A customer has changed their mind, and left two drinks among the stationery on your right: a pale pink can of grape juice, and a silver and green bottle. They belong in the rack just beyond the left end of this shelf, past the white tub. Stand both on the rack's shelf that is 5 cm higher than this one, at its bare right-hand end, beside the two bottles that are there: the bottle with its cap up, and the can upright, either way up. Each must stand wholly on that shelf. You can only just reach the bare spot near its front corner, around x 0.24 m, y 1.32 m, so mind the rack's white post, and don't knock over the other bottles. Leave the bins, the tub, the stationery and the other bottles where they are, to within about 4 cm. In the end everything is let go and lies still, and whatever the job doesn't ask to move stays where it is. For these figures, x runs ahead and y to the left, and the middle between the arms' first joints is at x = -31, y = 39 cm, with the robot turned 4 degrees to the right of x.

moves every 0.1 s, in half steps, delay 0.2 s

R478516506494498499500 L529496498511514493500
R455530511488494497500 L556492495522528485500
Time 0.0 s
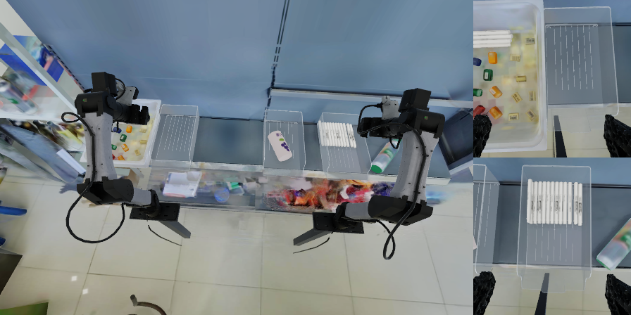C564 R627681368502588548600501493094 L406682383504588546600500491094

R416554518477488496500 L594486490536546474500
R391572525468488495500 L621470487548560465500
R376576527466488494500 L637462487555568460500
R372574525467490493500 L641460492556572459500
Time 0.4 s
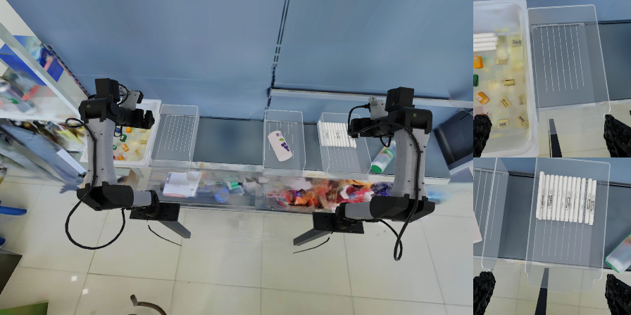C564 R617685370499591542600500503094 L413685381515585550598494481094

R374568522468492491500 L645460494556572459500
R373562524468492491500 L645456494557572457500
R369556523470492492500 L643452488558572455500
R367556518469490494500 L639446483559570453500
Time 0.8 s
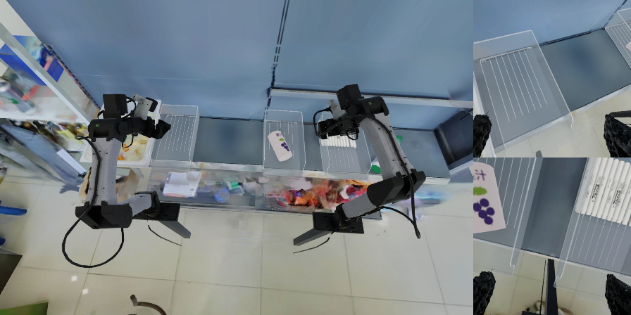C564 R593699375497597524598498517094 L432686378546569556586483451094

R370560508466488494500 L637442482558570452500
R374562506464488495500 L634438480558570452500
R403572499470490496500 L634440480556568451500
R432582490474494497500 L632444479556568451500
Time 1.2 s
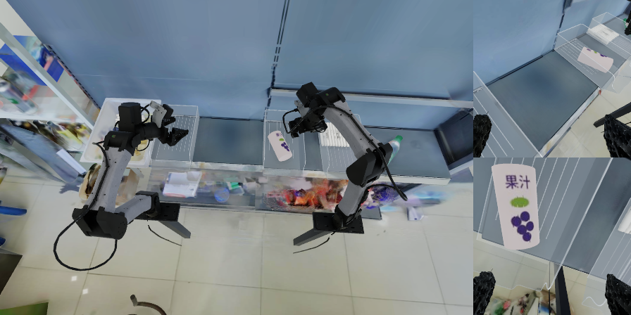C564 R570709382499599511596498528094 L452686376574546548561481423094

R471570479480498498500 L632442488550556457500
R487556483488502500500 L627438497544546463500
R493540489493504500500 L602432499537528473500
R491520492 L576436500528516479500
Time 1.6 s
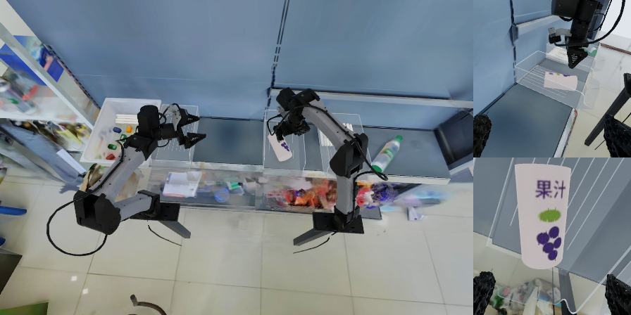C564 R560721383501600501594499533094 L473685375593523529533487406094

R489506496 L540444502520506486500
R492504491 L519450507516500488500
R493504489 L508456509512498491500
R494504487495502501500 L506460506511498493500
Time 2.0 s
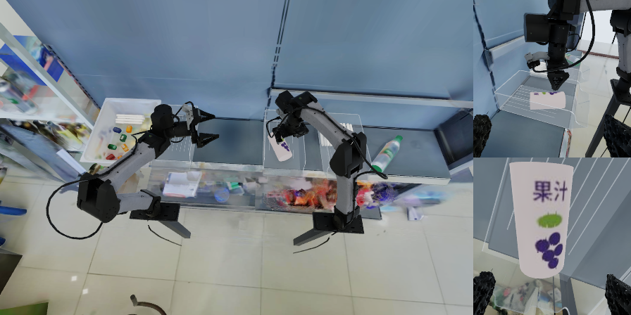C564 R560724384501600501594499533094 L484682373597514520521493402094

R495504485495502501500 L506464506508498493500
R495504485495502501500 L506466506508500493500
R495504485495502501500 L505466503508500493500
R495502485495502501500 L505466503507500495500
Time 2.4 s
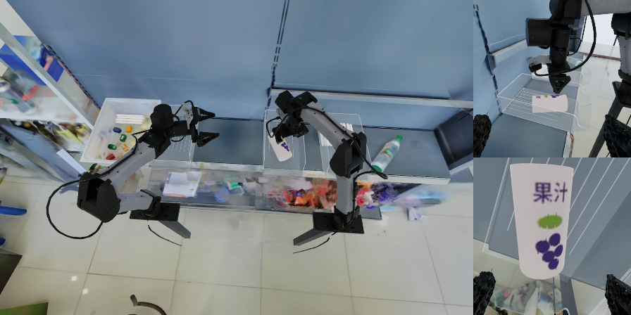C564 R560724384501600501595499533094 L484681374597512521522495403094

R495502485495502501500 L505468503507500495500
R495502485495502501500 L505468503507500495500
R495502485495502501500 L505468503507500495500
R495502485495502501500 L505468503507500495500
R494500487 L505468503507500495500
R494500490 L506468501507500495500
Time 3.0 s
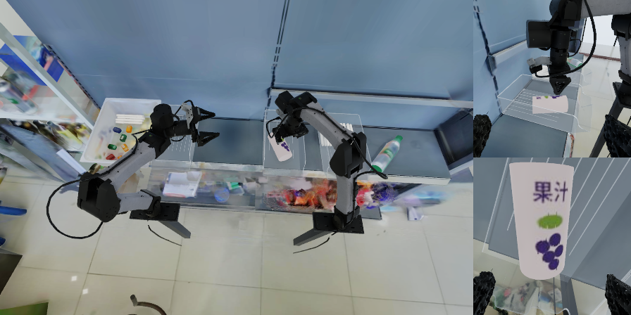C564 R559725383501600501595499532094 L484681374597512521522495403094

R498498492 L506468501507500495500
R501498494 L504474500506500497500
R503498495 L503480502506500497500
R503498495 L503480502506500497500
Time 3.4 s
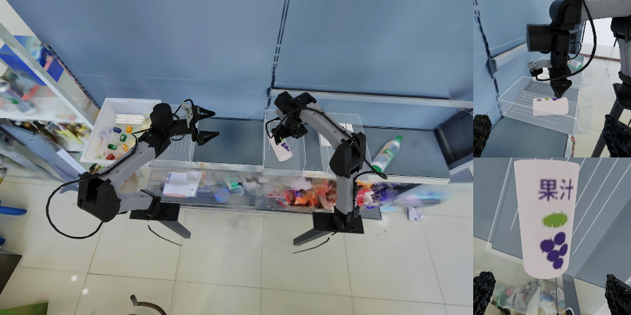C564 R559725383500600500595500532094 L485679374597511521521496402094

R503498495 L503480502506500497500
R503498495 L503480502506500497500
R503498495 L503480502506500497500
R503498495 L504482500
R503498495 L503490499
R503498495 L503496499
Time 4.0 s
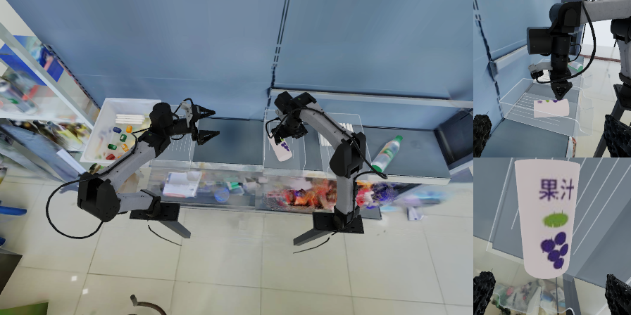C564 R558725383500600500595500532094 L485678375597510521521497402094

R503498495
R502498497
hold
hold
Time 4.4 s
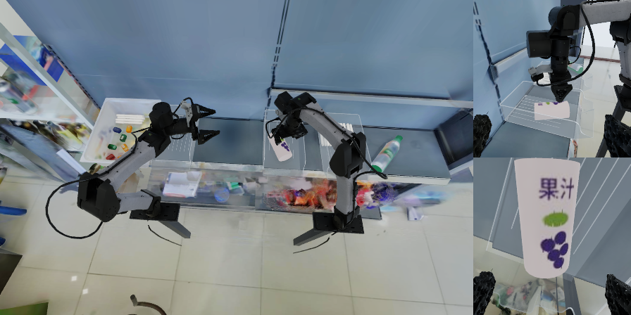C564 R559725382500600500595500532094 L485677375597509521521498402094

hold
hold
R496524495502500501500
R491550492505502503500
R489588491505502503500
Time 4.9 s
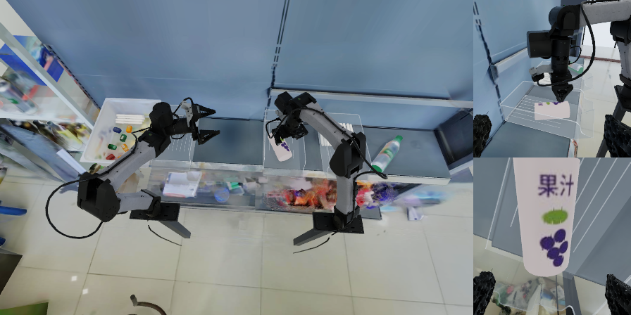C564 R559725382500600499595500532094 L485677375597509521521498402094

R481600505512502507500
R475584523516502512500
R474568533518502513500
R474544538520502514500
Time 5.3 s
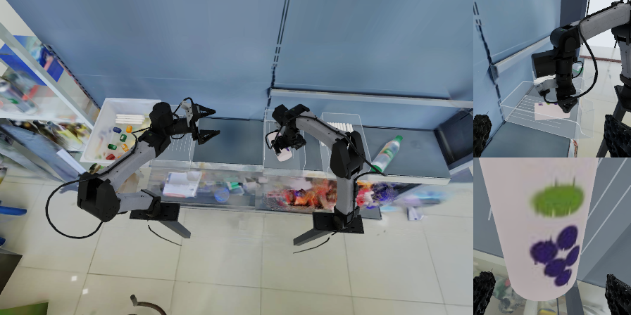C564 R561740375505599491595498531094 L485677375597509521521498402094

R478538534516500509500
R483528525512500507500
R484518523510500506500
R488516516507500504460
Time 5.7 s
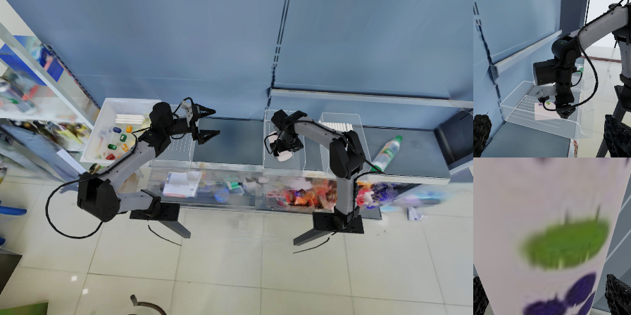C564 R560747377502600496595499530094 L485677375597509521521498402094

R489514515505500503460
R490514513505500503460
R492514514505500503460
R492514514505500503460
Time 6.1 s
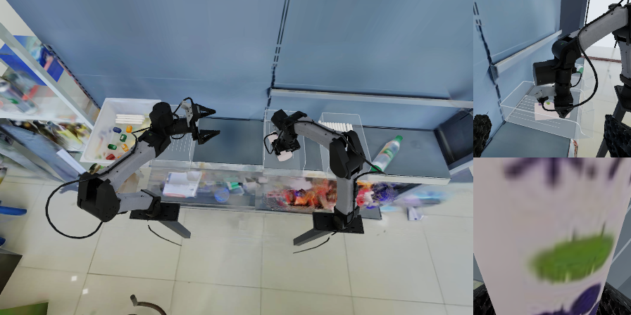C564 R559747378501600497595500530070 L485677375597509521521498402094

R492514514505500503460
R492514514505500503490
R492514514505500503490
R494514510
R494514510
R494512510
R494512510
R494514510
R494512510
R491460516510500503490
R488408521515500506490
R491356520515500506490
R493308517517498507490
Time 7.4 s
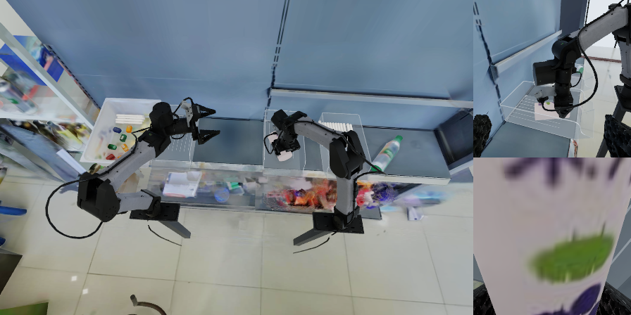C564 R559747378501600497595500530070 L485677375597509521521498402094

R485282505522492515490
R486278485523486520490
R462306482538474534490
R434332490551464548490
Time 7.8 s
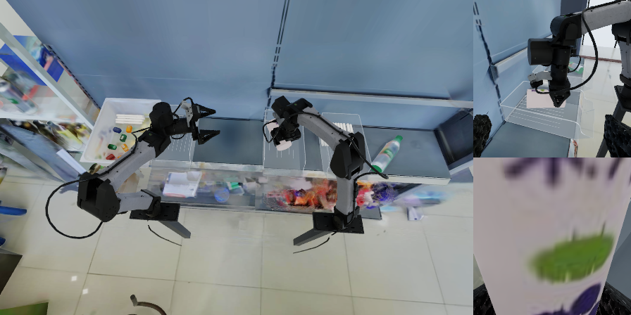C564 R555727383495600505595503530070 L485677375597509521521498402094

R412362496561456558490
R396380512569454565490
R387382527576454569490
R378368538583454576490
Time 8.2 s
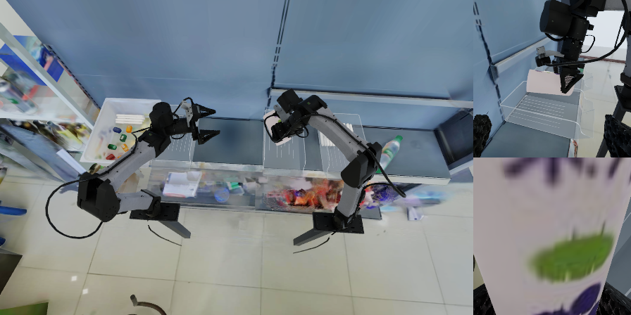C564 R548711378478596517589513544070 L485677375597509521521498402094

R375348541589454582490
R372328537593454586490
R374312534597452588490
R376300527598452589490
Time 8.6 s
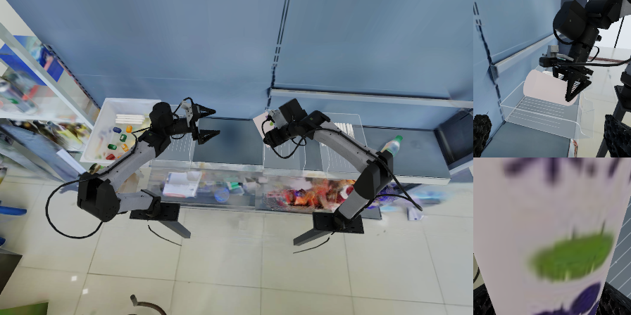C564 R537711377452583528575523562070 L485677375597509521521498402094

R378304524598452589490
R382308520600454588490
R385312515600454588490
R390316510598454589490
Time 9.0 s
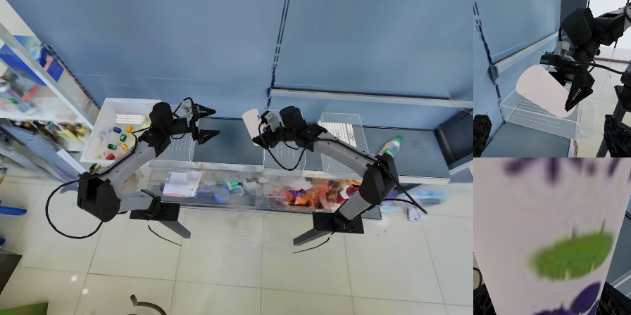C564 R523708379427560533556525579070 L485677375597509521521498402094

R397324507595456587490
R407332497593458584490
R424328491587464578490
R442318485581470572490
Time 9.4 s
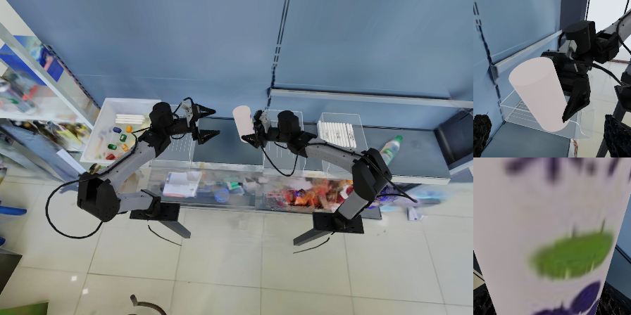C564 R510704381410530530537518591070 L485677375597509521521498402094

R469318482571480562490
R486324485560486553490
R495332488553492544490
R497350489546494540490
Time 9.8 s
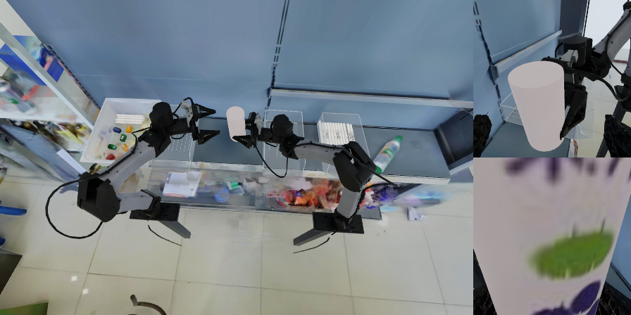C564 R501701381403511522523508597070 L485677375597509521521498402094

R500360493542496536490
R499364495540498535490
R499368495538498534490
R500370496538498534490
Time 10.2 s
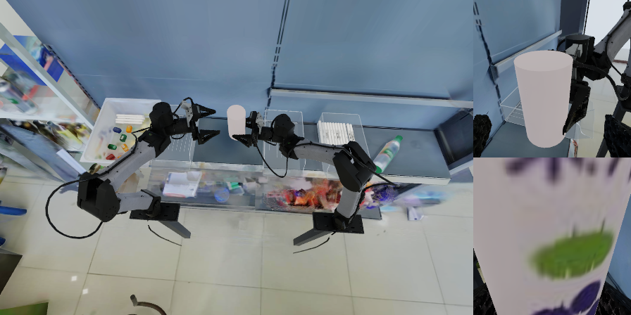C564 R500698380402505521521505598070 L485677375597509521521498402094

R500370496538498534490
R500370496538498531490
R500372496538498531490
R500372496538498531490
R499388497532498528490 L525508512498500499500
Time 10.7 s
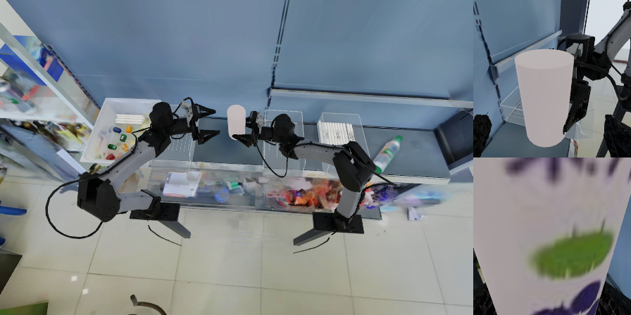C564 R500697380402505520521504598070 L485677375597509521521498402094

R497404498530500524490 L553514524497500498500
R497404501530500524490 L584514535
R497406501528500523490 L599510541498496496500
R497408501528500523490 L581496535503492495500
R497408501528500523490 L561488531504490493500
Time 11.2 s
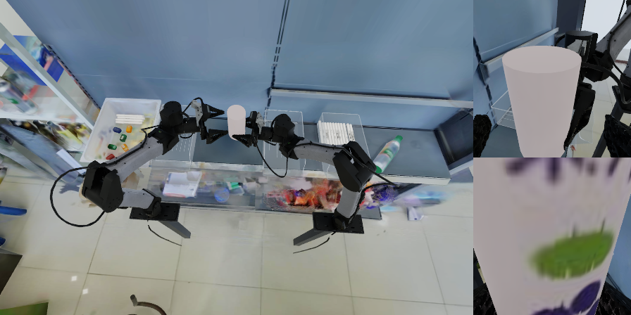C564 R500698380402505520520504598070 L495680377598511518518495402094

R497410501528500523490 L534484524505490496500
R497412501526500522490 L525484521505492496500
R497412501526500522490 L513490517504494498500
R497412501526500522490 L507498511
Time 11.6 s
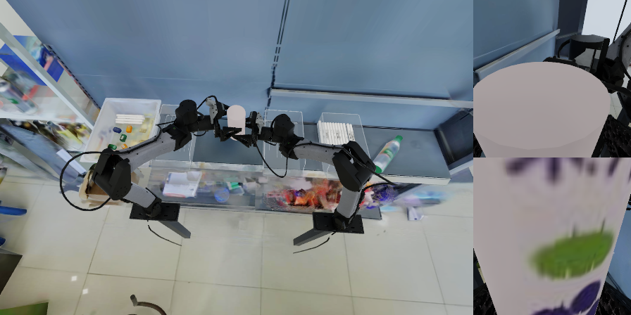C564 R500698380402505520520504598070 L506680380598509519520495402094

R497414501526500522490 L502502508500496500460
R497416501525500521490 L500500507501498498460
R497414501526500522490 L501500505501498498460
R497414501526500522490 L501500505501498498460
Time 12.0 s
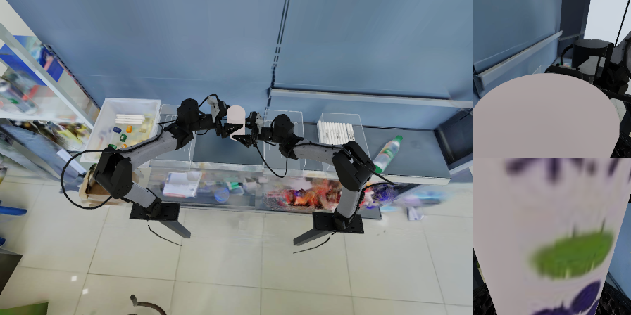C564 R500699380402505520520505598070 L507680381598509520521496402073

R497414501526500522490 L501500505501498498460
R497414501526500522490 L501500505501498498460
R497414501526500522490 L501500505
R497414501525500521490 L501500505
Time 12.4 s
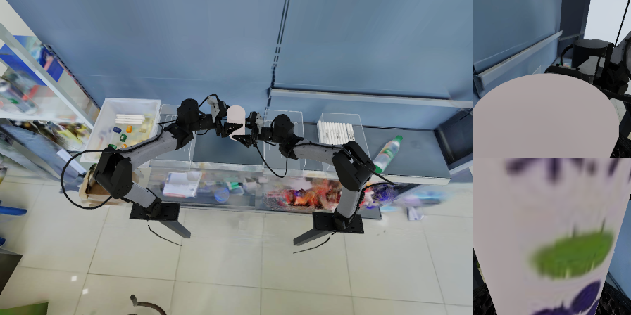C564 R500699380402505520520505598070 L507680381598509520521496402071

R497416501525500521490 L501500505
R497416501525500521490 L501500505
R499444502517500514490 L500478504506498494490
R500472504509500508490 L501456503513498489490
R500498504503500502490 L497436501519498483490
R500524504496500495490 L497414498526498478490
R500522504496500495525 L497416498526498478490
R500522504498500496525 L497416498525498477490
R500520504498500496522 L497416498524498479490
R501522503 L496422495523500481490
R500524504496500495500 L497426494522502483490
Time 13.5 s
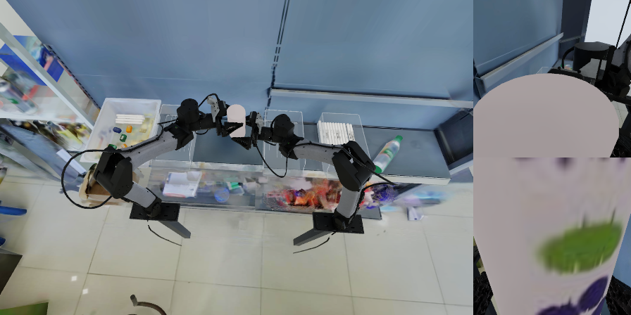C564 R500698380402505520520504598093 L507679381597507521522497402071

R500524504496500495500 L495426493522502483490
R532520497 L462436478520502486490
R562514492498500496500 L429444463518504489490
R612516482493504496500 L379456462516494493490
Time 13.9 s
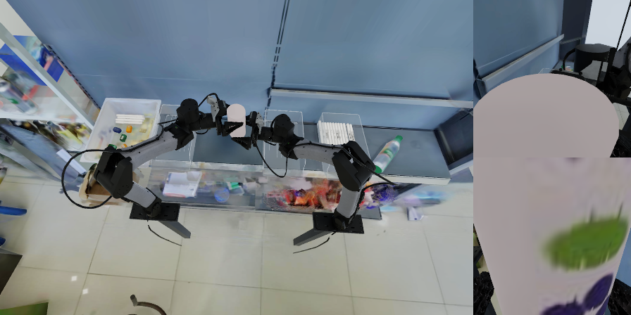C564 R500698380402505520520504598093 L507678382597506522522497402071

R655506476490508497500 L337462461515484495490
R679502479478518494500 L320460484516462493490
R681510478466526492500 L323464499515446495490
R678534480448536486500 L333472512512436495490
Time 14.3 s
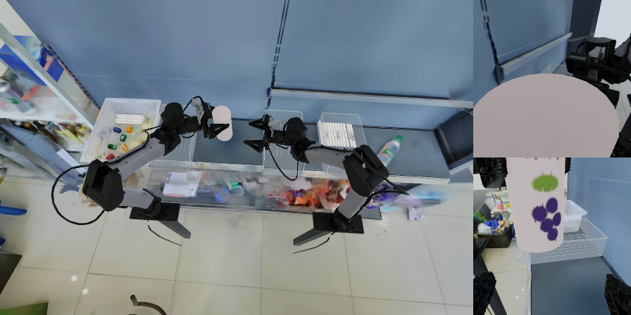C564 R516700378403507523524507597093 L489679381595507531531496405071

R677564485431544479500 L336480528509428496490
R678580488421548477500 L336482537507420495490
R680588489415550476500 L332484539507418495490
R681594482412552477500 L327482536507416495490
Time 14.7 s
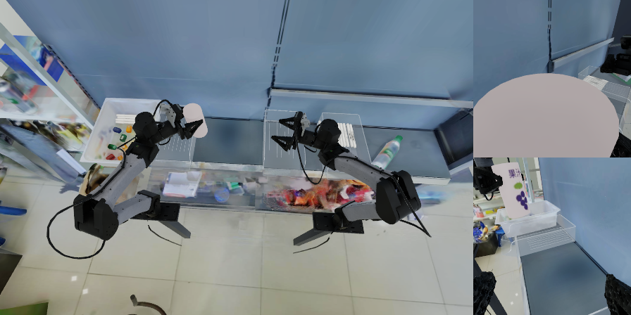C564 R545693378410511541543516589093 L463677384580505560560498420071

R678594476409550477500 L320480532509416496490
R675590469410548480500 L316474527514418496490
R673588464411546483500 L314470522517420498490
R670594453410544485500 L313460519521424500490
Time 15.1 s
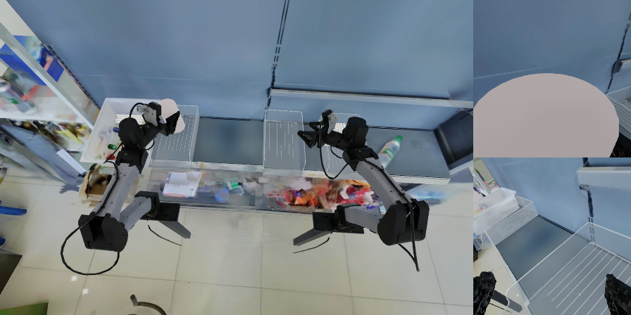C564 R575697381428533561569536563094 L437679392547507588588496453071

R666596446409544486500 L314448517526428503490
R661594441410544487500 L315438513528434507490
R660584435414544489500 L315424508531438511490
R658576434415544490500 L318408499535444516490
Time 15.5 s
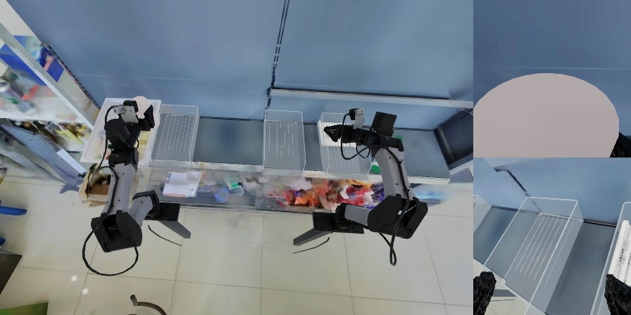C564 R605702382450558564586545526094 L406682398508509599600496492071

R655570435417546491500 L322390492536448521490
R652566433417546491500 L324378488538452526490
R650562432416548493500 L326376485538456531490
R651560430416550493500 L327384483535458532490
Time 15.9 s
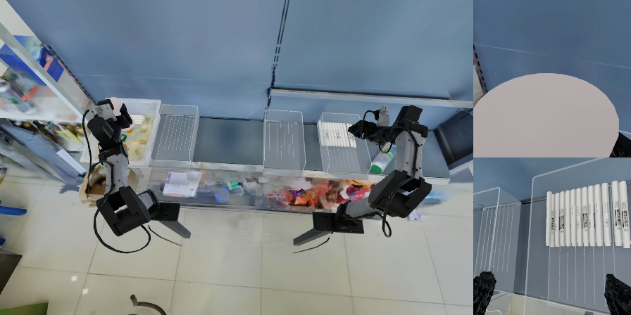C564 R633707382472579554591541489094 L375686400476513596597495524071

R650558428417554496500 L328392481530460531490
R645558425416558498500 L330396482528462532490
R643554421416560498500 L331396485527462534490
R608570421426550501500 L329398491526464536490
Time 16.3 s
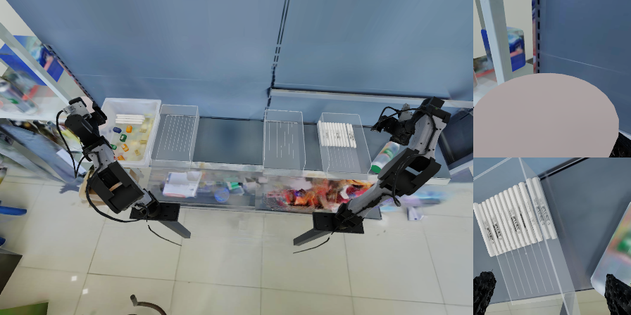C564 R662712383492593536587524457094 L345686400454511588588495547071

R575588419434542506500 L329402496523466536490
R523590416446528513500 L330408503521472535490
R500580428460518514500 L333412510519474534490
R486554436470510512500 L338432524514482531490
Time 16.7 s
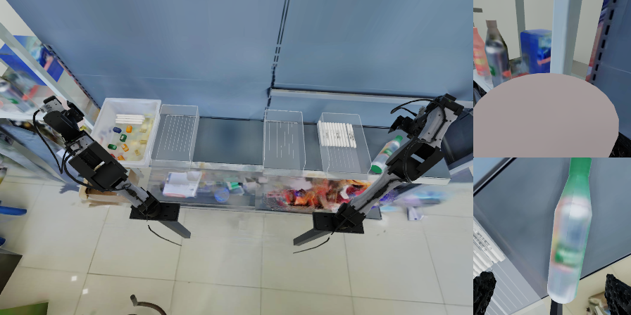C564 R683720382504599515575507434094 L317688402439509579579496562071

R483542442474508513500 L345450537510490527490
R485528450478508510500 L359464552508494523490
R488522454481506510500 L370476561504498516490
R486522453480506511500 L401472575505500515490
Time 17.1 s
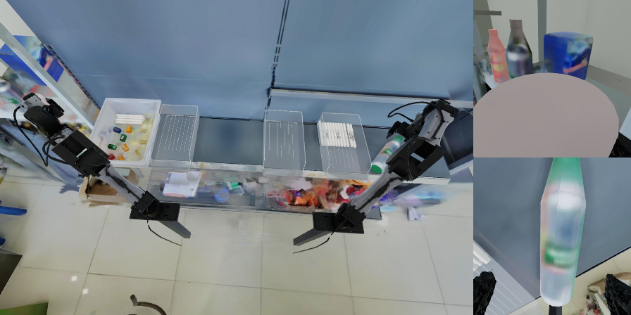C564 R683725379502600508573504431094 L290693410432507573573497568071

R484522452480506511500 L425464586505504515490
R484522452480506511500 L450452587507504516490
R484524452480506511500 L467444589507504516490
R484522452480506511500 L487442583507506516490
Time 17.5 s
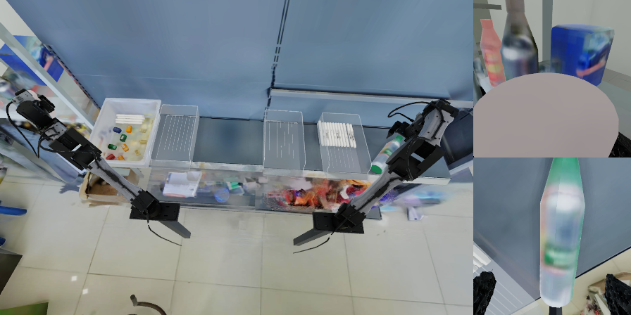C564 R683725379502600508572504431094 L271701423431508572572497569071

R484524452480506511500 L495444573507506516490
R484522452480506511500 L502446552512502519490
R484522452480506511500 L504446533517500522490
R484524452480506511500 L504454516517498522490
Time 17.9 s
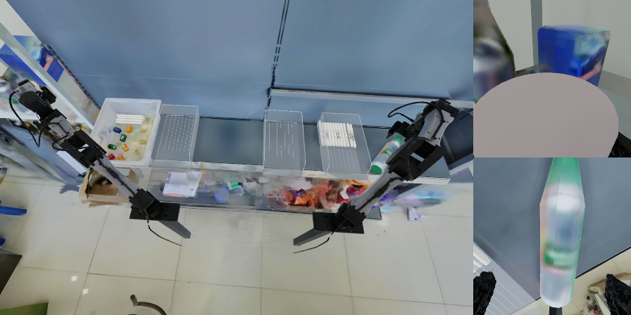C564 R683725379503600508572504431094 L267703438434506575575498566071

R484522452480506511500 L502448508518498524490
R484524452480506511500 L502440501520498525490
R484524452480506511500 L503428499521498528490
R484524452480506511500 L500452500514498520490
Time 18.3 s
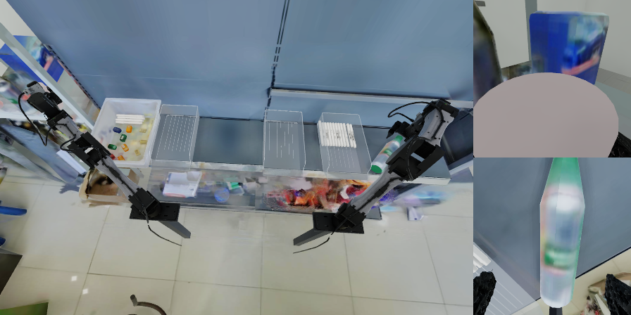C564 R683725379503600508572504431094 L268712443434507575575498566071

R484524452480506511500 L499490502506498510490
R484524452480506511500 L499538502496500500490
R487518455481504510500 L501578503487500490490
R488510465486504508500 L501556503491500492490
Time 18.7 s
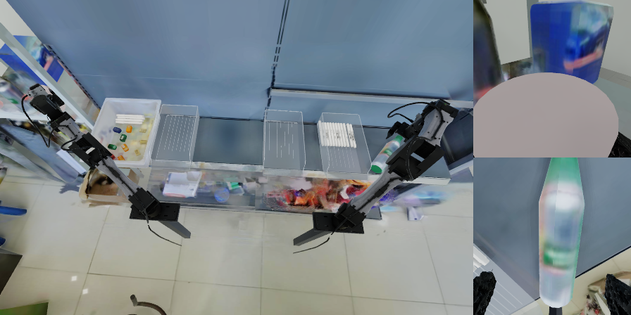C564 R683726378502600507572503431094 L267716443433507574574498567071

R486506473489502507500 L502552501491500492490
R483506478491500508500 L502552501491500492490
R484504479491500508500 L502552501491500492490
R484504479491500508500 L502552501491500492490
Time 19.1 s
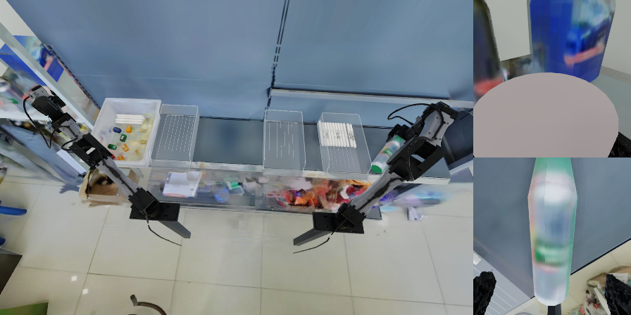C564 R684728376502600504571502429094 L267718443433508574574498567071

R483502481492500507500 L502552501491500492490
R483502481492500507500 L502552501491500492490
R485502482492500507500 L502552501491500492490
R485502482492500507500 L502550501491500492490
R485502482492500507500 L502550501491502492490
R485502482492500507500 L500550500491502492490
R485502482492500507500 L500550500492502491490
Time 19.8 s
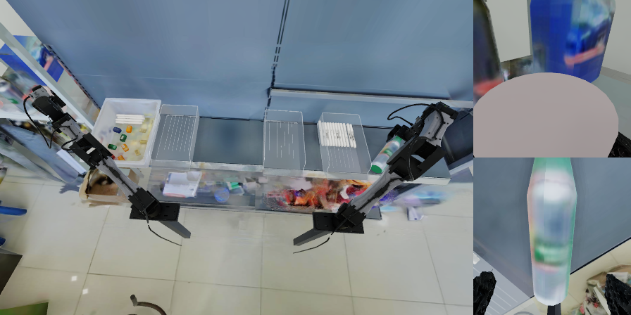C564 R684728376502600503571501429094 L267718443433507574574499567071

R486502485493500508500 L500550500492502491490
R488502489494500506500 L500548500492502491490
R492502493 L500550500492502491490
R496502495 L500548500492502491490
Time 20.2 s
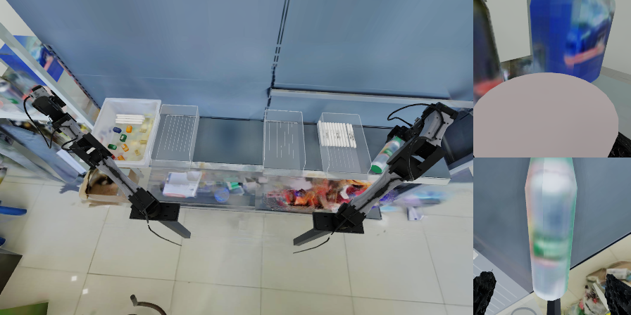C564 R682728374500600501571501429094 L267718443433507574574499567071

L500548500492502491490
L500550500492502491490
L500550500492502491490
L500548500492502491490
L500550500492502491490
L500548500492502491490
L500550500492502491490
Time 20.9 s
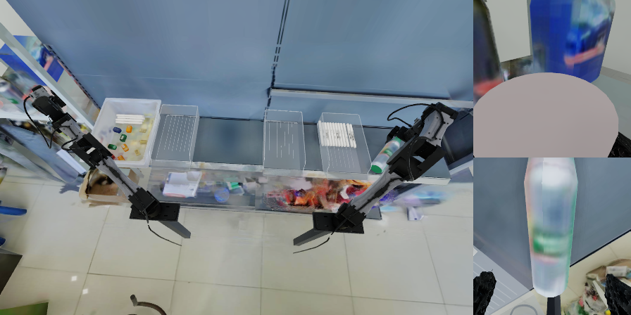C564 R682728374499600500571501429094 L267718443433507574574499567071

L500548500492502491490
L500548500492502491490
R497524498503500499500 L501492498501502503490
R491548495504500498500 L503434499513502514490
R493582496506500497500 L504434498513502514520
R506586513514500487500 L504432498511502513520
R522566529522498483500 L504434498511502513519
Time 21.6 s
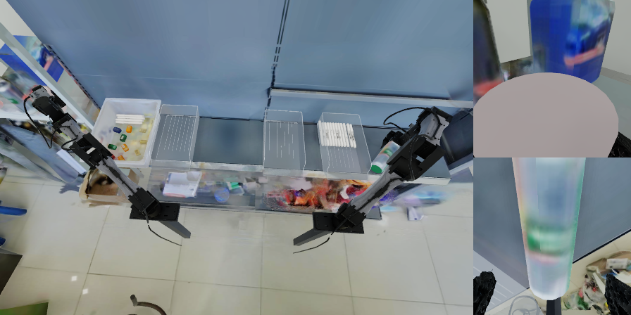C564 R678736369493600493570500429094 L267718443433506574574499567071

R529550538523498481500 L504432498509502512500
R533526542522498483500 L513418477511502513500
R529518538518498485500 L522406457512502516500
R523510532516498488500 L532390437512502516500
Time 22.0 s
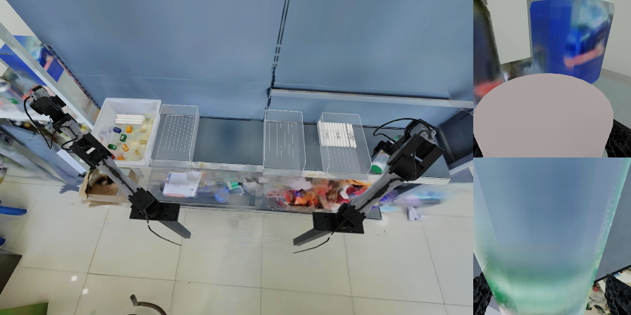C564 R677750367493600493570500429094 L267718443433506574574499567090

R515508525512498491500 L529326426520504525500
R513504521510498494460 L526292418524504530500
R511500520508498493460 L522294406522506529500
R511500520508498493460 L522316386516508523500
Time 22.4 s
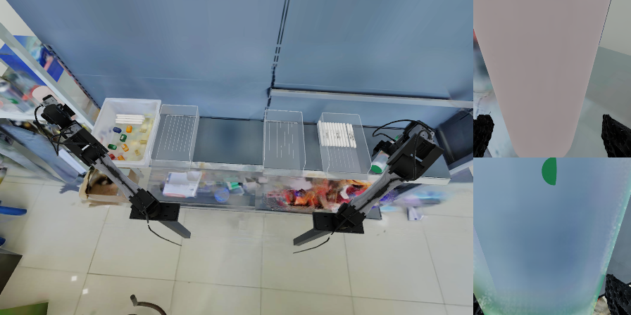C564 R678752369496600496570500429085 L274729436434517574574497567090

R512500519508498493460 L526338372511510518500
R512500519508498493460 L528358380505512515500
R512500519508498493460 L528364396505514515500
R512500519508498493490 L526378427505514515500
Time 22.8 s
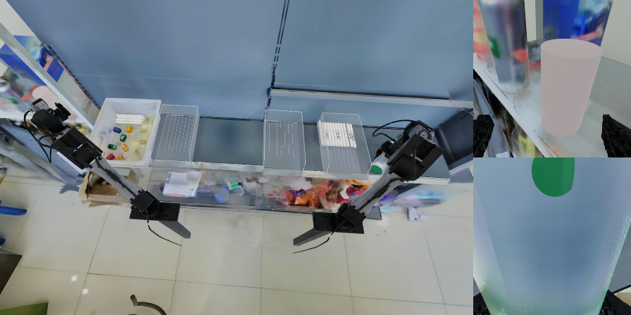C564 R678752369496600497570501429059 L278718419434516574574496567090

R512500519508498493490 L526398448505514512500
R512500519508498493490 L521414468503512511500
R509500517507498495490 L516422479503510511500
R510500515507498495490 L512422484505508512500
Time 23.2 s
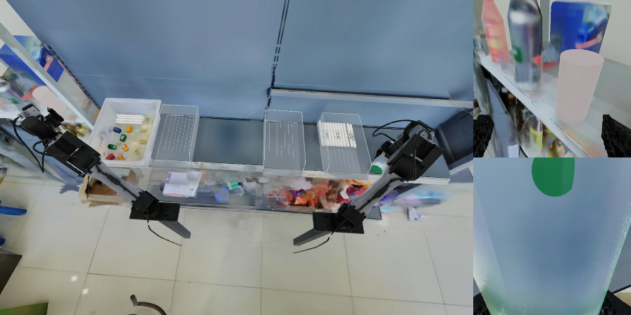C564 R678752369496600497570501429059 L280711408436516575576496565091

R510498515506498494490 L509420484505506512500
R510498515506498494490 L507416483505506515500
R510498515506498494490 L507416483505506515500
R510498515506498494490 L507414483505506515500
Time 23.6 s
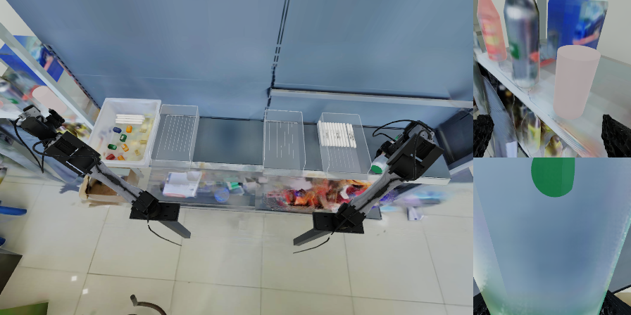C564 R678752369496600497570501429059 L281712408438518576577495564091

R510498515506498494490 L507416483505504515500
R510500515506500494490 L506414482505504515500
R511498513507500495490 L506414482506504513500
R511500513507500495490 L506414482506504513500
R511498513506500494490 L506414482506504513500
R509500512506500494490 L506414482505504515500
R511498513506500494490 L506414482505504515500
R511498513506500494490 L506414482505504515500
R509498512506500494490 L506414482506504513500
R511498513506500494490 L506414482506504513500
R512498511507500495490 L505418484506504513500
R512498511506500497490 L505430487506504513500
R509500512505500496490 L504436489505504512500
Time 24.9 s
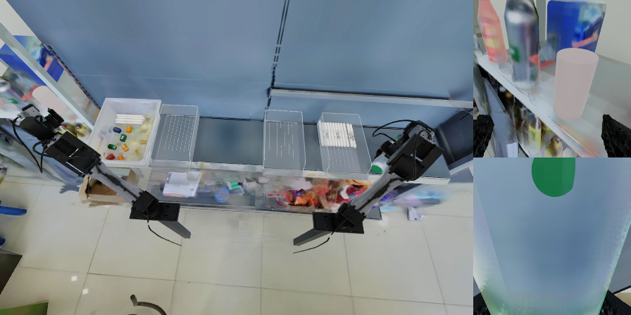C564 R678752370496600497570501429059 L281710408438517576577496564091

R508498514506500494490 L504436489505504512500
R509498512506500494490 L504436489506504510500
R512498511506500494490 L504438489506502510500
R512498511506500494490 L504438489506502510500
R509498512506500494490 L503438488506502510500
R515440513510500490490 L528432479506500510500
R521382512518498485490 L553424468506498510500
R519330499518498485490 L597404457508496514500
R514280487519496483490 L623376451511494520500
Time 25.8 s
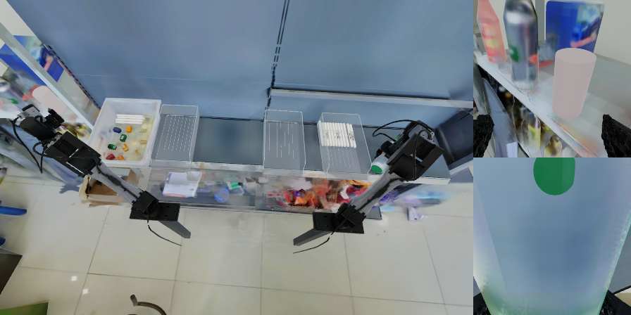C564 R678752370496600497570501429059 L283710406439518577577496563091

R484256472520492489490 L646362455515498525500
R445262455520486498490 L656360466517502526500
R381318459526472511490 L660382470514508520500
R335370474535458520490 L660410470509510512500
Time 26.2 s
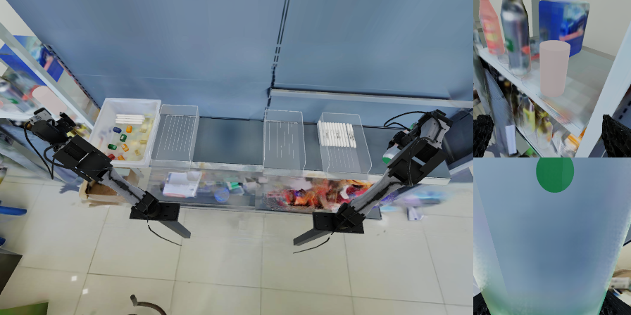C564 R683729372505600508571502430059 L304704398438519576577496563091

R306406496547448523490 L663428474507514508500
R293422521557440521490 L664444480504520505500
R293424538567438520490 L668456486503526502500
R304416548575438518490 L669464491502530501500
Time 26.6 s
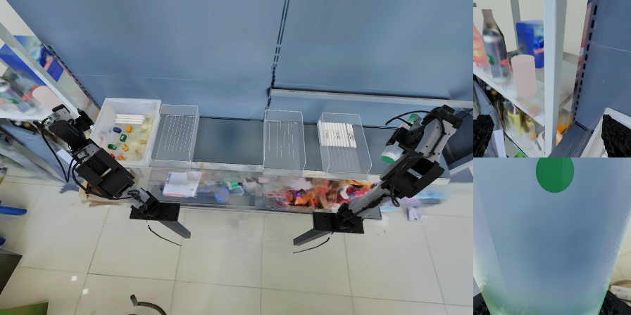C564 R663713366498598521580514442059 L331692395444512582583499556091

R313408551581442517490 L671470495501534498500
R313402551582442518490 L672474498499538497500
R309396547583442520490 L670478494499542497500
R308392544583444525490 L669482491498544496500
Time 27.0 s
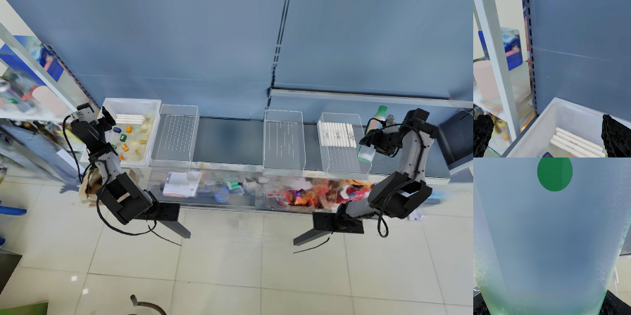C564 R634708368480589540590533472059 L360686395461510591592500539091

R308384541583446527490 L671484488499550495500
R310376538585446528490 L674482483499556495500
R314368538588448528490 L673478477500560496500
R319358536591450530490 L677472473500568496500
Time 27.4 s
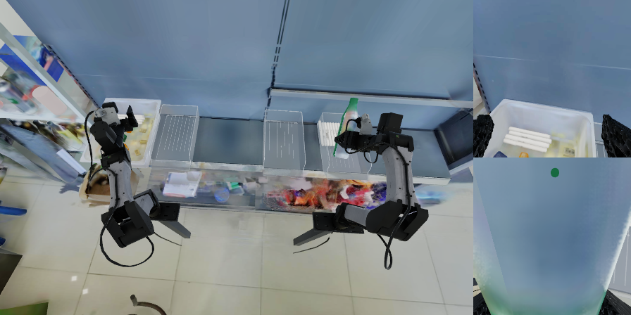C564 R605703370460574554590543508059 L388682395486509599599500514091

R322354540590454531490 L675466465503574495500
R324350541591456534490 L673454457504578493500
R324348541591458534490 L664444452508580493500
R324350544590462536490 L660434447510584494500
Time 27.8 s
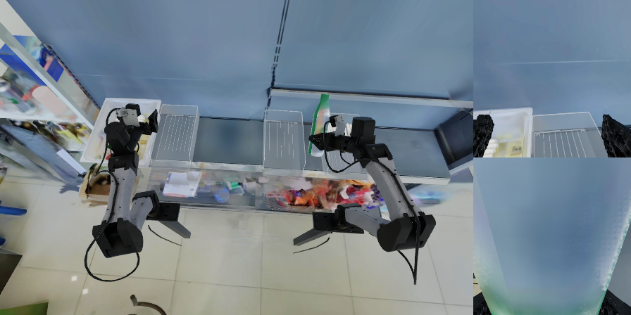C564 R577700372439556556579545541059 L416682393520511597598499480091

R326338540594462538490 L650432444513584494500
R329322533599462541490 L647434442513586494500
R332302523603460546490 L643438440511588493500
R331282513609456551490 L640432433514588492500
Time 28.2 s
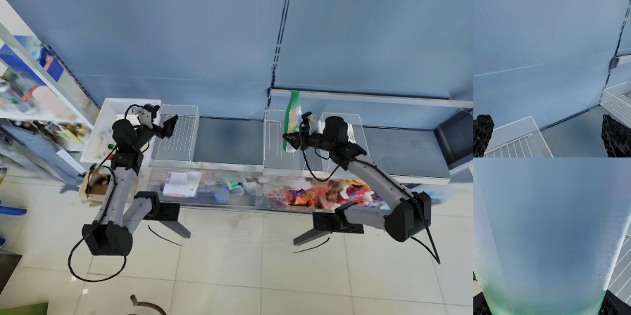C564 R550697375422538550563539568059 L440678387557509581582497443091

R332272507611454552490 L638422430518588489500
R334262499613452556490 L638420425520588489500
R354270485607454555490 L632420440520572489500
R376288475597458552490 L623424456518556489500
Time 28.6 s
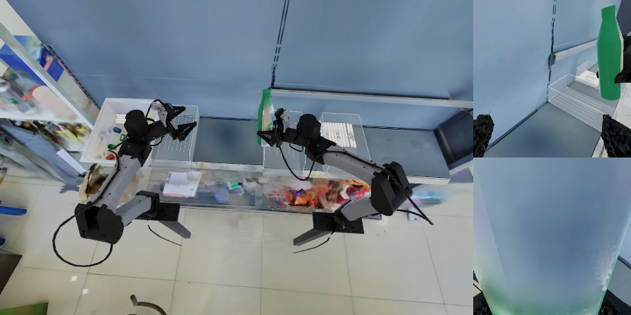C564 R523694380410521539544525586059 L462676381586509550551493414091

R413310471584466546490 L594432473515534490500
R438326471573474542490 L569438489514518492500
R469340470561482538490 L534446494511506493500
R487350471552486535490 L514450499511502493500
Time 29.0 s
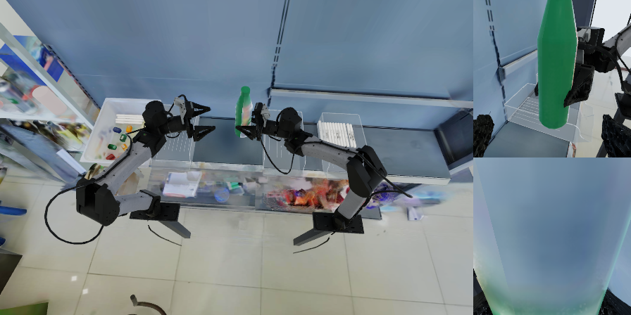C564 R503685381403503525525506597059 L482673375597506523524494403091

R496358470545490533490 L502454501511498493500
R498360471541492533490 L499456502508498493500
R499364474539492532490 L500456500508498493500
R501366475539492532490 L500456500508498493500
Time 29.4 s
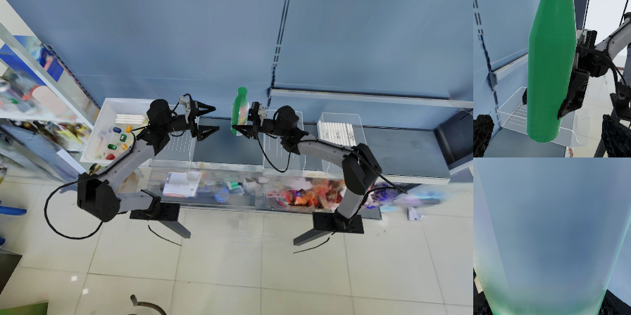C564 R500683381402499521521500598059 L485672375598506520521494402091

R501366475539492532490 L499458502508498493500
R500366477539492532490 L499458502508498493500
R500368477538494531490 L500458500508498493500
R500370477538494531490 L500458500508498493500
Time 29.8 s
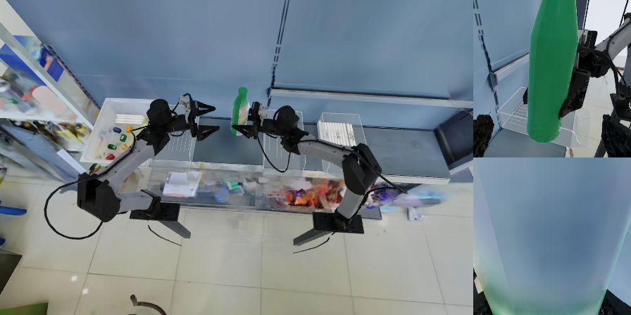C564 R500682381402498520521499598059 L485671375598506520521494402091

R500370477538494531490 L500458500508498493500
R500370477538494531490 L498458499508498493500
R500370477538494531490 L498458499508498493500
R500370477536494530490 L498464499507498495500
R501378478534494529490 L498470499507498495500
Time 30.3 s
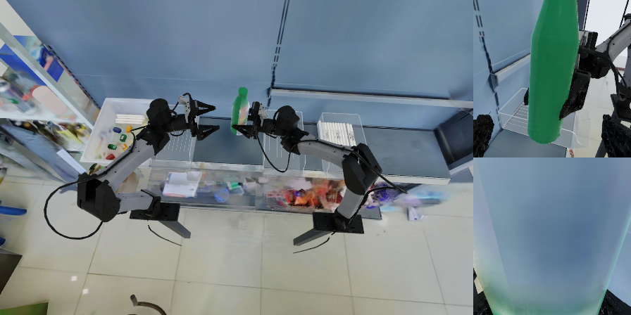C564 R500682381402498520520499598059 L485670375598505521521495402091

R502398480530496524490 L498470499507498495500
R507420483526498519490 L499470497507500495500
R506428485522498517490 L499470497507500495500
R507428488519498518490 L499472497505500496500
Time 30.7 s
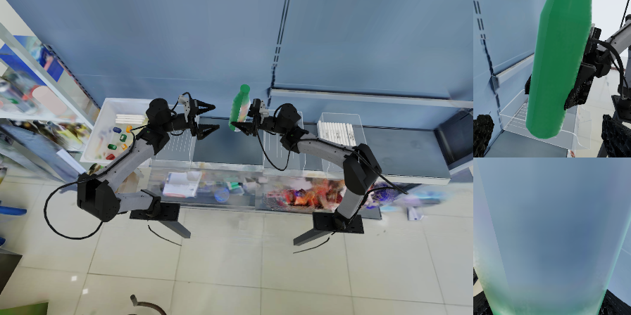C564 R499675380402491518519493598059 L485670375598505521521496402091

R507428488519498518490 L499472497505500496500
R507428488519498518490 L499472497505500496500
R507428488519500518490 L499472497505500496500
R507428488519500518490 L499472497505500496500
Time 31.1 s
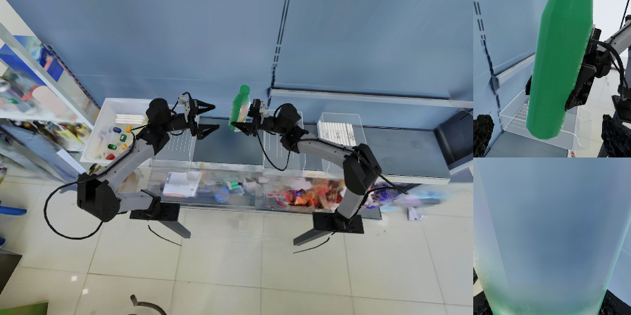C564 R499675380402491518518493598059 L485670375598504521521496402091

R507428488519500518490 L499474497505500496500
R507428488519500518490 L499478497
R507428488519500518490 L499486497
R507428488519500518490 L499490497
R506432490518500517490 L499490497
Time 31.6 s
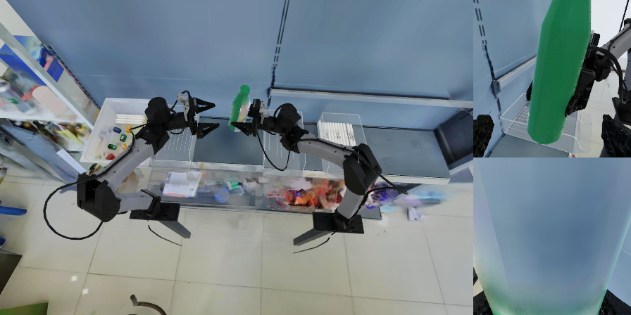C564 R499675379402491517518492598059 L485667375598503521521497402091

R508440491515500513490 L499490497
R508458493510500510490 L499490497
R507472495508500507490 L499490497
R507478495504500505490 L499490497
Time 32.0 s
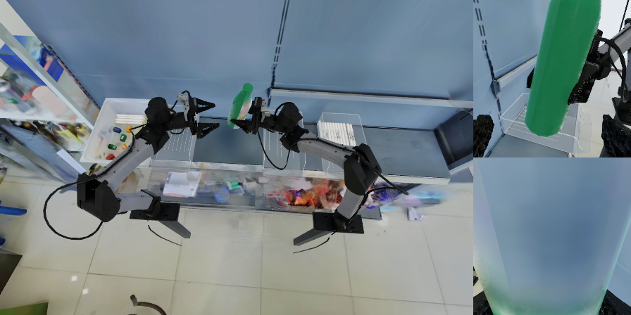C564 R499669379402485516518488598059 L485667375598503521521496402091

R507480495 L499492497
R506482497 L499494497
R506482497 L499494497
R507482495 L499496497
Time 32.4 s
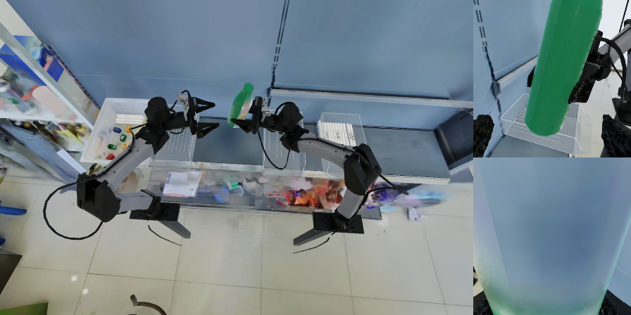C564 R499668379403484516518487597059 L485667375598503521521497402091

R504488498 L516484496507500508500
R503494499502500501490 L536474493511498518500
R502494501 L565446491520498530500
R502496501 L583444497525494540500
L591478511518490541500
R502498501 L590518524512488539500
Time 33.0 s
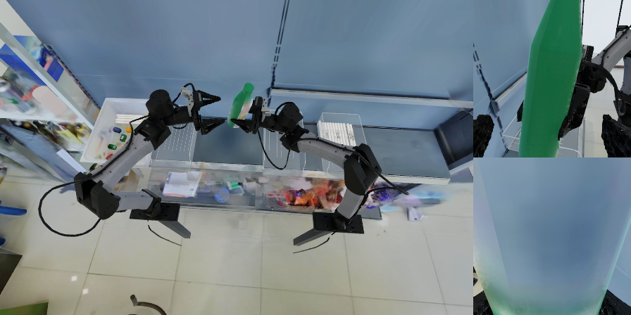C564 R499668379403484516518487597059 L493653372598503519519508402091

L572556535502488533500
L556560539498488524500
L534548529498490515500
L526528519502492508500
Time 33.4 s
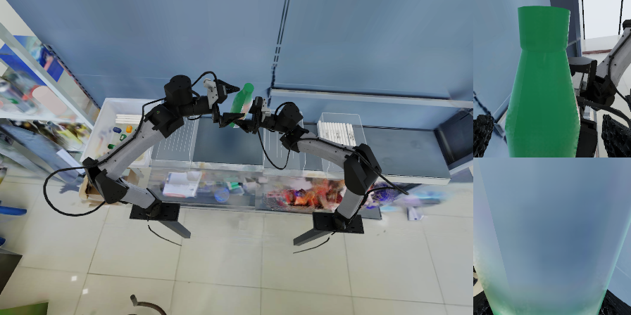C564 R499668379403484516518487597059 L508648373597512521518519404091

L515514511503496506500
L508512509504498505500
L504512509502498504460
L502516508501498505460
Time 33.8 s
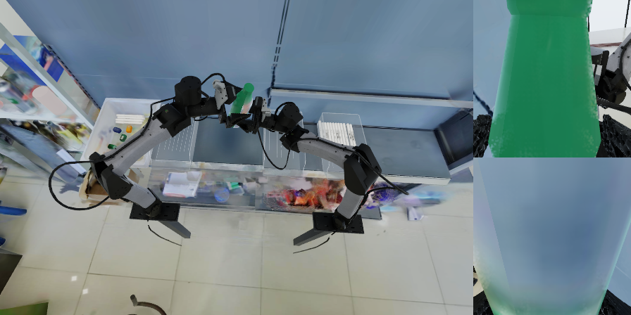C564 R499668379403484516518487597059 L512651375596516524520519404091

L503516506501500505460
L502514508501498505460
L502514508501498505460
L501514510501498505460
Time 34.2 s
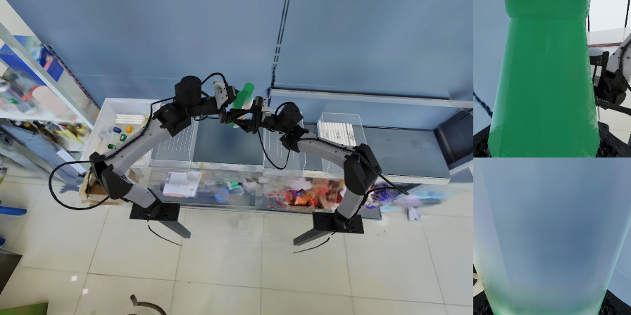C564 R499668379403483516518487597059 L512651375596515523520520404060

L502514508
L502514508
L501516510
L501514510
L502514508
L502516508
L502516508
L501514510
L501514510
L502516508
L502514508
L502514508
L501516510
L502514508
L502514508
L502514508
L501516510
L501514510
L501514510
L502516508
L502516508
L502516508
L501516510
L501514510
L502516508
R497538505489500491490 L499484506509498496490
R495574509481498482490 L496454502517498487490
R492606509471498474490 L490424497525500480490
R488638509464496466490 L486394492532500472490
R487636506463496467536 L486396492532500472490
R487634506463496467536 L486396492532500472490
R487634506463496467530 L486398492532500472490
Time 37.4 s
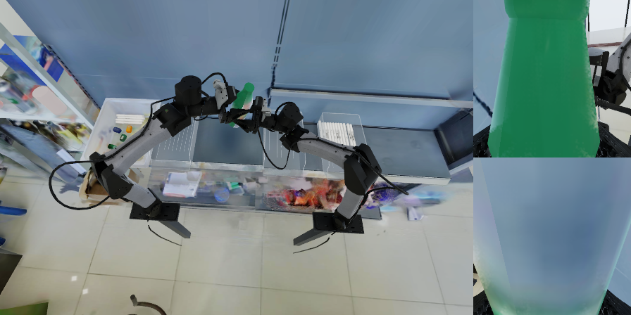C564 R499668379403483516518486597061 L512651375596516523520520404060

R487634511463498467500 L487398490532500472490
R489634512463500467500 L487398490532500472490
R488634514463500467500 L487396490532500472490
R489634515463500467500 L487398490532500472490
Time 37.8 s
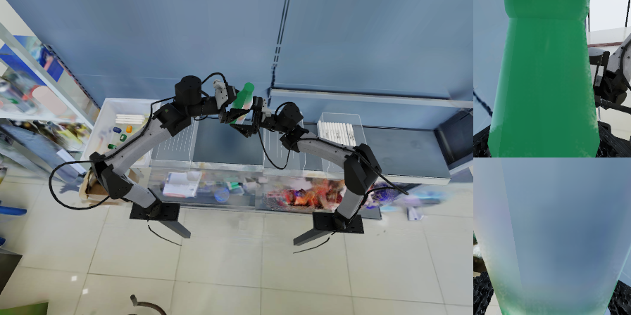C564 R499668378402484514516486598093 L512651375596516524520520404060

R523628509464502470500 L454406476531502474490
R556624503463502472500 L418414462529504478490
R593606496469502478500 L371422460530494476490
R619564490477504487500 L332422458531486474490
R603532486484502495500 L312414477534468464490
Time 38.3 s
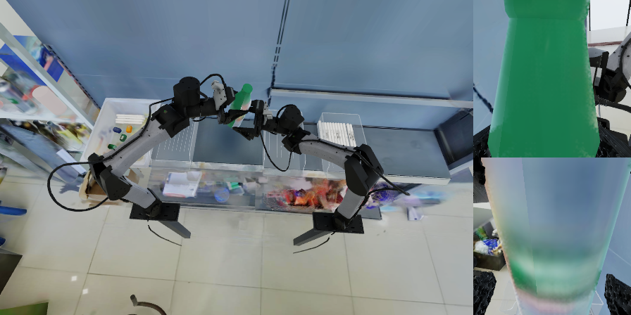C564 R503673377402487515516489598093 L508652375595516525522520404060

R577526482486498496500 L314412494537454459490
R536550491478496490500 L325428512536442458490
R512580503468496484500 L332438527531436458490
R500598512461498480500 L332444535530430460490
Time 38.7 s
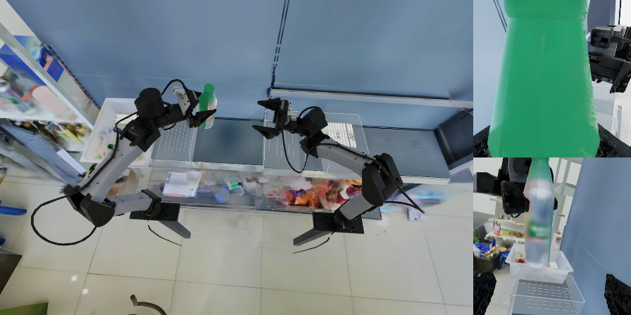C564 R519665375403479515520480596093 L480652376588509546543521412060

R498604515459500479500 L328444537532426461490
R497604517459500479500 L326440533533424463490
R498602520459502479500 L323436527536426465490
R498602520459502479500 L322432520538428471490
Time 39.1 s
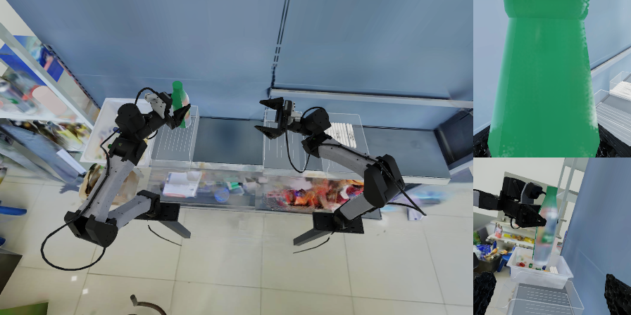C564 R520663373403477513518478596093 L454658385566502575574514435060

R497604521459502479500 L323432515540430475490
R497602521459502479500 L325440514539432481490
R497604521457502478500 L327446515536436486490
R497604521457502478500 L324448513533438491490
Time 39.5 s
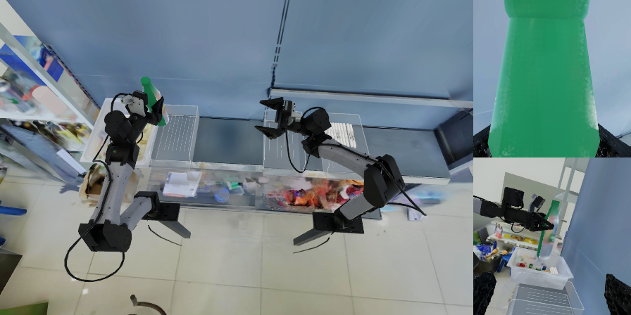C564 R520663373404477513518477596093 L425662394530499595595505470060

R497604521457502478500 L324450513533442496490
R497606521457502478500 L325438503534446501490
R497606521457502478500 L328422493538448506490
R497604521457502478500 L333402484541452512490
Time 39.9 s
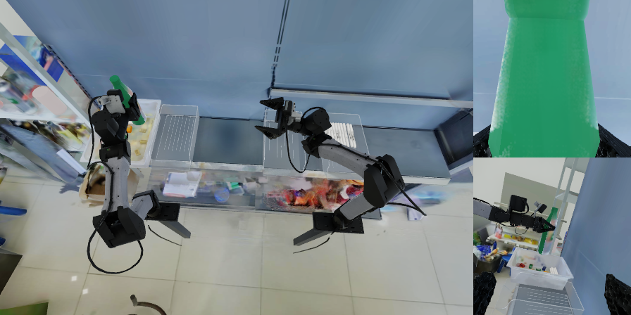C564 R520663373404477512518477596093 L396668400496501600600499504060

R497606521457502478500 L336380479545454522490
R497606521457502478500 L337364475546458529490
R497606521457502478500 L337350470547458534490
R497604521457502478500 L340354470543462537490
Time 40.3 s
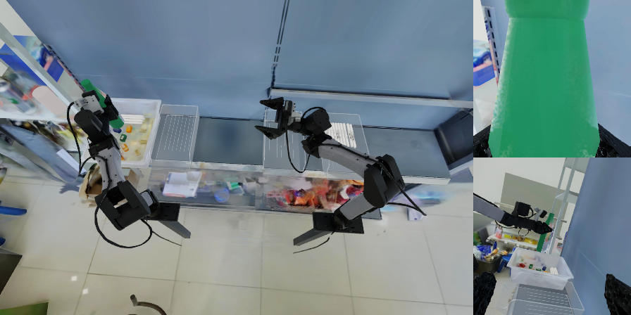C564 R520663373404477512518477596093 L366675401469506595595495532060

R497606521458502476500 L342362473540464539490
R497596521462502478500 L345376480535472539490
R496588519464502479500 L347384485533478540490
R496588519464502479500 L349394493528490539490
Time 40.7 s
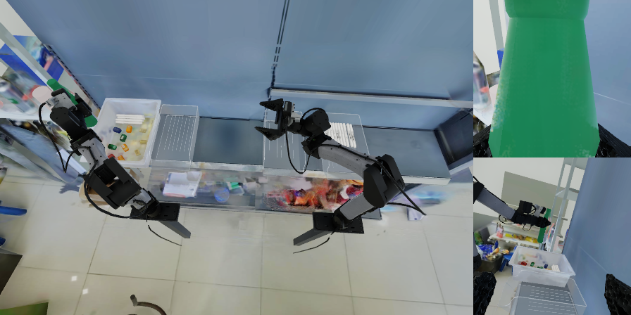C564 R521665373403478513518480596093 L336673401449503586586496551060

R496588519464502479500 L354398501526500543490
R496588519464502479500 L365414517522522543490
R496588519464502479500 L375430532517538542490
R494582518465502480500 L400460558511556532490
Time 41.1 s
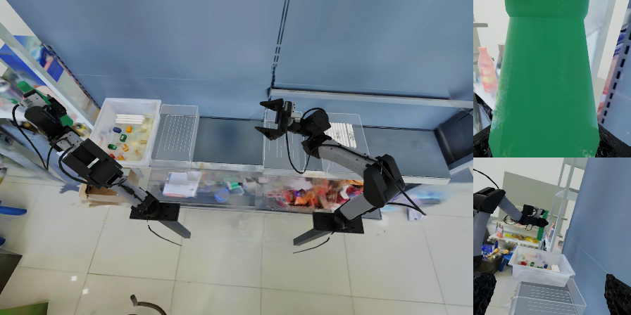C564 R521665373403478513518480596093 L306678402440502580580496560060

R493566517471502483500 L425486577506568522490
R495552513477500487500 L482482603505574519490
R493544512481500489500 L527476617504574516490
R496544511481500489500 L556460611506564517490
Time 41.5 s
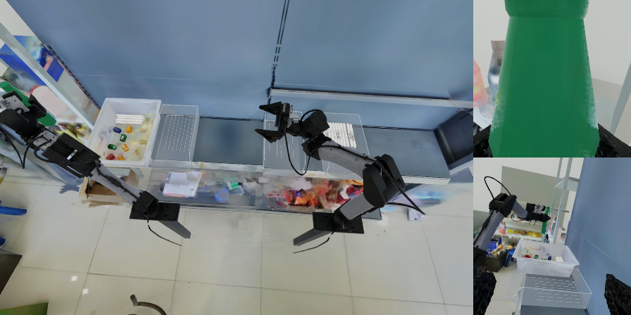C564 R521670374403483515517486597093 L282687411456501590590496544060

R494544510481502489500 L566446605510556519490
R494544510482502487500 L565442591511542518490
R494542510484502488500 L551442576511530518490
R494540510484500488500 L533458558511518513490
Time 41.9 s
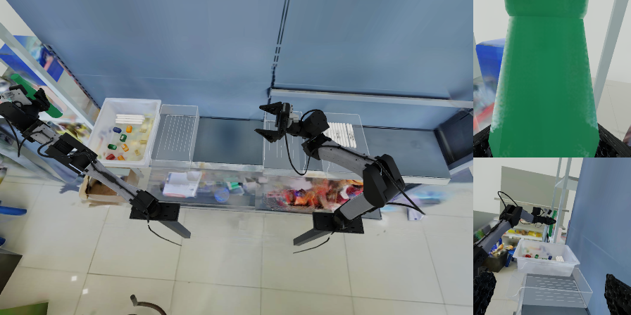C564 R521670374403483515517487598093 L284692429482502598598496518060

R494538510485500489500 L519470550510510510490
R494538510485500489500 L513474533514506515490
R494538510485502489500 L510472522517504522490
R494538510485500489500 L510470510517504522490
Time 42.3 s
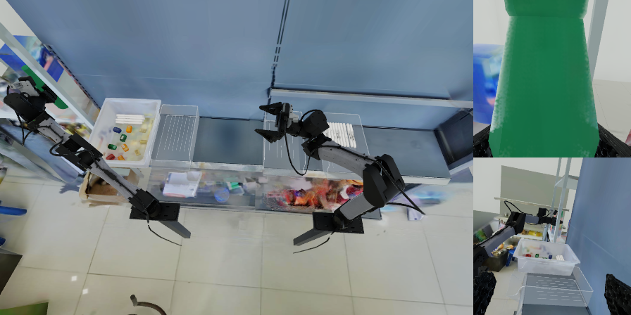C564 R521671374403483515517487598093 L288693441491500600600498509060

R494538510485500489500 L507458504520504525490
R494538510485500489500 L504476500515502518490
R494538510485500489500 L501496503508502509490
R494538510485500489500 L501526503500502500490
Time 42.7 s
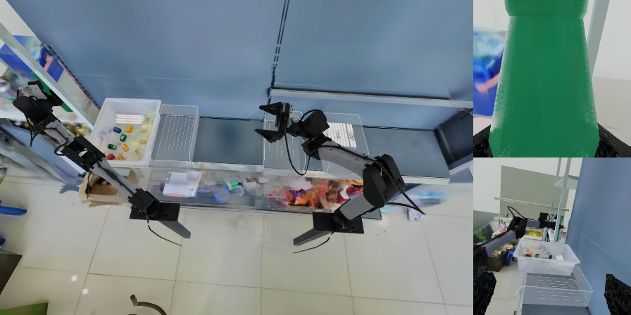C564 R521671374403483515517487598093 L288703444492502600600495508060

R494536510485500489500 L500558504494502490490
R493532508486500492500 L501544503495502493490
R494524506491500495500 L501544503495502493490
R495518504493500496500 L501542503495502493490
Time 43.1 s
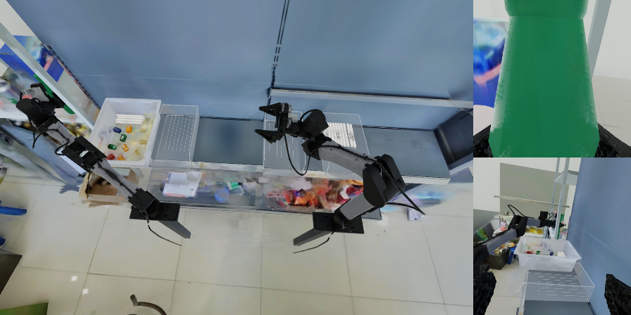C564 R521673375402486516517490598093 L287707444492503600599494508060

R495518504493500496500 L501542503495502493490
R495516504495500497500 L501542503495502493490
R495516504495500497500 L501542503495502493490
R495516504495500497500 L501542503495502493490
R495516504495500497500 L501542503495502493490
R495516504495500497500 L499540502495502493490
R496514502495500497500 L499540502495502493490
R496512502 L499540502495500493490
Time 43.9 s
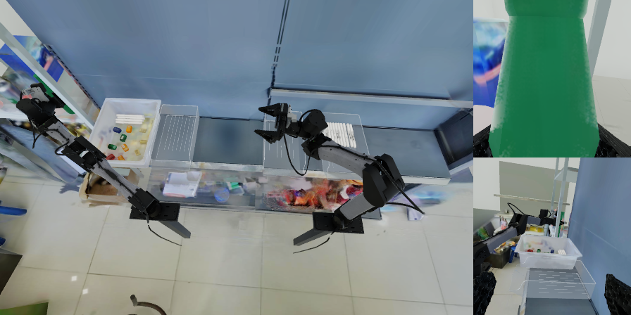C564 R521674375402487516517491598093 L287707444492503600600494508060

R497508501 L499540502493500492490
R499506502 L499540502493500492490
R499506502 L499540502493500492490
R497506501 L499540502493500492490
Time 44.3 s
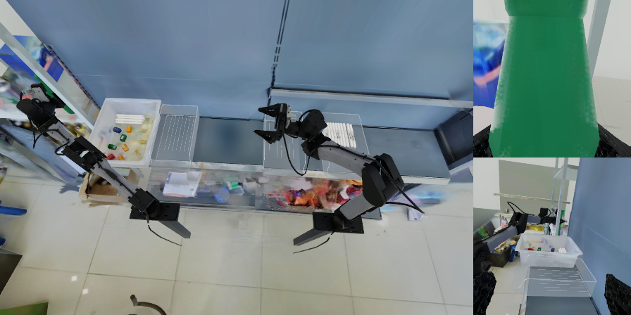C564 R521675375402488516517492598093 L287707445492502600600495508060

R497506501 L499540502493500492490
R499506502 L499540502493500492490
R500504500 L499540502493500492490
R500504500 L499538502493500492490
R498504499 L499538502492502491490
R498504499 L500538500493502489490
R500504500 L500538500493500489490
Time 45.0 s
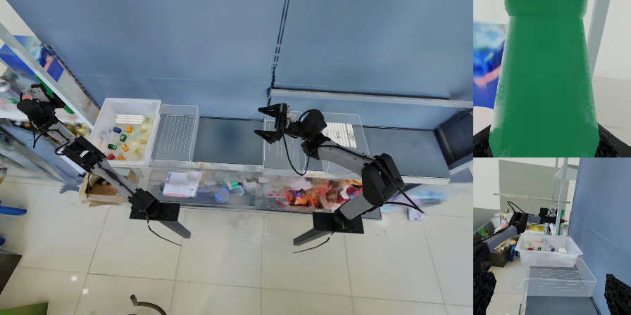C564 R520675375402488516517492598093 L287707445492501600600495508060

R500504500 L500538500493500489490
R498504499 L500538500491500488490
R498504499 L500536500489500487490
R498504499 L500538500489500487490
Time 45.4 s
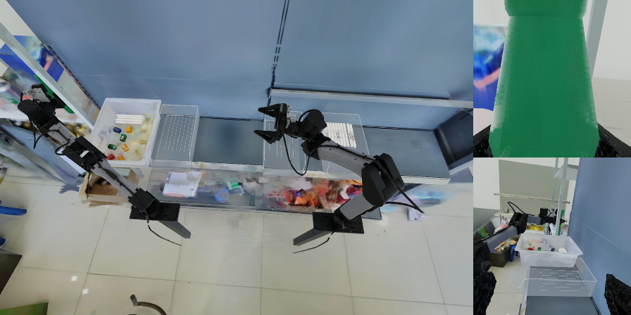C564 R520675375402488516517493598093 L287707445493500600600497507060

R500504500 L504478498500500500490
R500504500 L506420494512500516490
R498504499 L507420492510498515516
R500504500 L507418492510498515516
L507420492511498513514
R500504500 L505418491511498513500
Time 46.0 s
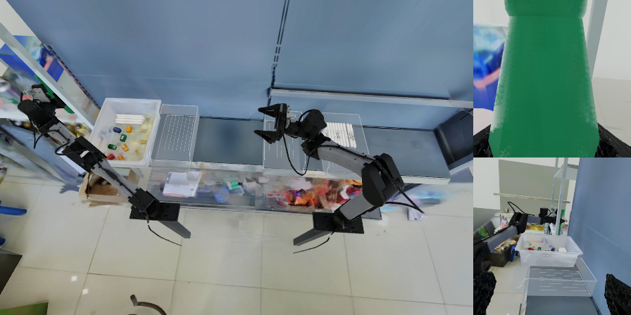C564 R520675375402488516517493598093 L288707445493500600600497507067

L508406466512500516500
L509392441512500519500
L509392417509498517500
L515374410509500521500
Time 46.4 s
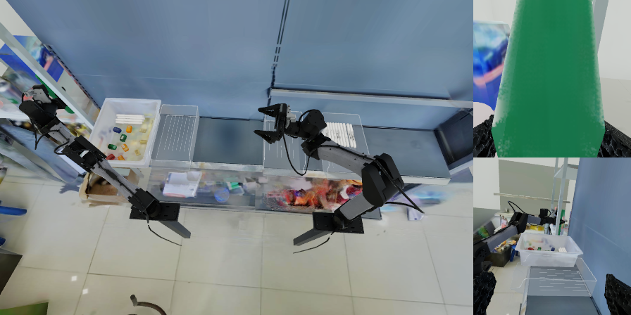C564 R520675375402488516517493598093 L287710444492501600600495508074

L516368396506496522508
L509370385503492523508
L498378372499482522513
L490386365493476519509
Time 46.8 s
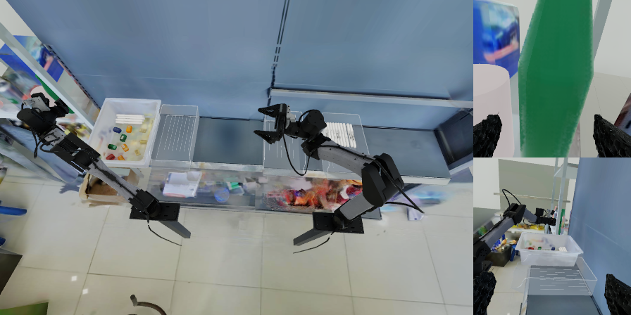C564 R520676375402489516517493598093 L288712432489507599599489512079

L493398385493478519509
L492410410493480517505
L495418444497488517500
L498426467500492516500
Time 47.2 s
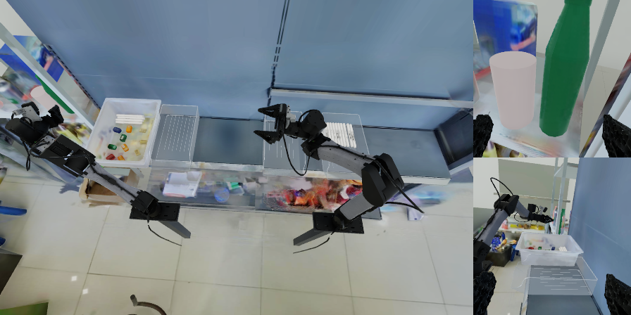C564 R520676375402489516517493598093 L287709415480514597597490522093

L500424477502494517500
L499418478503494518500
L499416478503496518500
L499414478506496517500
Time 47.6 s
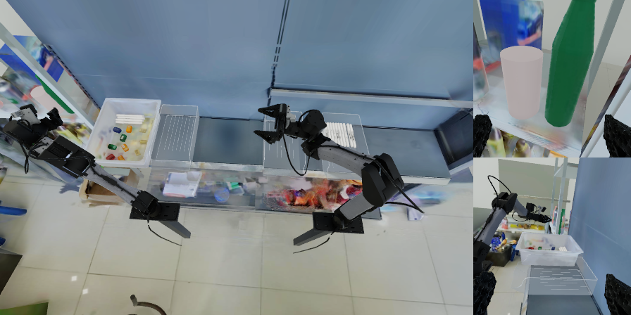C564 R520676375402489516517493598093 L287710412477517596596490524094

L500412479506496517500
L499412478506496517500
L499412478506496517500
L499412478506496517500
L499412478506496517500
L499412478505496519500
L498414480506496517500
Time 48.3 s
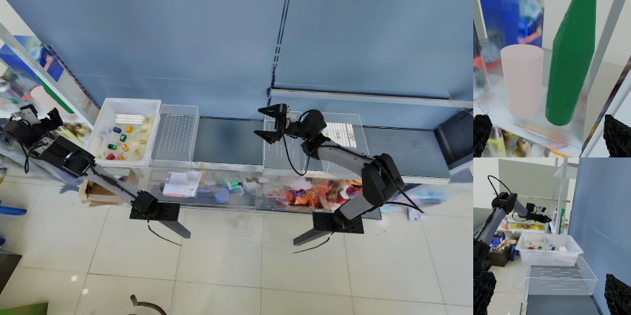C564 R520676375402489516517493598093 L287710412477517596596490525094

L499420481504496516500
L498424483505496515500
L498424483505496515500
L498424483505496515500
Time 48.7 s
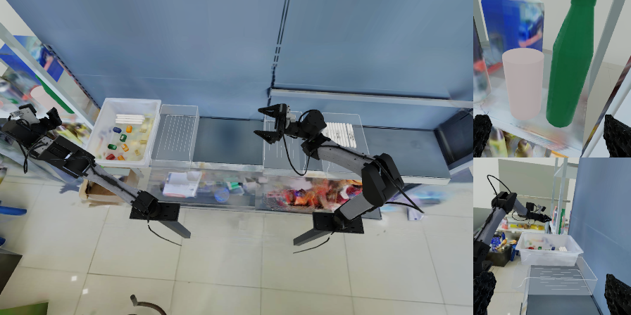C564 R520676375402489516517493598093 L287708411477517596596491525094

L498424483505496515500
L500424484505496515500
L500424484505496515500
L500424484505496515500
L500424484505498515500
L500424484505498515500
L500430484505498515500
L499440486504498514500
L500446488503498511500
L500448488503498511500
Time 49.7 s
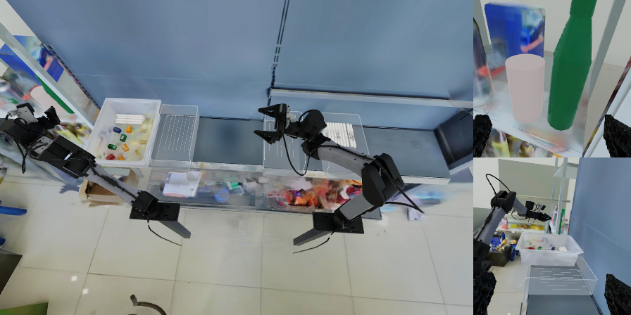C564 R520676375402489516517493598093 L287705411476516596596492525094

L500448488503498511500
L500446488505498512500
L500446488505498512500
L500446488505498512500
L500446488505498512500
L500446488505498512500
L501452491503498511500
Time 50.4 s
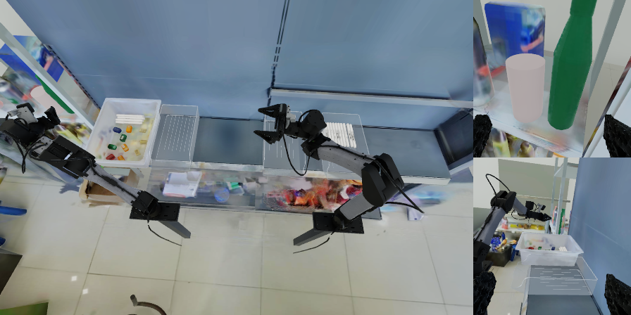C564 R520676375402489516517493598093 L287705411476516596596492526094

L501466494502500508500
L500486500
hold
L497504501
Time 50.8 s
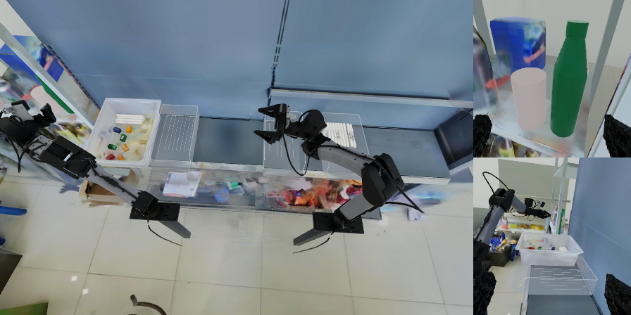C564 R520676375402489516517493598093 L287698409475513596596496526094

L497504501
L497504501
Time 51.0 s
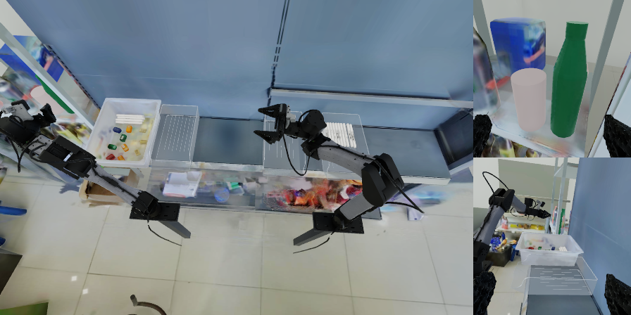C564 R520676375402489516517493598093 L287698409475513596596497526094

done
